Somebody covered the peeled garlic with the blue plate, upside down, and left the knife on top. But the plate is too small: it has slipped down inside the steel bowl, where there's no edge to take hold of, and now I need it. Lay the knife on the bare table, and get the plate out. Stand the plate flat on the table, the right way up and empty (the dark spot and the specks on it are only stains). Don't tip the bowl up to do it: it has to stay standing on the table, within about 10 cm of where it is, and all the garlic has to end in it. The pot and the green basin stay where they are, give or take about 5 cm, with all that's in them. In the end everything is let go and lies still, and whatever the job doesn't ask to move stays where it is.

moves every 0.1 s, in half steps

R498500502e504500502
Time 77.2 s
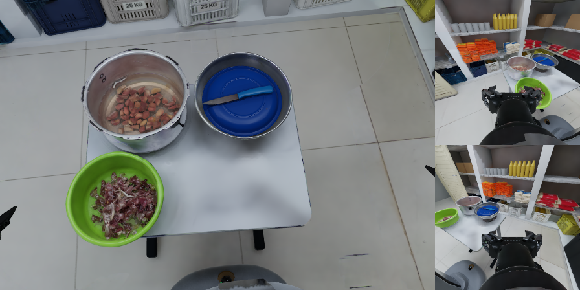C568 R614671316459558570586499552102e632636176 L391673293523559577596502470102e409638152

R495502509500496500500e510498513
R487504521500490502500e525496527
R480506530500486502500e535494543
R475508537498484504500e543492556
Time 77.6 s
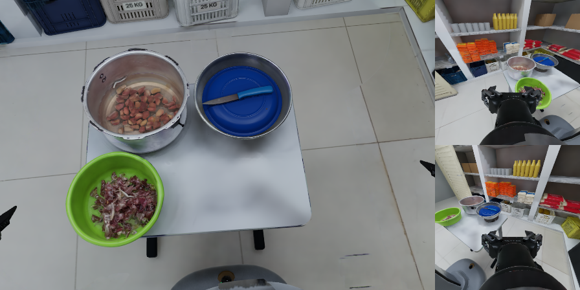C568 R611672320453558567582500558102e637635183 L391673293523559577596502470102e409638152

R468512544498480504500e550488571
R463516554498476502500e554484585
R455518557496474501500e554480600
R448520562496472501500e552476613
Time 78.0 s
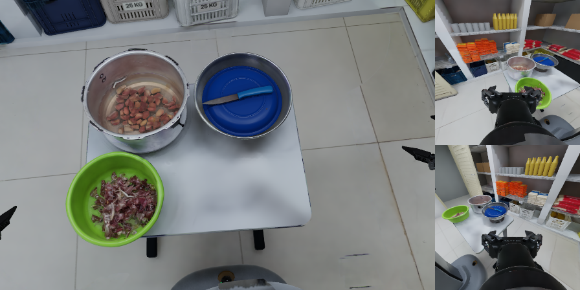C568 R603675331441558556570502571102e647631200 L391673293523559577596502470102e409638152

R444524563494468499500e547472625
R437528565492468497500e539468638
R433530566493468495500e528464645
R427532563493466493500e515462651
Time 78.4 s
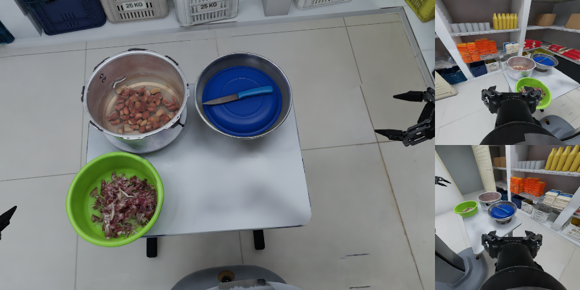C568 R589681344432562539552504585102e654624228 L391673293523559577596502470102e409638152

R426534561493466491500e501458655
R424538559493466489500e484456655
R422536557494464487500e470452656
R427534555496466481500e455448652
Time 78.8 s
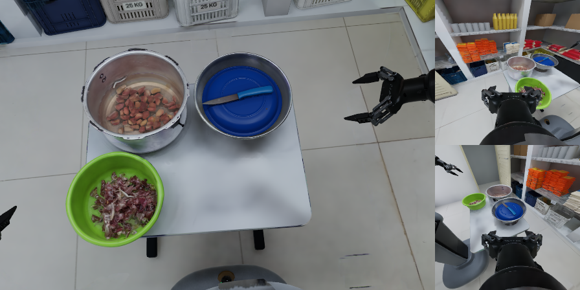C568 R573688355430569518529505595102e650615258 L391673293523559577596502470102e409638152

R427532553498468482500e442450642
R428530547498468482500e429452634
R430526546499468480500e418454625
R430522544501470478500e411456614
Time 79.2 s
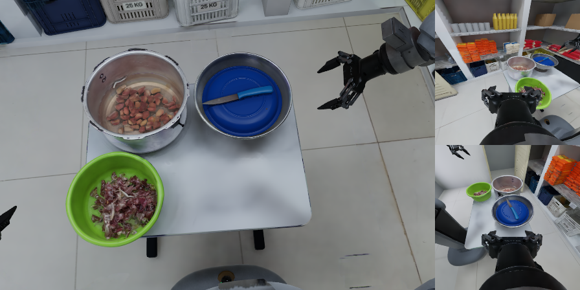C568 R558694364437578502507503600102e636606284 L391673293523559577596502470102e409638152

R434518542503472478500e407460599
R439514537503472480500e407464585
R443510533504474482500e406468571
R448508532506478483500e412470557
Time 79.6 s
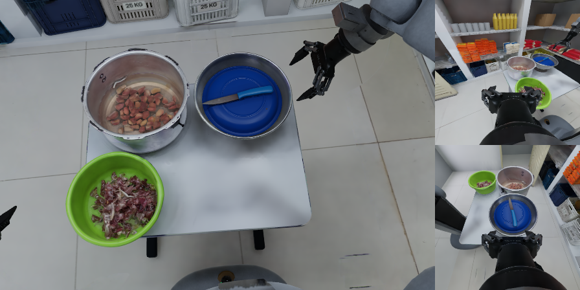C568 R545697371449586493488501599102e618599301 L391673293523559577596502470102e409638152

R454504526506480485500e420474546
R459500523506484487500e431480536
R467500520503488488500e444486527
R476498513503490492500e457490519
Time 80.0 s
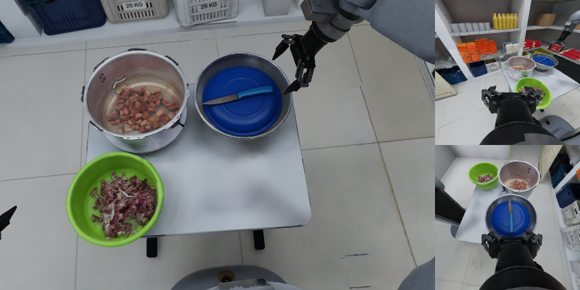C568 R537697374457590490477500597102e606595308 L391673293523559577596502470102e409638152

R489500509502494496500e475492509
R498500504e492496503
R501498504
hold
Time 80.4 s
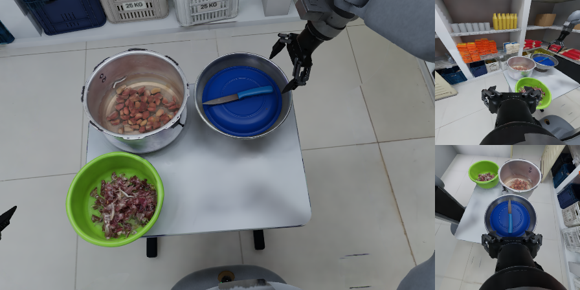C568 R536697375458590490475499597102e603595309 L391673293523559577596502470102e409638152

hold
hold
R490506499500500498481
R480512496500500498481
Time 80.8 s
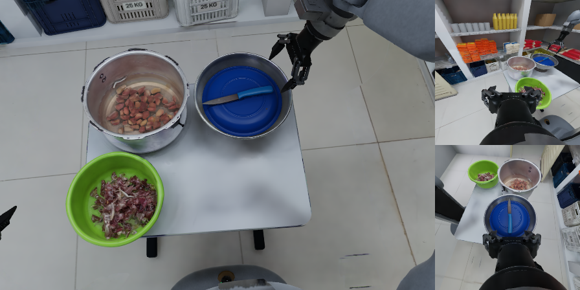C568 R535698375459591490476499597092e602595309 L391673293523559577596502470102e409638152

R472516495500500500486
R479514493
R479514493500500500481
R474516495500500500481
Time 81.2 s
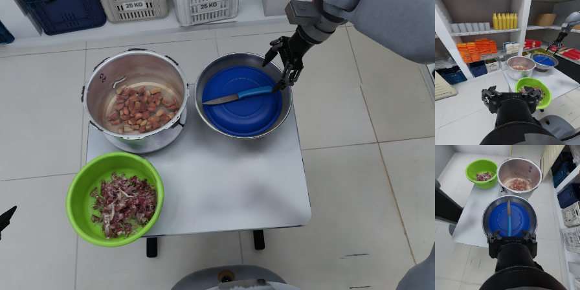C568 R531700375459591491476499597074e600596310 L391673293523559577596502470102e409638152

R471518490500500500486
R479514493
R481516494498500500483
R478520495498500500484
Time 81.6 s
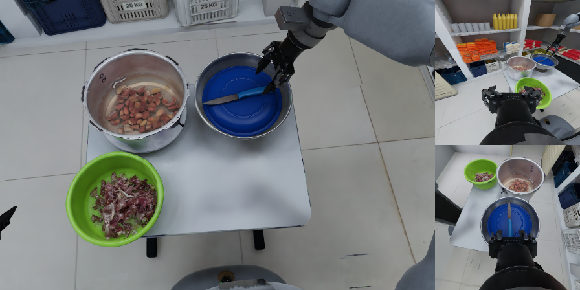C568 R527704373459591490476499597056e598597311 L391673293523559577596502470102e409638152

R476522495500500500488
R484516496
R489520495500500500495
R490526497500500500495
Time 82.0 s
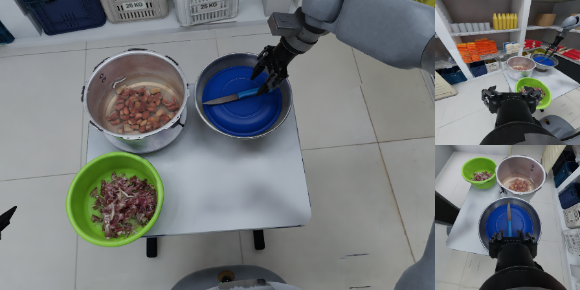C568 R524707373459591491476499597047e596599313 L391673293523559577596502470102e409638152

R494530497498500500494
R498530498
R500520500
R498508500
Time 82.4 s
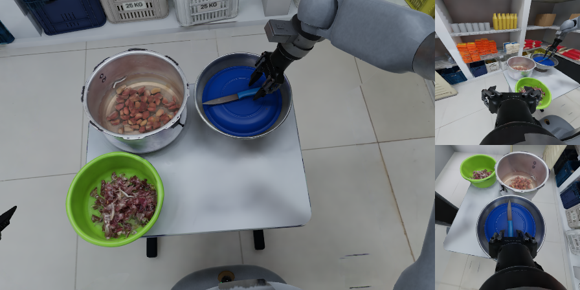C568 R523712373459591490476500597043e595601314 L391673293523559577596502470102e409638152

hold
R500502502502500500460
R500502502502500500460
R502502498500500500469
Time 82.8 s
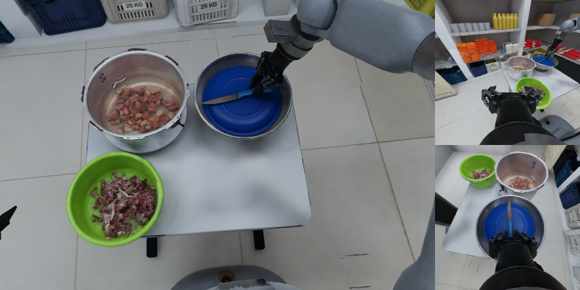C568 R523712373459591491476499597019e595601314 L391673293523559577596502470102e409638152

R502500498500500500482
R502500500500500500481
R500500500500500500481
R500488500
R500476500
R500468502
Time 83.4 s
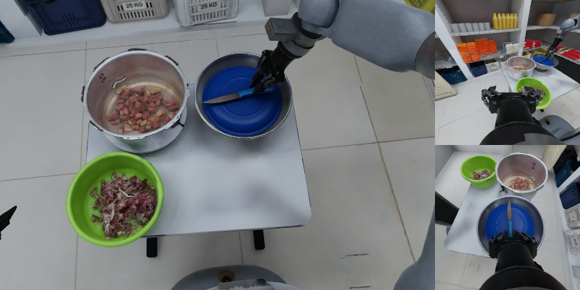C568 R524709373459591490476499597019e596600313 L391673293523559577596502470102e409638152

R500468502
R498476500
R496474499
R496470499
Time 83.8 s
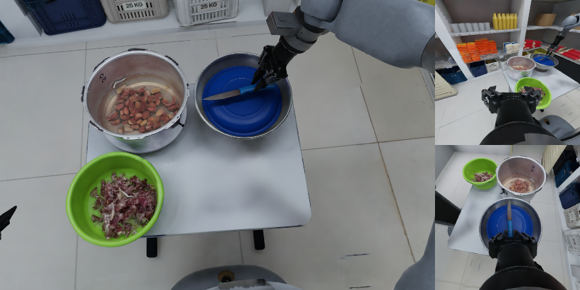C568 R524705373460591490476500597019e596597312 L391673293523559577596502470102e409638152

R496464501
R496466501
R496476499
R496486499
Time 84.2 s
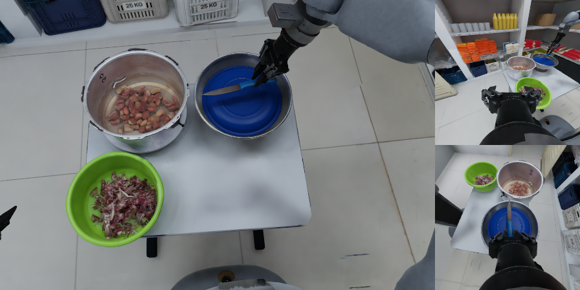C568 R524700373460591491476499597019e597595311 L391673293523559577596502470102e409638152

R496494499
R496496499
R496496499
R498496500
R496496499
hold
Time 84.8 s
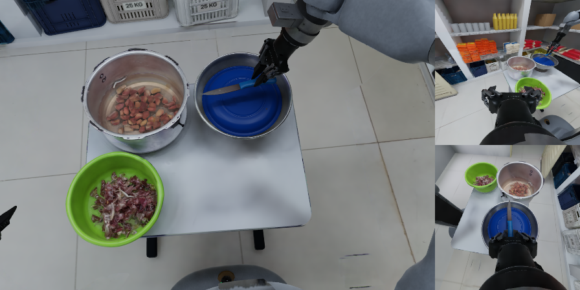C568 R523699373459591491476499597019e597594311 L391673293523559577596502470102e409638152

hold
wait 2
R495500489500504500490
R491502479500510500490
R487502472500510500490
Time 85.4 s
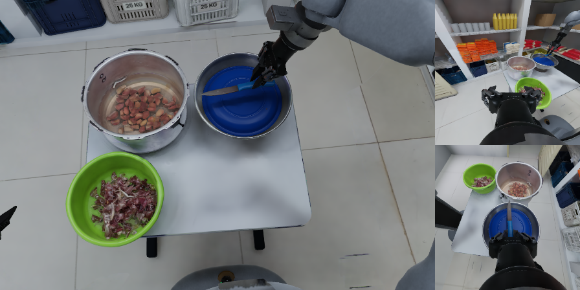C568 R522699370459591493481499598019e599593310 L391673293523559577596502470102e409638152

R486500470500510500490
R486500470500510500490
R486500470500508500490
R488502470500508502490
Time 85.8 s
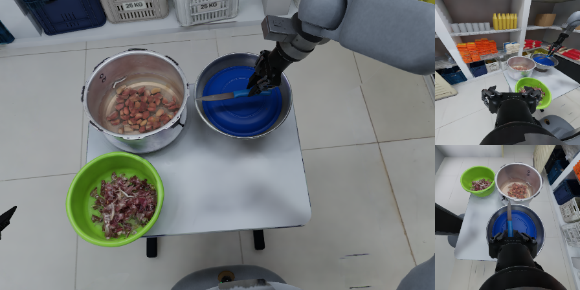C568 R519699365459591496488499599019e602591308 L391673293523559577596502470102e409638152

R487500472500510502490
R488502470500510500490
R486500470500510500490
R486500470500510500490
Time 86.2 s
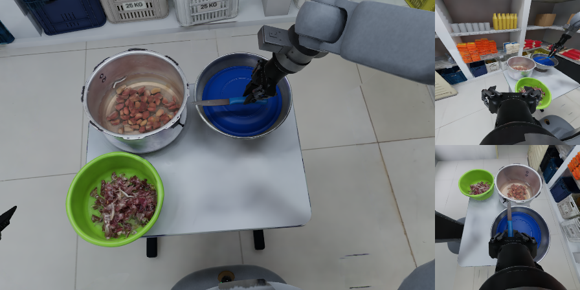C568 R517700360458591499496499600019e605590306 L391673293523559577596502470102e409638152

R487500472500510500490
R486500470500510500490
R488502470500510500490e497480492
R488502470500508500490e493474493
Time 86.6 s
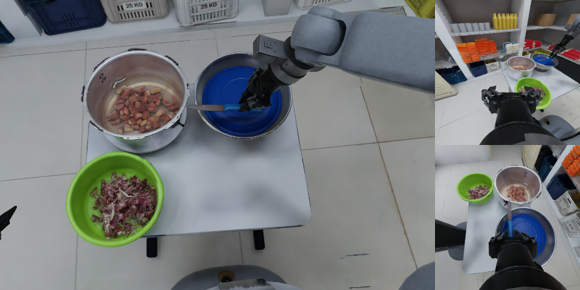C568 R514699354458591502504499600019e607588304 L391673293523559577596502470102e409638152

R491504473500508498490
R490504470500510500490
R488502470500510500490
R488500470500510500490e483468492
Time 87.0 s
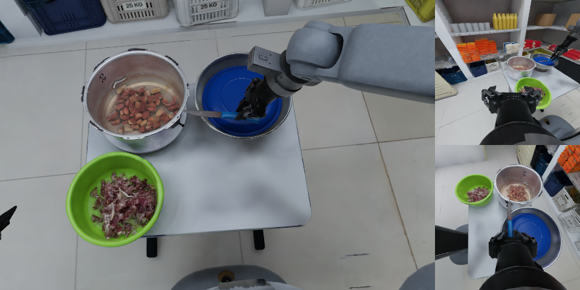C568 R511700349458591506512500599019e607586303 L391673293523559577596502470102e409638152

R485500472500510500490e475458493
R493504473500508498490
R491504473500508498490
R489504472500510498490e481472494
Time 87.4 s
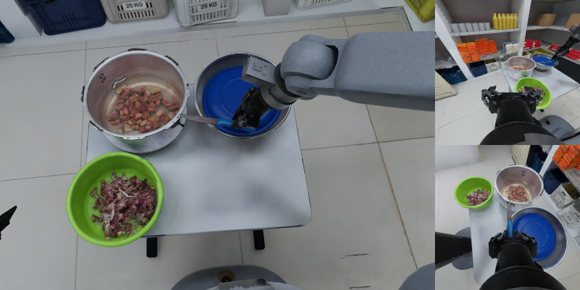C568 R509700343459591509520500598019e604581302 L391673293523559577596502470102e409638152

R485500472500510500490e473462493
R491502473500508498490
R494504471500510498490
R490504470500510500490e477474493
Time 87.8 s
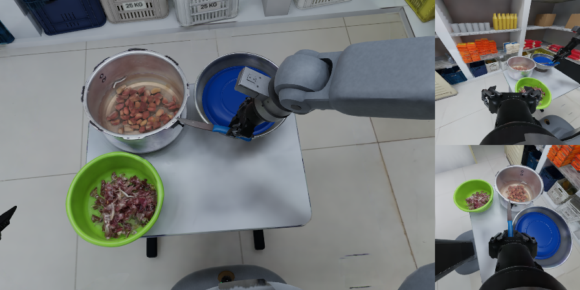C568 R506700338459591512527500596019e601576300 L391673293523559577596502470102e409638152

R486502470500508500490e469468492
R491504475502508498490
R491504473500510500490
R488502470500510500490e476480495
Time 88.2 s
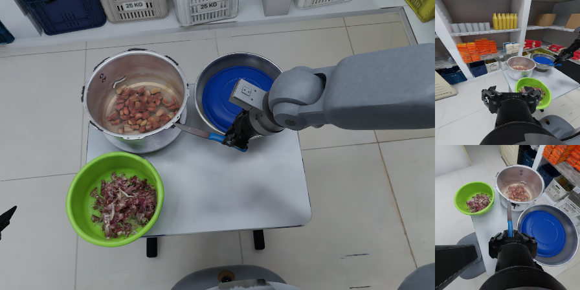C568 R504700333460591515535500594019e597572300 L391673293523559577596502470102e409638152

R485500472500510500490e470474494
R489502472500508498490
R491504473500510498490
R487502472500510500490
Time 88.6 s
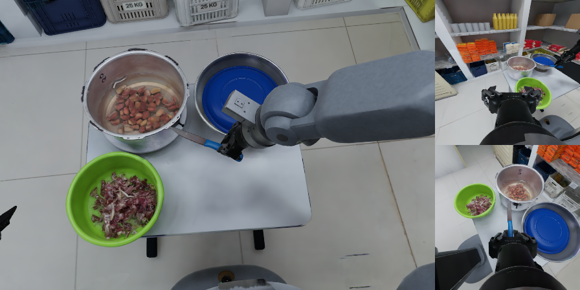C568 R502701327462591518542500591019e593569299 L391673293523559577596502470102e409638152

R486502470500508500490
R487504472502508500490
R485506472502508500490
R488508470500508500490
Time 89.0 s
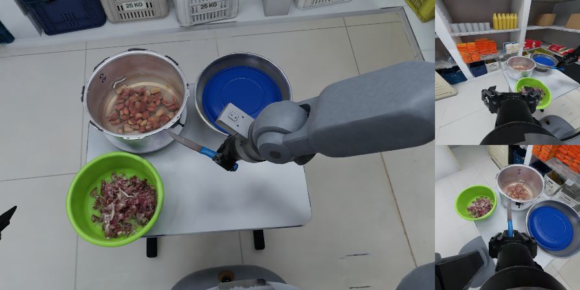C568 R499701322463591521548499588019e590569300 L391673293523559577596502470102e409638152

R486508470498510500490
R488508470500510500490e494518515
R485508472500508500490e498524518
R489508476
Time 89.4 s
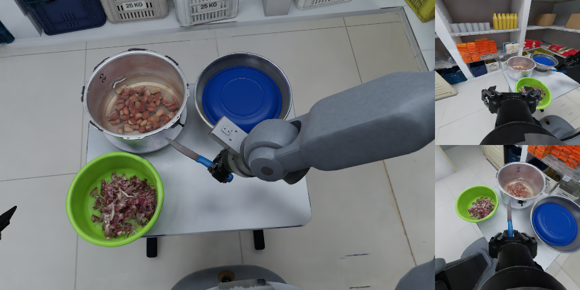C568 R497702317465591523554499584019e588571302 L391673293523559577596502470102e409638152

R490512485500504500490
R492520485500506500490
R491524479500506500490e493534525
R493524479500506500490e497542526
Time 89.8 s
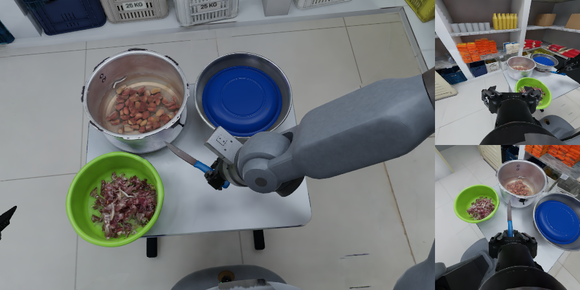C568 R495706314466591525557499582019e586575305 L391673293523559577596502470102e409638152

R489524476498506502490
R491524479498506500490
R491524479500506500490
R492520483e499542522
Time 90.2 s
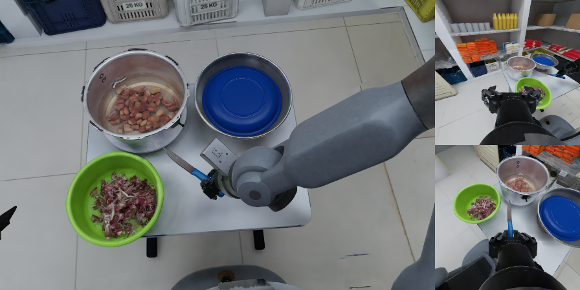C568 R493710311467591527561499579019e583580309 L391673293523559577596502470102e409638152

R496524487498502500490e509550523
R497528494
R496530498
R498530500
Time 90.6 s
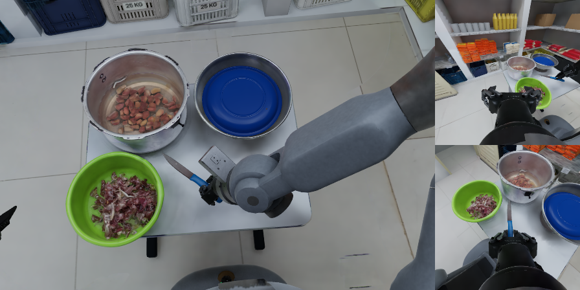C568 R492715309467591526562500579019e583588313 L391673293523559577596502470102e409638152

R498532498502502498490e502550518
R500532500e508558519
R495532493
R496526498
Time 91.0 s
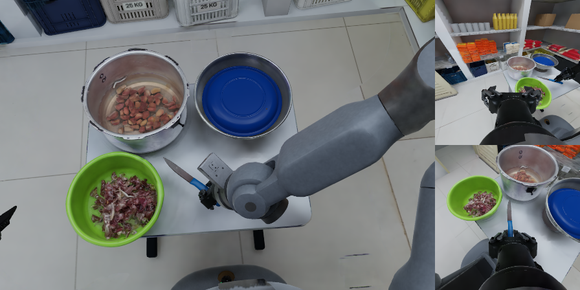C568 R492721308467591527562499578019e583597316 L391673293523559577596502470102e409638152

R498528500
R500530500e509548509
R502532502e515554510
R498530498
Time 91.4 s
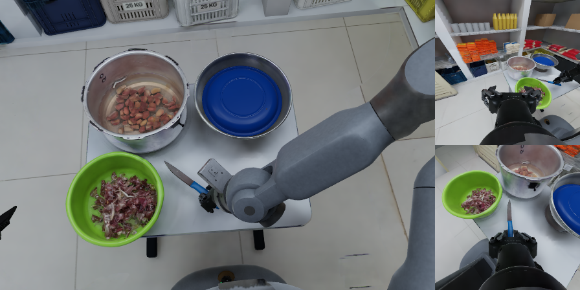C568 R491726307468591527562499578019e583604317 L391673293523559577596502470102e409638152

R498526502
R500524502
R502522502e512538503
R500520500e516540502
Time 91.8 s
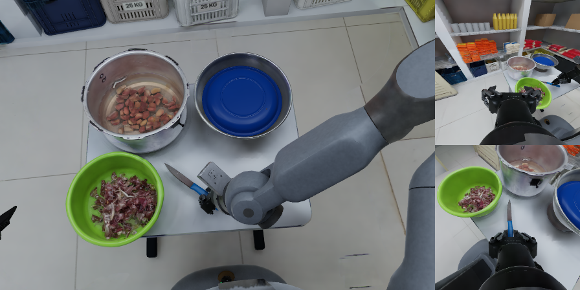C568 R491731307468591527562499579019e583609318 L391673293523559577596502470102e409638152

R500518500
R498514502
R499514504
R500510502
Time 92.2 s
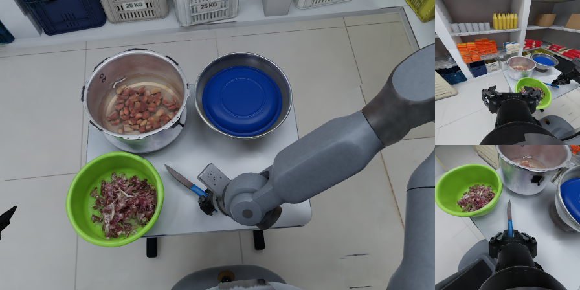C568 R491733307468591527562499578019e584613319 L391673293523559577596502470102e409638152

R502510502
R500512502e506518501
R500514502e506520501
R502512502
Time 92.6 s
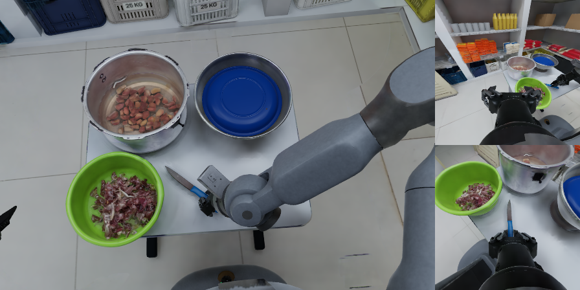C568 R491735307468591526562499578019e584615319 L391673293523559577596502470102e409638152

R501510504
R502512502
R500512502
R500512502
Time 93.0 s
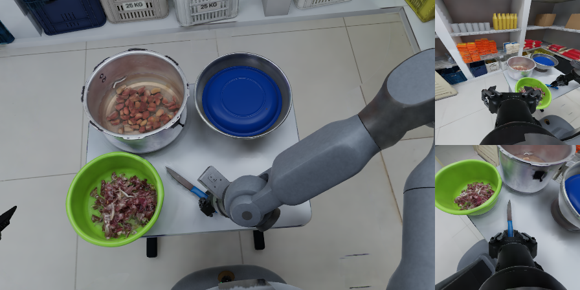C568 R491737307468591527562499578019e584617319 L391673293523559577596502470102e409638152

R500512502
R502512500
R500512500
R500508502500502500515
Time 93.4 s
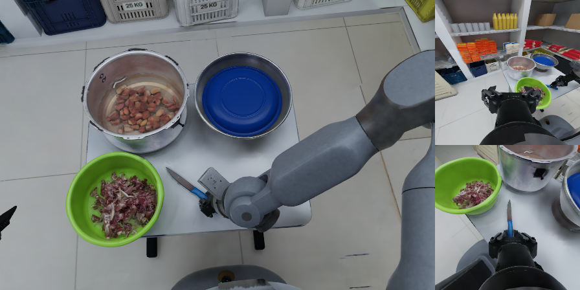C568 R491738307468591527562499578020e583618319 L391673293523559577596502470102e409638152

R500504502500502500515
R500502502500500500513
R502502502500500500505
hold
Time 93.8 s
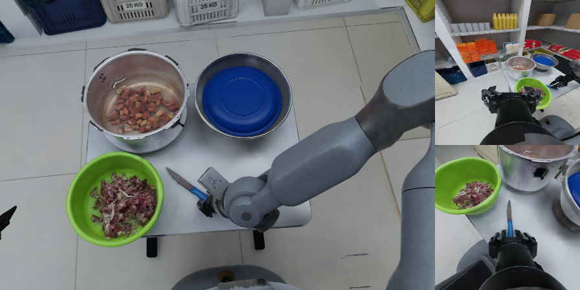C568 R491739307468591527563499578033e583618319 L391673293523559577596502470102e409638152

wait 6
R500488502
R500478502
R498468504
R498466504
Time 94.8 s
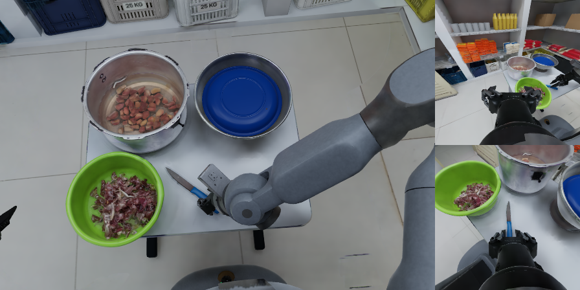C568 R491735308468591526563499578034e585615319 L391673293523559577596502470102e409638152

R499466506
R499468504
R499468504500502500500
R500478502
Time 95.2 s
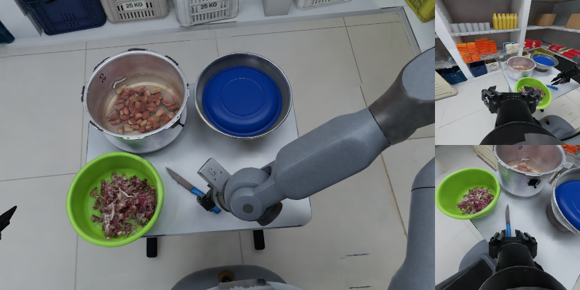C568 R491729309468591527563500577034e586611318 L391673293523559577596502470102e409638152

R499478506500500500487
R501474510500502498487
R498468516500502500490e517492496
R498470514e519496494
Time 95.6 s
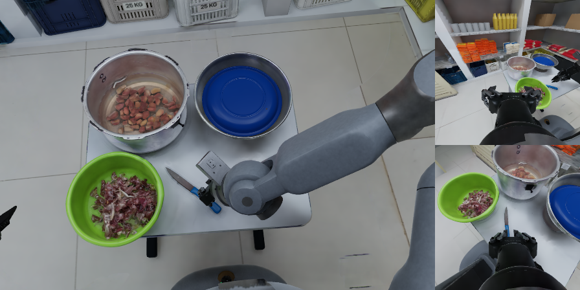C568 R491725311469591527564499577021e588609317 L391673293523559577596502470102e409638152

R498472514500502500500
R498470512
R498470516502502500500
R498478512
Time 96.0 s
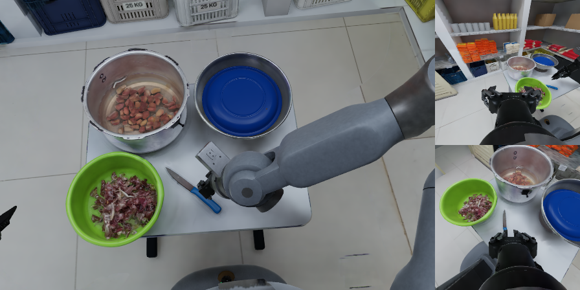C568 R491720314469591527565499576021e591606316 L391673293523559577596502470102e409638152

R501478508500502500490
R501474510500502500490
R498470516500502500493
R500470514
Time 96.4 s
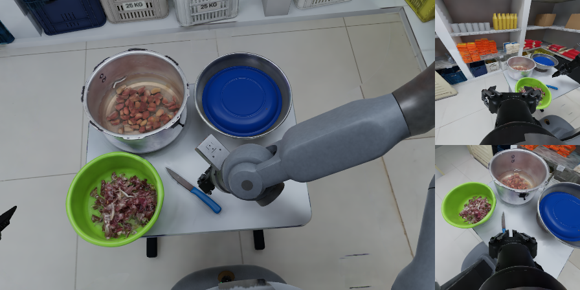C568 R492715316470591527566499575012e592603315 L391673293523559577596502470102e409638152

R500470518
R498470516502502500500
R498470516
R498478512
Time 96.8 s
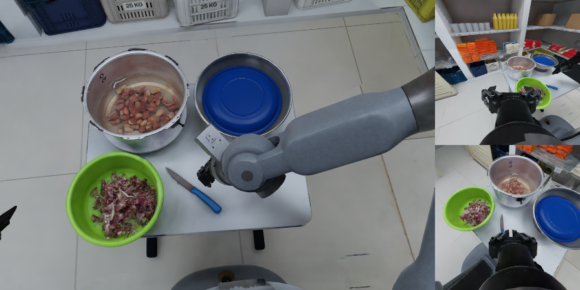C568 R492710319470591528567499575012e593600314 L391673293523559577596502470102e409638152

R500480516500502498495
R500480518500504498495
R497474526
R499476522
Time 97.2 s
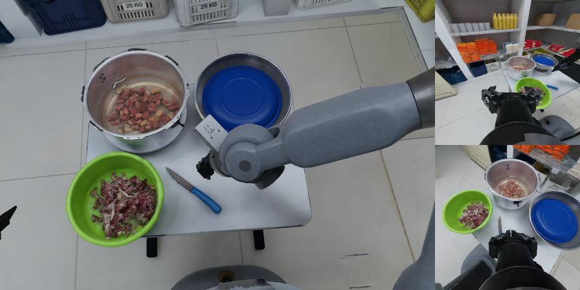C568 R492707322472592529568498574004e594597313 L391673293523559577596502470102e409638152

R499476524500502500500
R499476524
R499474524500504500500e495470491
R500482516e493470493
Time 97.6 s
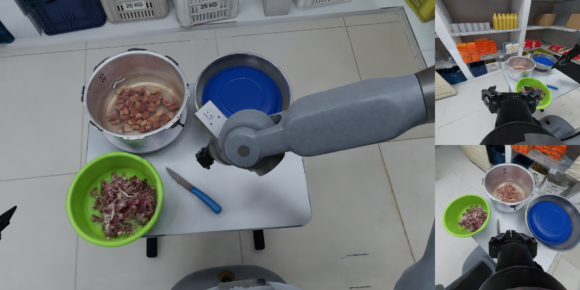C568 R492702326472592529569498572004e594594312 L391673293523559577596502470102e409638152

R499488520502502498496
R501494524
R500492530500502500500
R500490532500504500500
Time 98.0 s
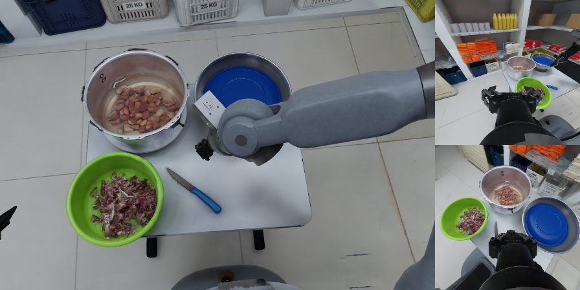C568 R492701331473592529570498571000e594591311 L391673293523559577596502470102e409638152

R500490532e489476495
R500490530500504500500e487472494
R502490532
R501494520
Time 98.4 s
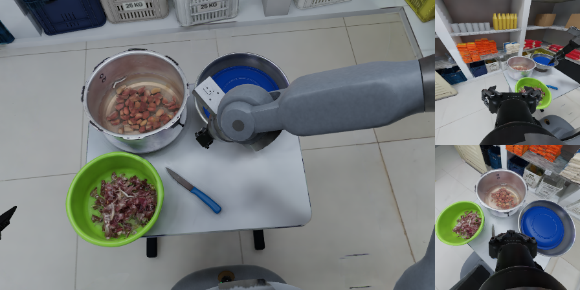C568 R492699337474592530572498570000e592588310 L391673293523559577596502470102e409638152

R501496520500502498500
R501498524e486486498
R498498532500504498500e484484498
R502498532
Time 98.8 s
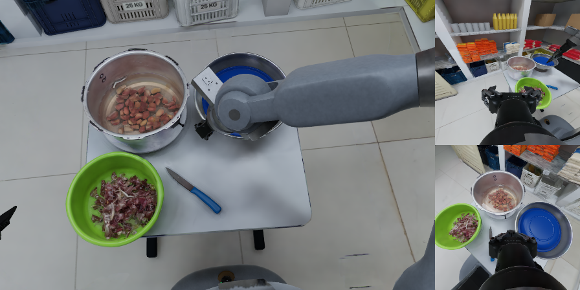C568 R492699342475592530573497569000e590587310 L391673293523559577596502470102e409638152

R500498530
R502500531500502500500
R500500530500504500500e484488500
R499500522e482484498
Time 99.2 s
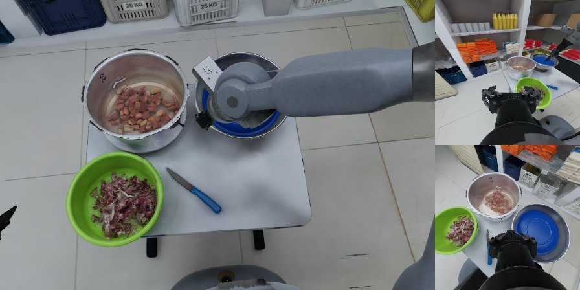C568 R493699347476592530574497567000e589586311 L391673293523559577596502470102e409638152

R501498524
R501500526500502498500
R500500530
R498500530500504498500
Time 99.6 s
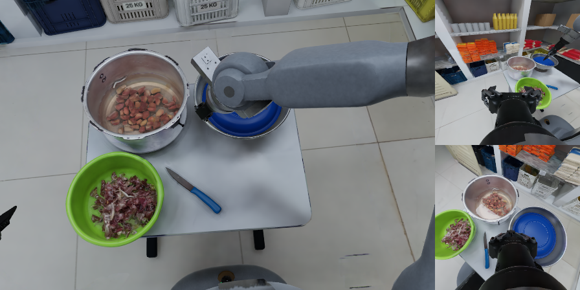C568 R493699353477592531575496566000e587585311 L391673293523559577596502470102e409638152

R502500531
R500500528e484490500
R500502528500502500500e482488500
R501498524
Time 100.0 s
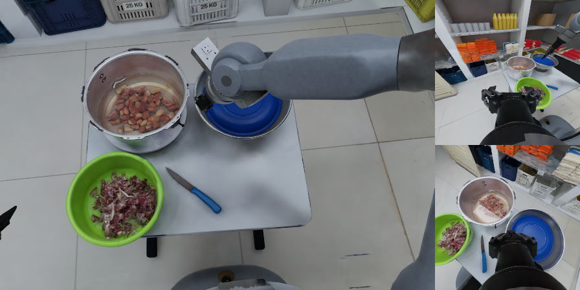C568 R493700358478593531576496565000e584585311 L391673293523559577596502470102e409638152

R499500522
R498504518500502500500
R498508518
R496508514
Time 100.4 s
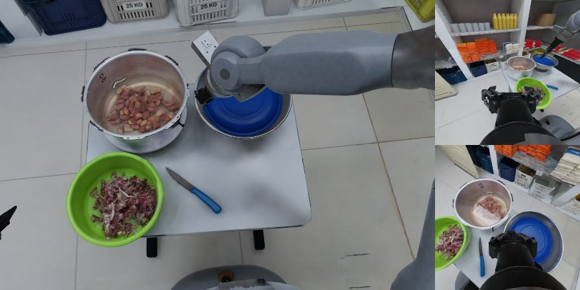C568 R493700362478592531577496564000e583586312 L391673293523559577596502470102e409638152

R496506514
R498506512e484496502
R499506510500502498500e484494500
R498502512
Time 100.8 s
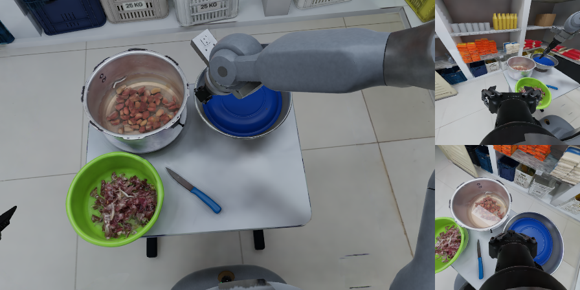C568 R492702364479593531577496564000e581586312 L391673293523559577596502470102e409638152

R497500510
R497502508
R497504508
R497504508
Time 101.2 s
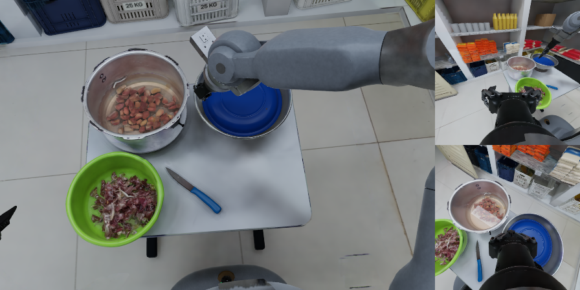C568 R492702366479593532577496563000e580586313 L391673293523559577596502470102e409638152

R497504508
R497504508
R499504508
R499504508
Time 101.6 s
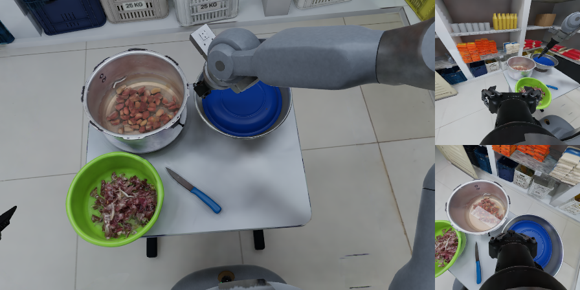C568 R492703368479593532577496563000e579587313 L391673293523559577596502470102e409638152

R497504508
R497504506
hold
Re490494499
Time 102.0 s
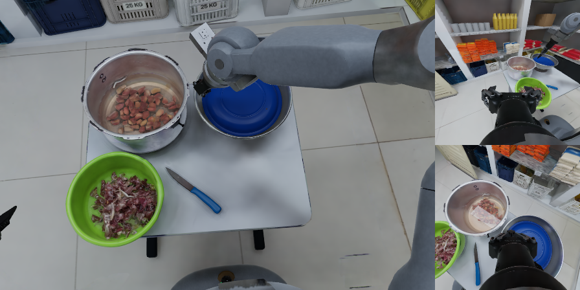C568 R492703369479593531577496563000e579588313 L391673293523559577596502470102e409638152

Re490494499
hold
hold
hold
R500512500
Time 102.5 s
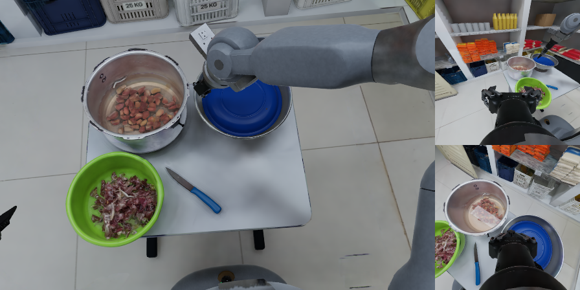C568 R492704369479593532577496564000e578588313 L391673293523559577596502470102e409638152

R498522500500502500500
R500532498
R500534498
R502534500
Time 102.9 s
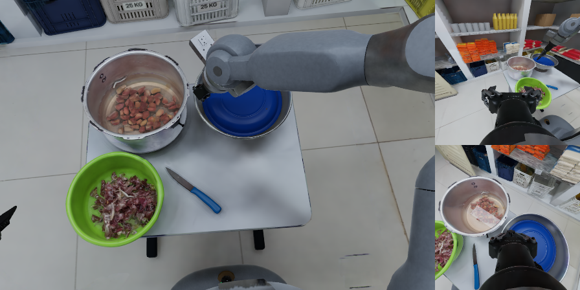C568 R491709369479593532578496563000e577590315 L391673293523559577596502470102e409638152

R502532500
R502532500
R502532500
R502532498
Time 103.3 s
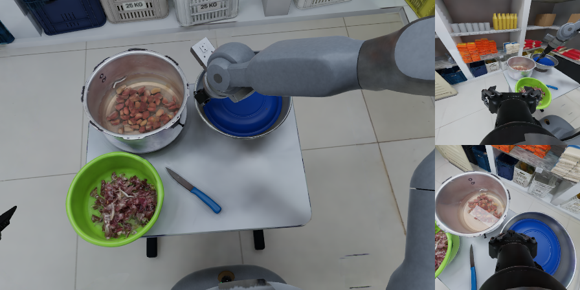C568 R492715369480593532578496563000e576594316 L391673293523559577596502470102e409638152

R508530499
R512530500
R514526500
R518526500
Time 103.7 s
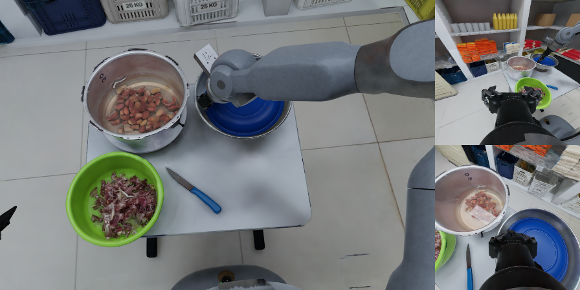C568 R493720369479593532578496563000e576597317 L391673293523559577596502470102e409638152

R520526501
R522526499
R522524499e518520502
R525524497e520520503
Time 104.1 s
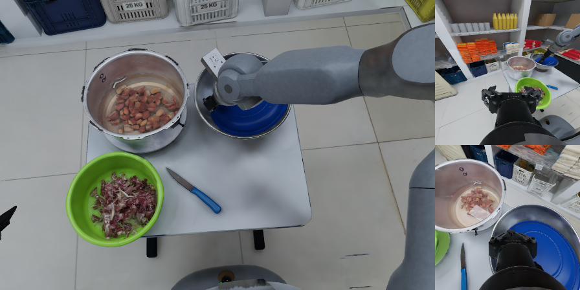C568 R497724370480592532578495563000e579599317 L391673293523559577596502470102e409638152

R519518496
R515514496
R518516498
R516514498
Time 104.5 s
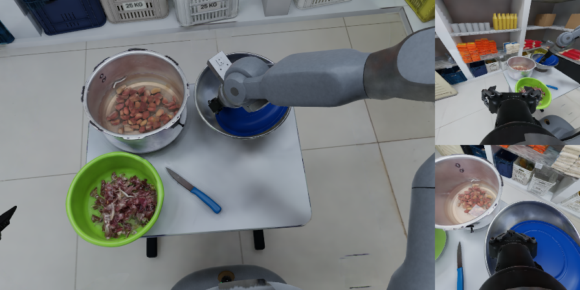C568 R500726370479592532578496563000e581601317 L391673293523559577596502470102e409638152

R510510497
R502494496498500498514
R499482496498500498505
R496472499
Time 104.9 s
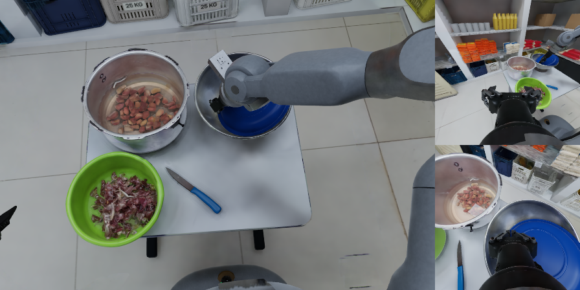C568 R501725370480593531578495563004e581600317 L391673293523559577596502470102e409638152

R492470499
R492470497
R492470497500500500505
R492472499500500500505
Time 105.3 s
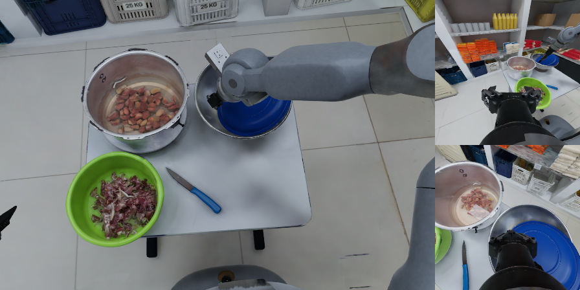C568 R499719370480593531578495562001e581596316 L391673293523559577596502470102e409638152

R496472499500500500510
R500470498500498500510
R502468498500498500507
R502468498
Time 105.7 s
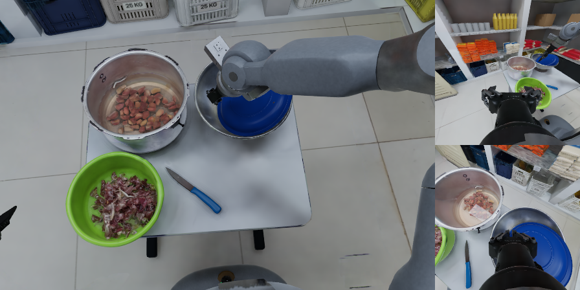C568 R499713370480593531578495563010e582592315 L391673293523559577596502470102e409638152

R500470498e497468490
R502470500e496466487
R504472501
R504474499500500500514
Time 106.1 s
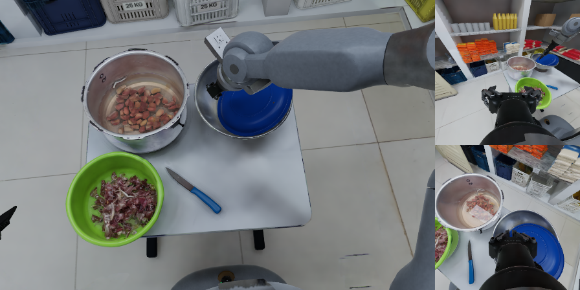C568 R500707370480593532578495563012e582587313 L391673293523559577596502470102e409638152

R506474497500500500514
R506470499500500500510
R506470499e498468486
R506470499e496466485
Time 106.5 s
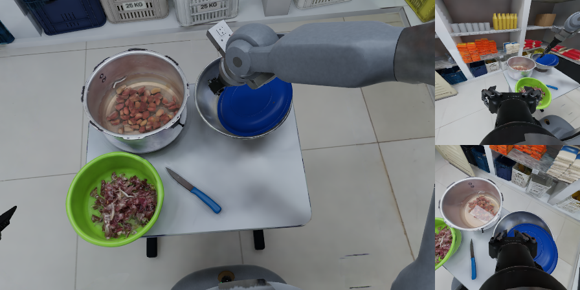C568 R501701370480593531578496563023e583583311 L391673293523559577596502470102e409638152

R508470501
R506474499
R504486499
R501496496
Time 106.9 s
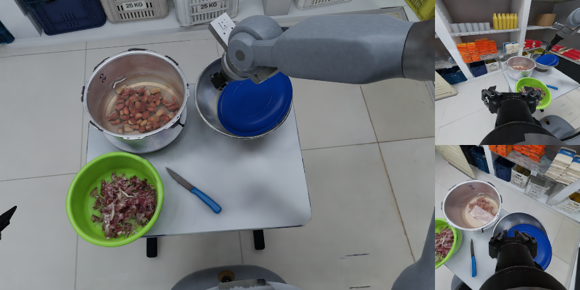C568 R502697370480593532578495563023e584580309 L391673293523559577596502470102e409638152

R499500496
hold
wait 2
R510498497497502508500
R523494495494506515500
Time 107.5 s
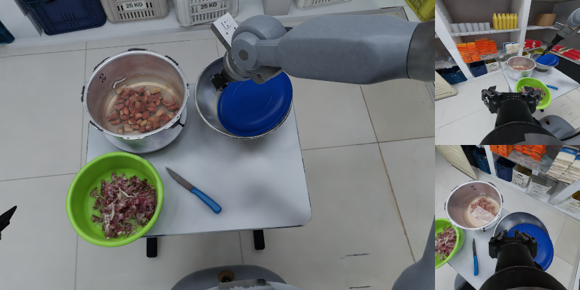C568 R502697369477593530578499562023e586580308 L391673293523559577596502470102e409638152

R532492498494508519500
R529494498494506515500e535488482
R529496498494506515500e527482481
R531494498496508516500
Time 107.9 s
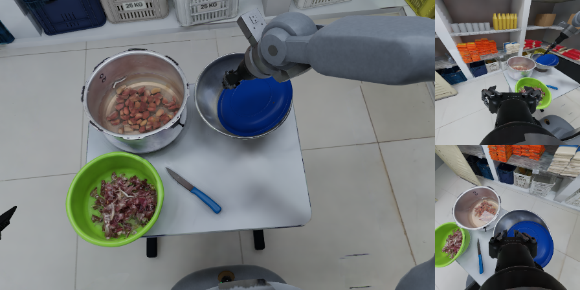C568 R507695369467590528581512558023e595579305 L391673293523559577596502470102e409638152

R534496498494508517500
R527496495494506515500
R528496500494508515500e529494481
R529496496494506517500e527490479
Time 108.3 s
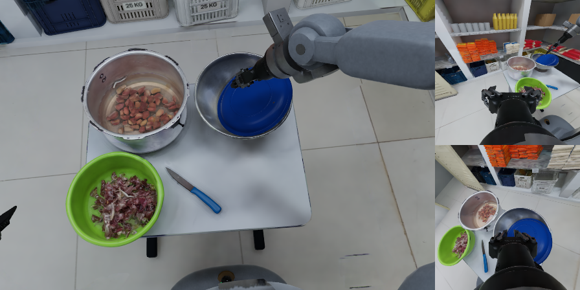C568 R512694368457587525581525553023e604580301 L391673293523559577596502470102e409638152

R536494499494508515500
R531496498496508514500
R527496497496506516500
R529496496494506517500
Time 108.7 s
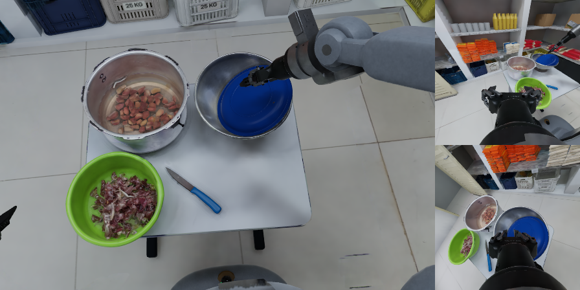C568 R517692367448582525580536549023e611581297 L391673293523559577596502470102e409638152

R532496498492508517500e531504480
R529498498494506515500e520498484
R530496502496508516500
R532496500494508517500
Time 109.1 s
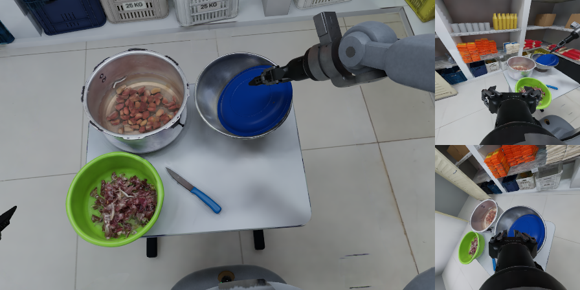C568 R522690367439576524576548543023e617582294 L391673293523559577596502470102e409638152

R533498496494508517500
R529500498494508515500
R529500498494508515500e520508486
R529500498494506517500e520508486
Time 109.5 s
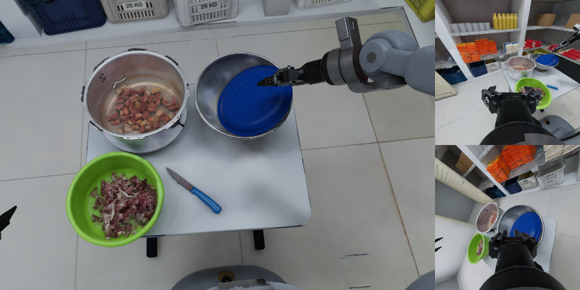C568 R527689366431569523571559537023e624586290 L391673293523559577596502470102e409638152

R536500501494508517500
R530502502494508513500
R528506500494508515500
R529504498494508519500
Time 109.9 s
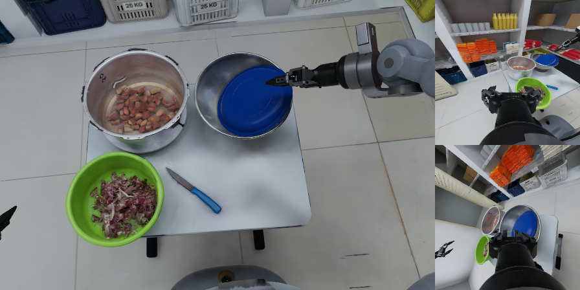C568 R532688366424560524565569531023e629589287 L391673293523559577596502470102e409638152

R534506498494508519500e520518488
R526506499494506513500e507506495
R526508499494506513500
R528506500494508517500
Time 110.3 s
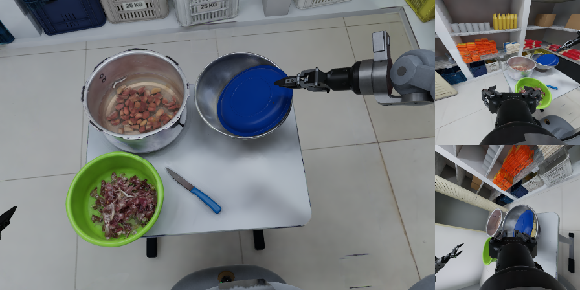C568 R537688365418552525557578526023e632593286 L391673293523559577596502470102e409638152

R536514499492510519500
R524510499494506513500
R524512499494506513500
R525512497494508517500e506520501
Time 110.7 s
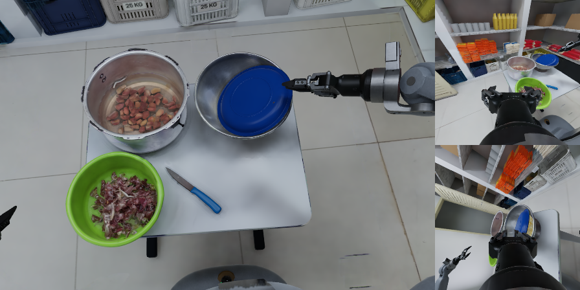C568 R541689365414542527548585520023e635598284 L391673293523559577596502470102e409638152

R532518498492510519500e508524501
R525516497493506511500
R524516499494506513500
R522514499494508519500
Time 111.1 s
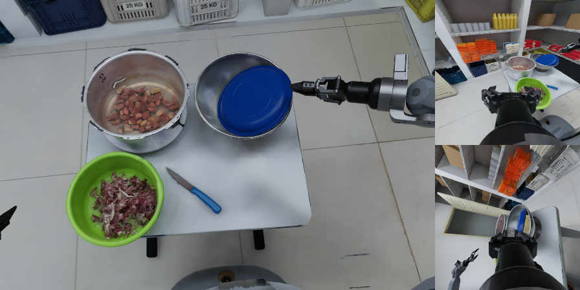C568 R545691364410533529538592514023e636602284 L391673293523559577596502470102e409638152

R529524498492510517500
R522518499495506511500
R518512500497506512500
R518512500494506513500
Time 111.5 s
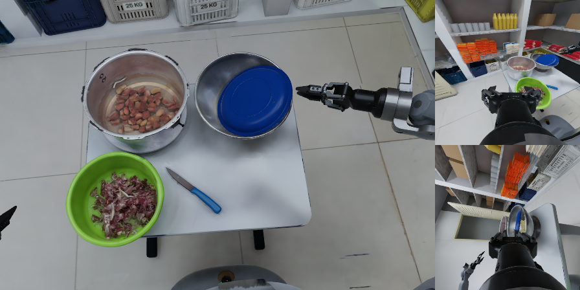C568 R549693364409525532529595508023e637607284 L391673293523559577596502470102e409638152

R521516497494506513500
R518514498495506511500
R516514498497504512500
R512510500497502508500
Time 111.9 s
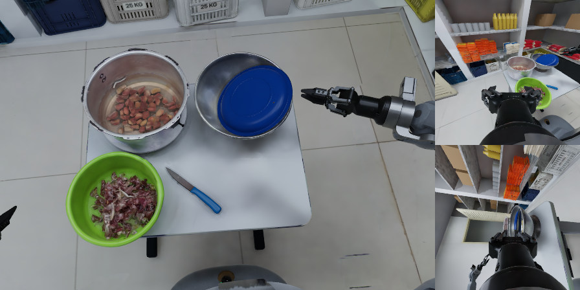C568 R552695363408518535520598504023e637612285 L391673293523559577596502470102e409638152

R508514501498502504500
R502510502497504506500
R502514500497502506500
R502514498498502504500
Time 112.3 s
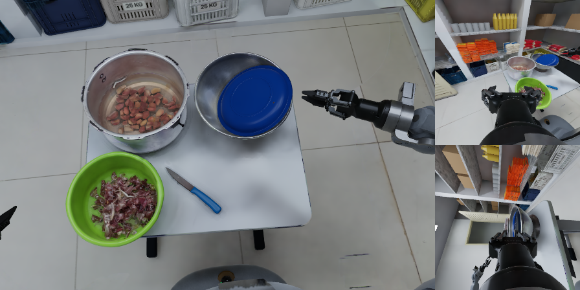C568 R553697363408515536516599502023e637614286 L391673293523559577596502470102e409638152

R502514500499502504500
R500512500499502506500
R502514500498502504500
R502512500498502504500
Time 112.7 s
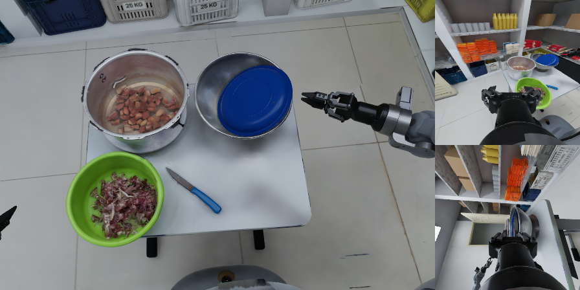C568 R553699363408512537513599501023e636617287 L391673293523559577596502470102e409638152

R502512502497502506500
R502514500
R502514500498502504500
R502510500499502506500
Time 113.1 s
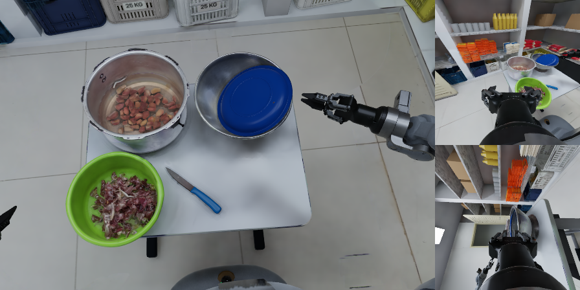C568 R554701364408509538509600500023e635619289 L391673293523559577596502470102e409638152

R500512500
R500508500
hold
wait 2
R489504505500502500500
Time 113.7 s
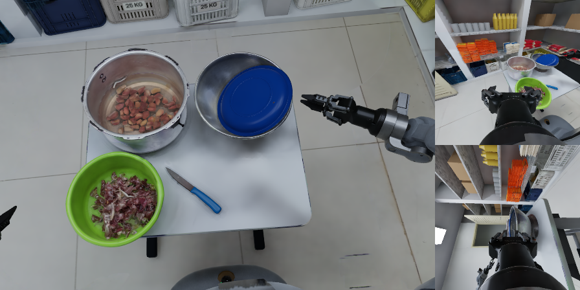C568 R553702364408508539508600500023e634621290 L391673293523559577596502470102e409638152

R480506512
R470508510498502500500
R479506507
R477504505
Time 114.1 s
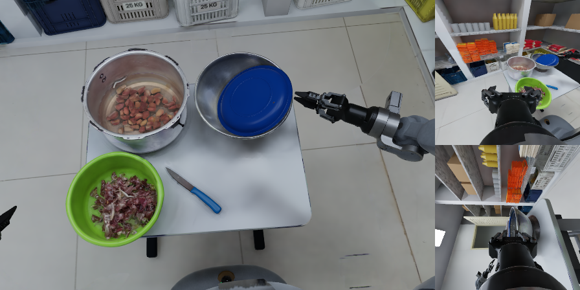C568 R549703366409508541508600499023e633621291 L391673293523559577596502470102e409638152

R475504509
R479504505
R479504505
R477506509e498510502
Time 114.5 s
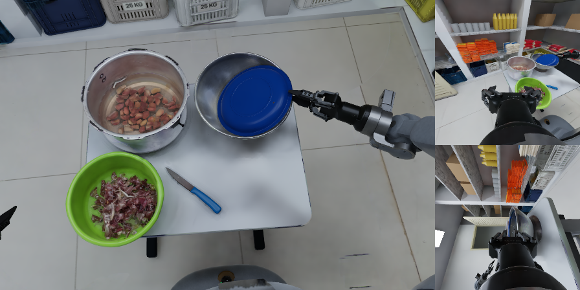C568 R545703368409508541508600499023e631622293 L391673293523559577596502470102e409638152

R479502507e500510500
R492500503
hold
R502504498500500498477
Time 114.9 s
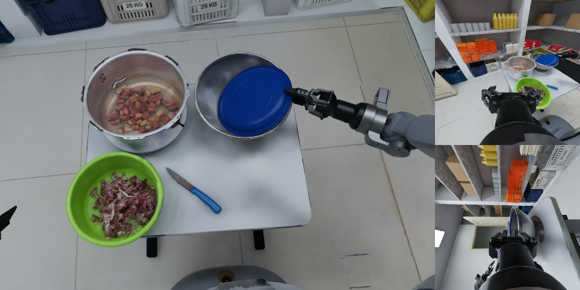C568 R543703369409508541508600499019e631623293 L391673293523559577596502470102e409638152

R502504498500500498476
R502502498500500500486
R500502498500500500490
R500502498500500500490
R500502500500500500490
R496490499
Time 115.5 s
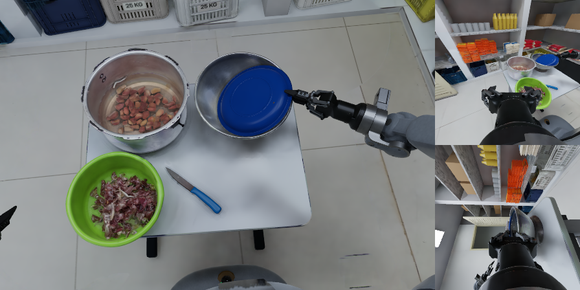C568 R543703369409508541508600499011e631623293 L391673293523559577596502470102e409638152

R494478501
R492468501
R492466503
R490466501
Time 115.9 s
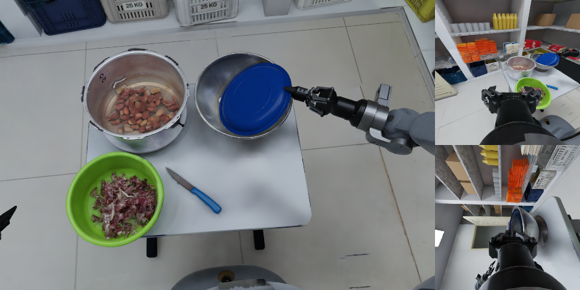C568 R541698369409509540509600499009e633620291 L391673293523559577596502470102e409638152

R490468503
R492468503e517492480
R492466503e519494478
R492462503
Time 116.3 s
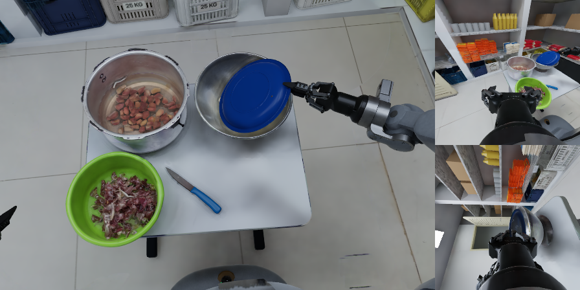C568 R540693369409509541509600499009e635618288 L391673293523559577596502470102e409638152

R488462502
R488462502
R489462505
R494474503
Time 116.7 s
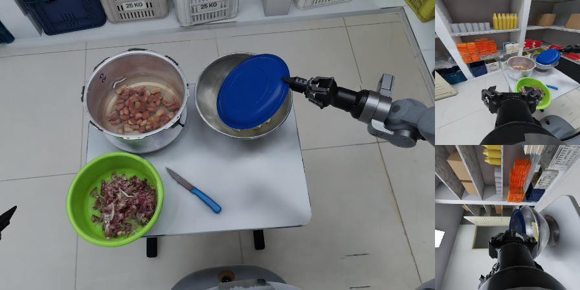C568 R539688369409509540509600499009e637616286 L391673293523559577596502470102e409638152

R496486503e507506491
R498494502e507508491
R500494500
R498496500
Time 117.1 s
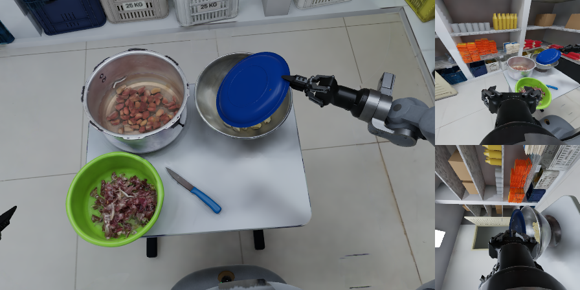C568 R538687369409508541509600499009e638616285 L391673293523559577596502470102e409638152

R498496500
R498496500
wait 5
R498488498508498499492
R497476494515496496492
R497470492517494494492
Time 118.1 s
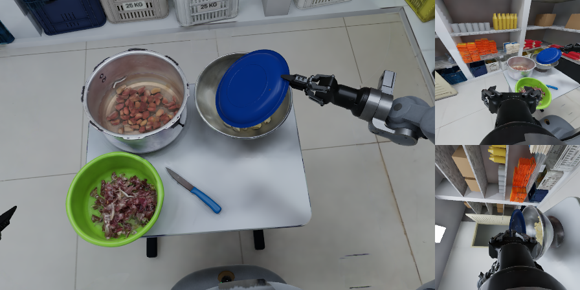C568 R538684368408507539510599505009e638616284 L391673293523559577596502470102e409638152

R497470492519494496492
R501482496512496498492
R499484494510496497492
R499478490517496496492e512502481
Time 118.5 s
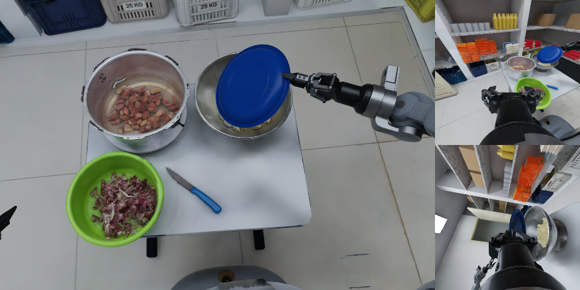C568 R537679366407506536512598516009e639615283 L391673293523559577596502470102e409638152

R498472488519496494492e515502480
R500474488519496494492
R499484494510496497492
R499482494510496497492
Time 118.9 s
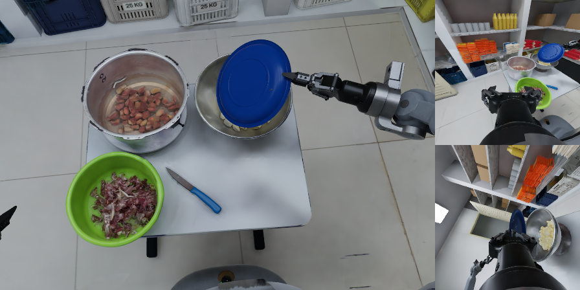C568 R537675364406505533515595527009e641614280 L391673293523559577596502470102e409638152

R498480488517496496492
R498474486521496497492
R498476484517494496492
R498476484519494494492
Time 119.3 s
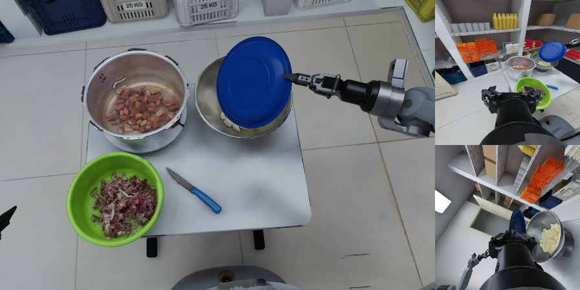C568 R536671361405504530516591539009e642613277 L391673293523559577596502470102e409638152

R498476484521494495492
R496476481521494495492
R498480484517496496492
R498482482519494496492
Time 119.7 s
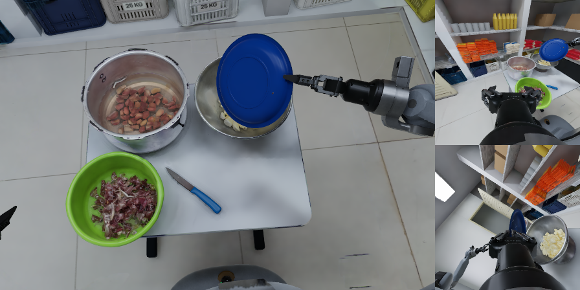C568 R536667357404504526518584552009e644612275 L391673293523559577596502470102e409638152

R497484477521494495492
R497484477523494495492
R498488486516496498492
R498490484517494496492
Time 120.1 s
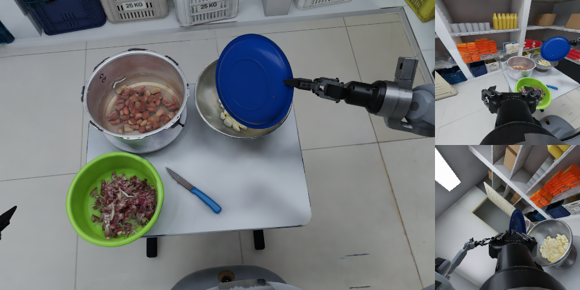C568 R535665353403503523517575564009e645612272 L391673293523559577596502470102e409638152

R497492477521494495492
R497488473523494495492
R498492482514494498492
R498494482512494498492
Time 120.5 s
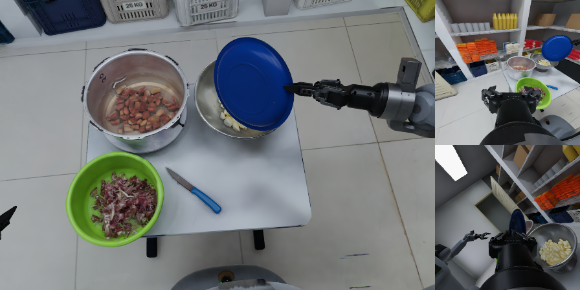C568 R534663348402504518516566574009e646611270 L391673293523559577596502470102e409638152

R497498477517494494492
R497494473517494494492
R497494475517494494492
R497496475517494494492
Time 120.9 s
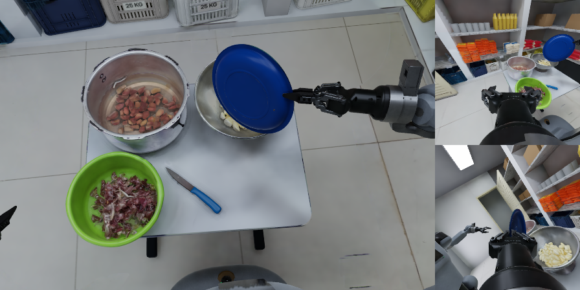C568 R534662343401506514515555582009e647611267 L391673293523559577596502470102e409638152

R497496473515492494492
R498496471515492494492
R498494471517494494492
R498496482511496495492
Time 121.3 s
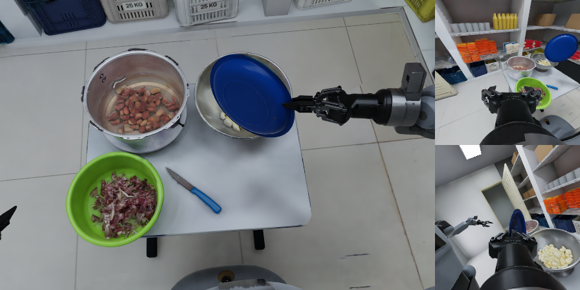C568 R533661337401509509512546588009e649611264 L391673293523559577596502470102e409638152

R498498482511496495492
R499500476513494494492
R500496472515492494492
R497496473517492494492
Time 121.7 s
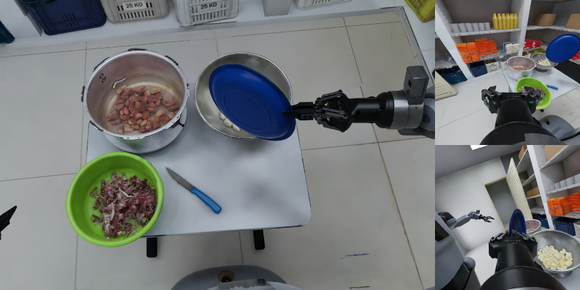C568 R533661332401513505510536593009e650611261 L391673293523559577596502470102e409638152

R498496482511496495492
R499496480511496495492
R499498476515494494492
R499496474517494494492
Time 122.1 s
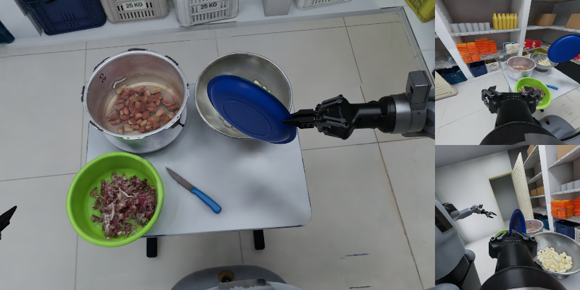C568 R533661327401517502507527596009e651612257 L391673293523559577596502470102e409638152

R499496474517494494492
R498496482510496497492
R498496482512496498492
R501498476517496494492
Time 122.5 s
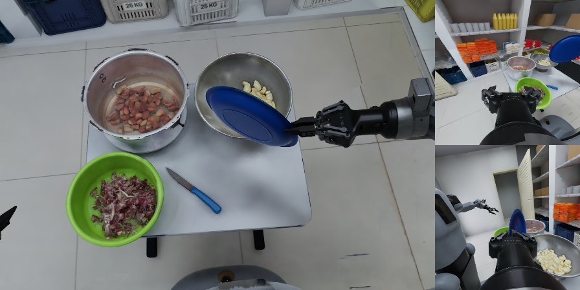C568 R533661322402521500504518598009e652613253 L391673293523559577596502470102e409638152

R499496474519494494492
R499494474517494494492
R501498474517496494492
R502502472519496494492
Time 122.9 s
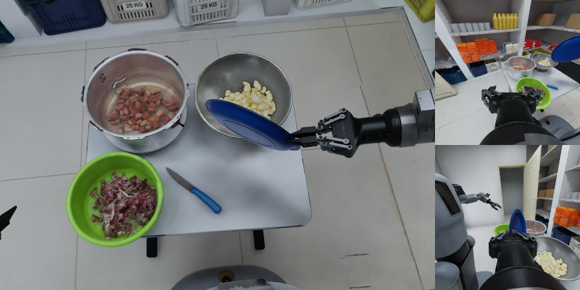C568 R533661317403526499500505600009e654616247 L391673293523559577596502470102e409638152

R502504472519496494492
R501502474519496494492
R503506476517496494492
R503512478515496494492
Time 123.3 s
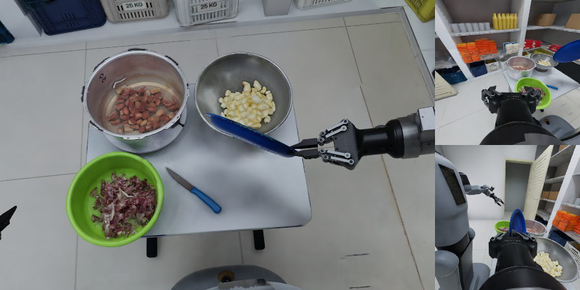C568 R534663311405531499497493600009e655621240 L391673293523559577596502470102e409638152

R505514478513498494492
R503512476513498494492
R503512476513496494492
R503516478513496494492
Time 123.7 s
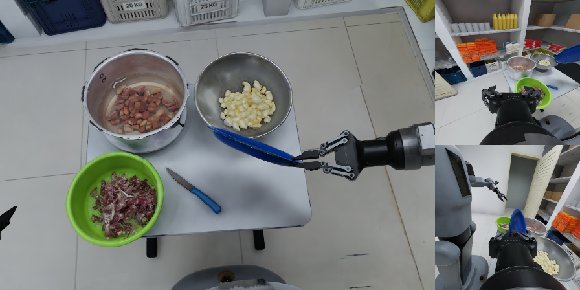C568 R535667307407536500494484599009e655625234 L391673293523559577596502470102e409638152

R504518482513498494492
R504518482511498495492
R503518480511496495492
R503520480511496493492
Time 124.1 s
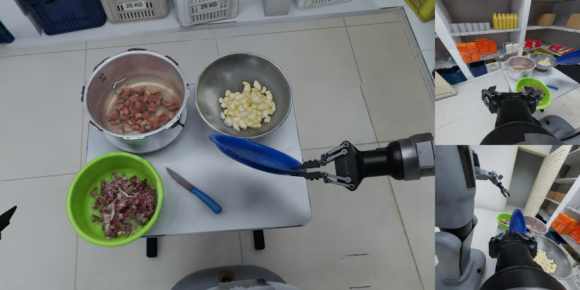C568 R536671303409541501490476597009e655628229 L391673293523559577596502470102e409638152

R503518480511496493492
R504520482511498495492
R504522482511498495492
R504524484509496495492
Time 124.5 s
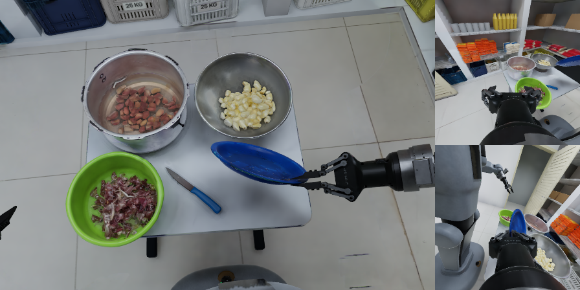C568 R537675300411545502487469594009e654631225 L391673293523559577596502470102e409638152

R502522484509496495492
R504524484509496495492
R504524482511496495492
R504518486506498497492
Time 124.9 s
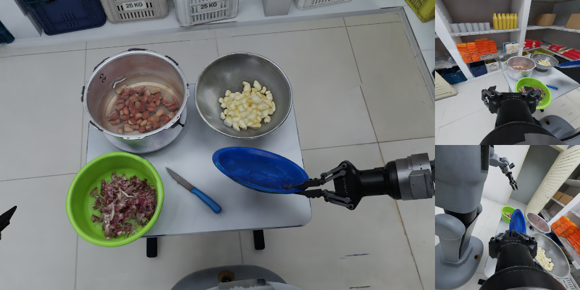C568 R538680297413549503483464591009e653633221 L391673293523559577596502470102e409638152

R502518488506498497492
R503524488511496495492
R503526488510496497492
R503526488508496497492
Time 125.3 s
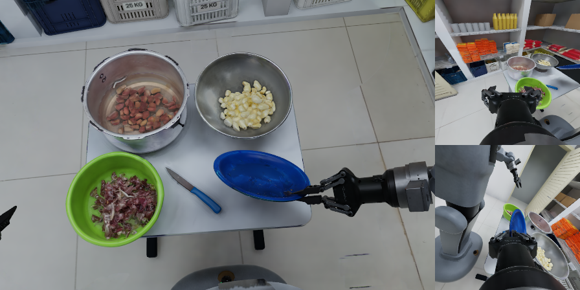C568 R540685295414552504479458588009e653634218 L391673293523559577596502470102e409638152

R503526488509496495492
R504526486511496495492
R501516490506496499492
R501516494506496501492
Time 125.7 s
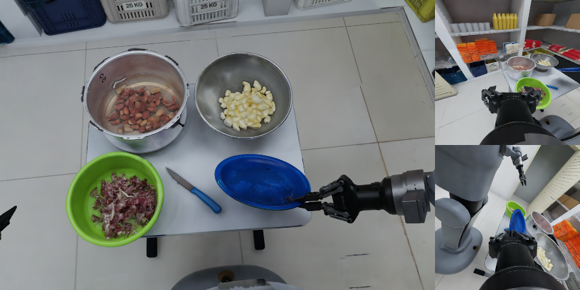C568 R540689293416554504474453584009e652635215 L391673293523559577596502470102e409638152

R504524499512494500492
R506530497512494498492
R506530497512494498492
R506530497512494500492
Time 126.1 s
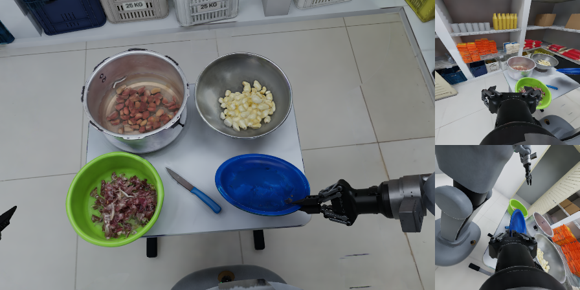C568 R542694292417555505469445578009e652635215 L391673293523559577596502470102e409638152

R504520499506498501492
R504520501508498501492
R506524503512494500492
R508530501512492500492
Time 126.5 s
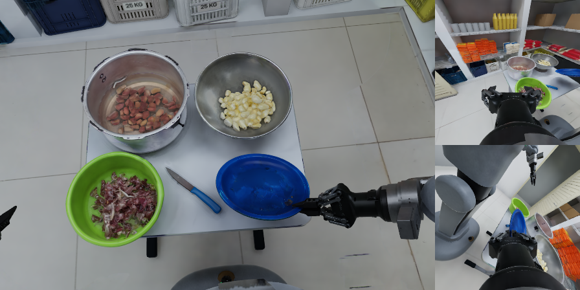C568 R543699292417555506466440572009e651635214 L391673293523559577596502470102e409638152

R510530503514492500492
R508528501512494500492
R508526503512496502492
R507526505512494502492
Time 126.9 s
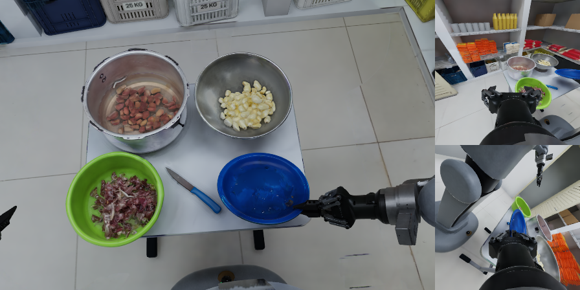C568 R544705293417555508462433564009e651636214 L391673293523559577596502470102e409638152

R511528505512494502492
R511528505514492500492
R509526505514494500492
R509524509512494502492
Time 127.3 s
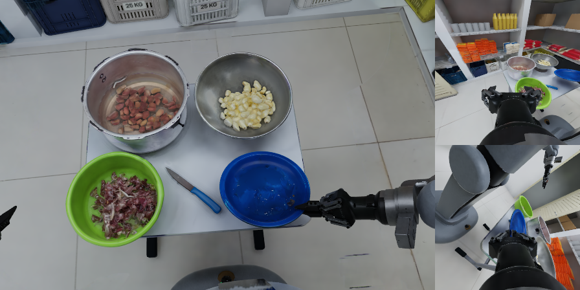C568 R546710294416554508458427555009e651638214 L391673293523559577596502470102e409638152

R509526509512494503492e502498514
R513528510512494502492
R511528505512494502492
R511526509512494502492
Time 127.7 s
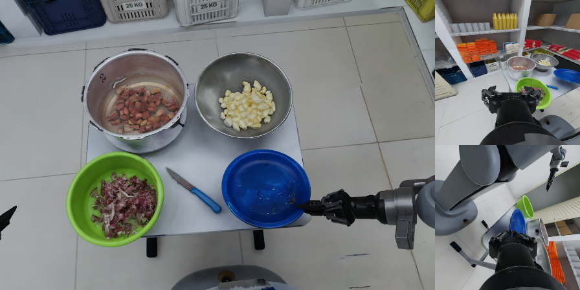C568 R548715296416553509456422545009e651639216 L391673293523559577596502470102e409638152

R507518507508496503492e510476530
R507516511508496503492e515464540
R509526505510494501492
R513528510512496502492
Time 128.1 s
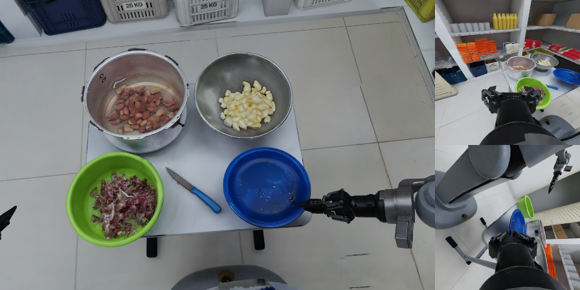C568 R550719298414551510456418537009e653636221 L391673293523559577596502470102e409638152

R510524513512496503492e509478541
R510524515512494503492e513464558
R513526506508494499492
R509524507506498501492
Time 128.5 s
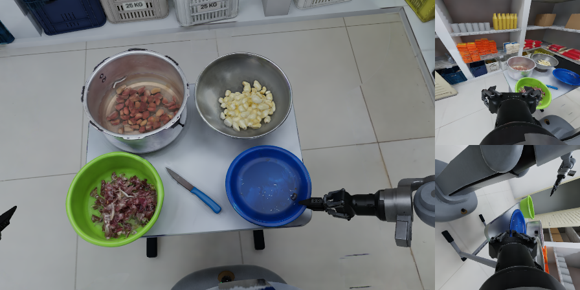C568 R552724301413549511456415529009e654635227 L391673293523559577596502470102e409638152

R505520511506498503492e500512516
R504522513505498505492e499512520
R509522511506496503492
R507520509506498503492
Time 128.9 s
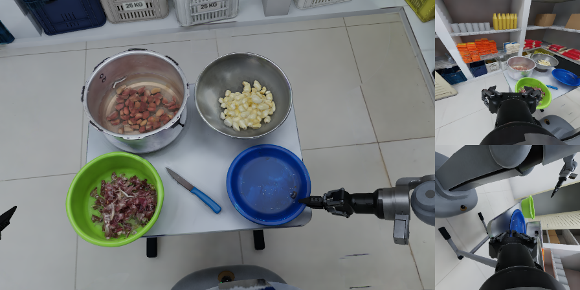C568 R553728303412547512457413524009e653639229 L391673293523559577596502470102e409638152

R503516510e499510510
R501514506504500502492e501500520
R505514507
R505514505504498501492
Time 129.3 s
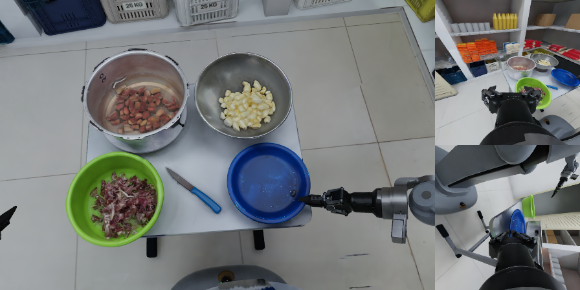C568 R553730304412545513458412521009e653640230 L391673293523559577596502470102e409638152

R502508502
R500506500e503488521
R500508500e505486527
R502512500
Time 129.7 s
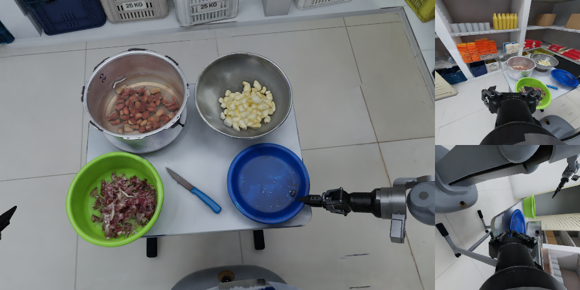C568 R553732305412545513458412520009e653640233 L391673293523559577596502470102e409638152

R500510500
R500510498
R500510498e500498514
R500510500e502496518
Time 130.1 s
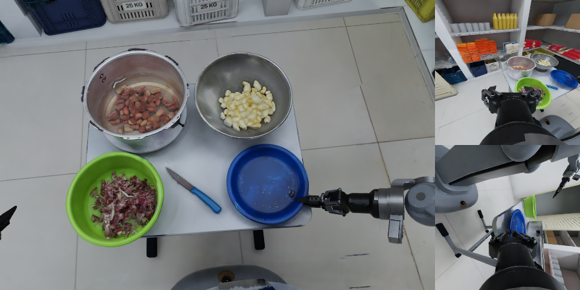C568 R553734305412545513458412520009e652641233 L391673293523559577596502470102e409638152

R502510500
R500510500
R500510500
R500510500
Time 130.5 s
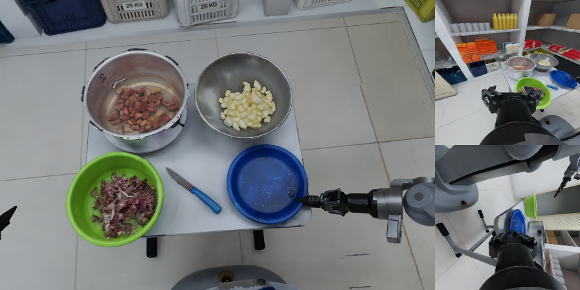C568 R553736305412545513458412520009e652642235 L391673293523559577596502470102e409638152

R500508500e500496514
Re502492514
hold
hold
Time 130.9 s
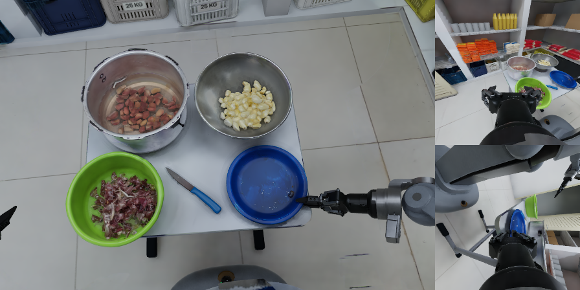C568 R553737305412545512458412520009e652642236 L391673293523559577596502470102e409638152

hold
hold
R500500500498500500514
R500502500500500500509
R510496497500500500507
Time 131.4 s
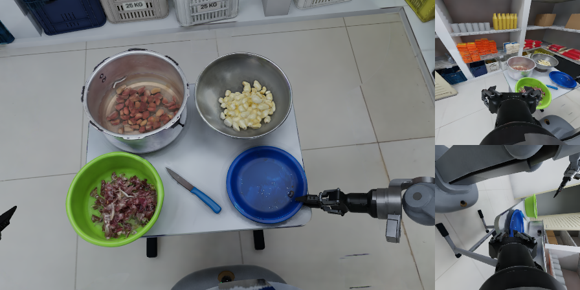C568 R553736305411545513458411520017e652641236 L391673293523559577596502470102e409638152

R521492495
R529490494498502500500
R529488496500504500500e509456511
R519494496e505468511
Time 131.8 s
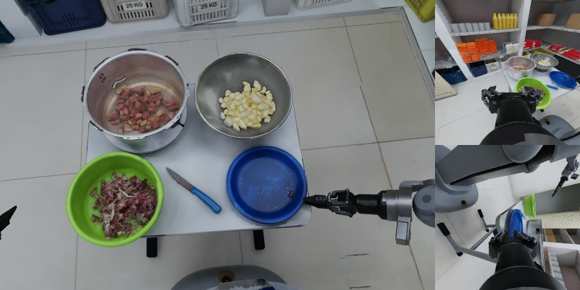C568 R558734305412545514459411521017e654635237 L391673293523559577596502470102e409638152

R511490495498500498510
R508478497498502500510
R514474498500502500507
R515476494
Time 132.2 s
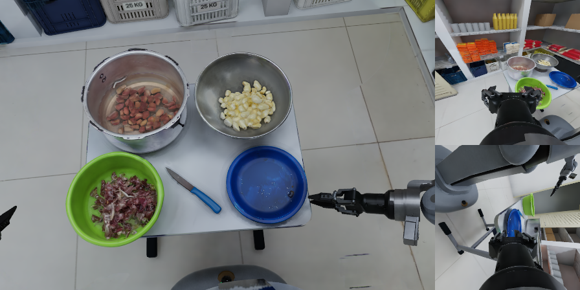C568 R561730305412545515459411521026e654628238 L391673293523559577596502470102e409638152

R513476494
R511480495498502500500
R509478495498502500518
R509476493500502500518
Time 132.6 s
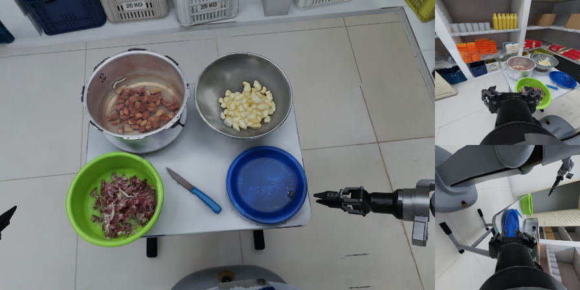C568 R563725305412545517459411522036e655621240 L391673293523559577596502470102e409638152

R509474495500502500513
R509474493
R509474495
R509474495500502498500
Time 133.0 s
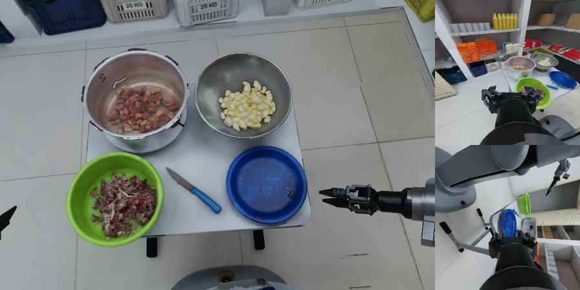C568 R566720305412545518459411522044e654613241 L391673293523559577596502470102e409638152

R507474495
R505480493
R502492496
hold
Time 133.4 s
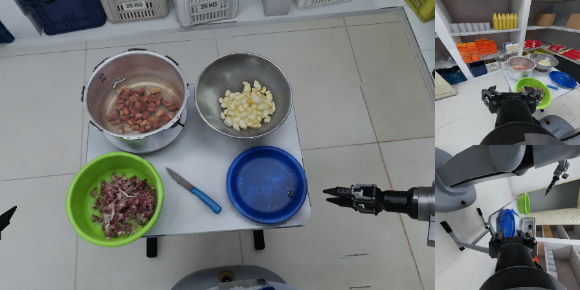C568 R567716304413545519459412522044e653607242 L391673293523559577596502470102e409638152

hold
hold
hold
hold
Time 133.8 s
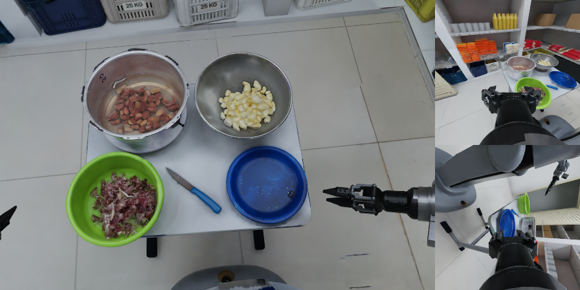C568 R567716304413545519459412522044e653607242 L391673293523559577596502470102e409638152

hold
hold
hold
hold
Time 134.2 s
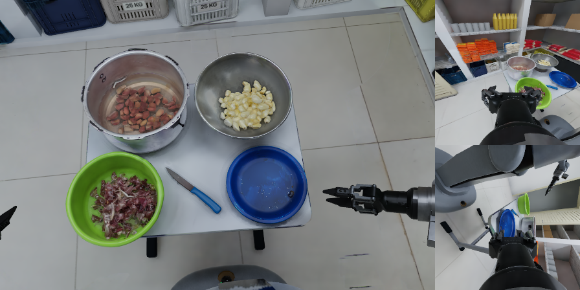C568 R566716304413545518459412523044e653607242 L391673293523559577596502470102e409638152

hold
hold
hold
hold
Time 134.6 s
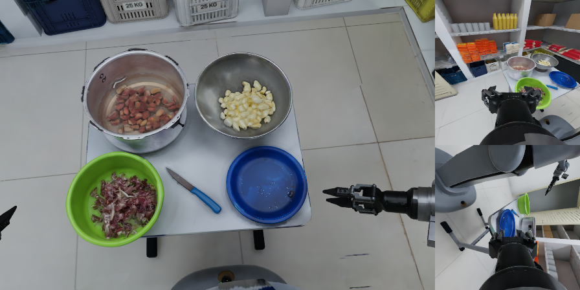C568 R566716304413545518459412523044e653607242 L391673293523559577596502470102e409638152

done
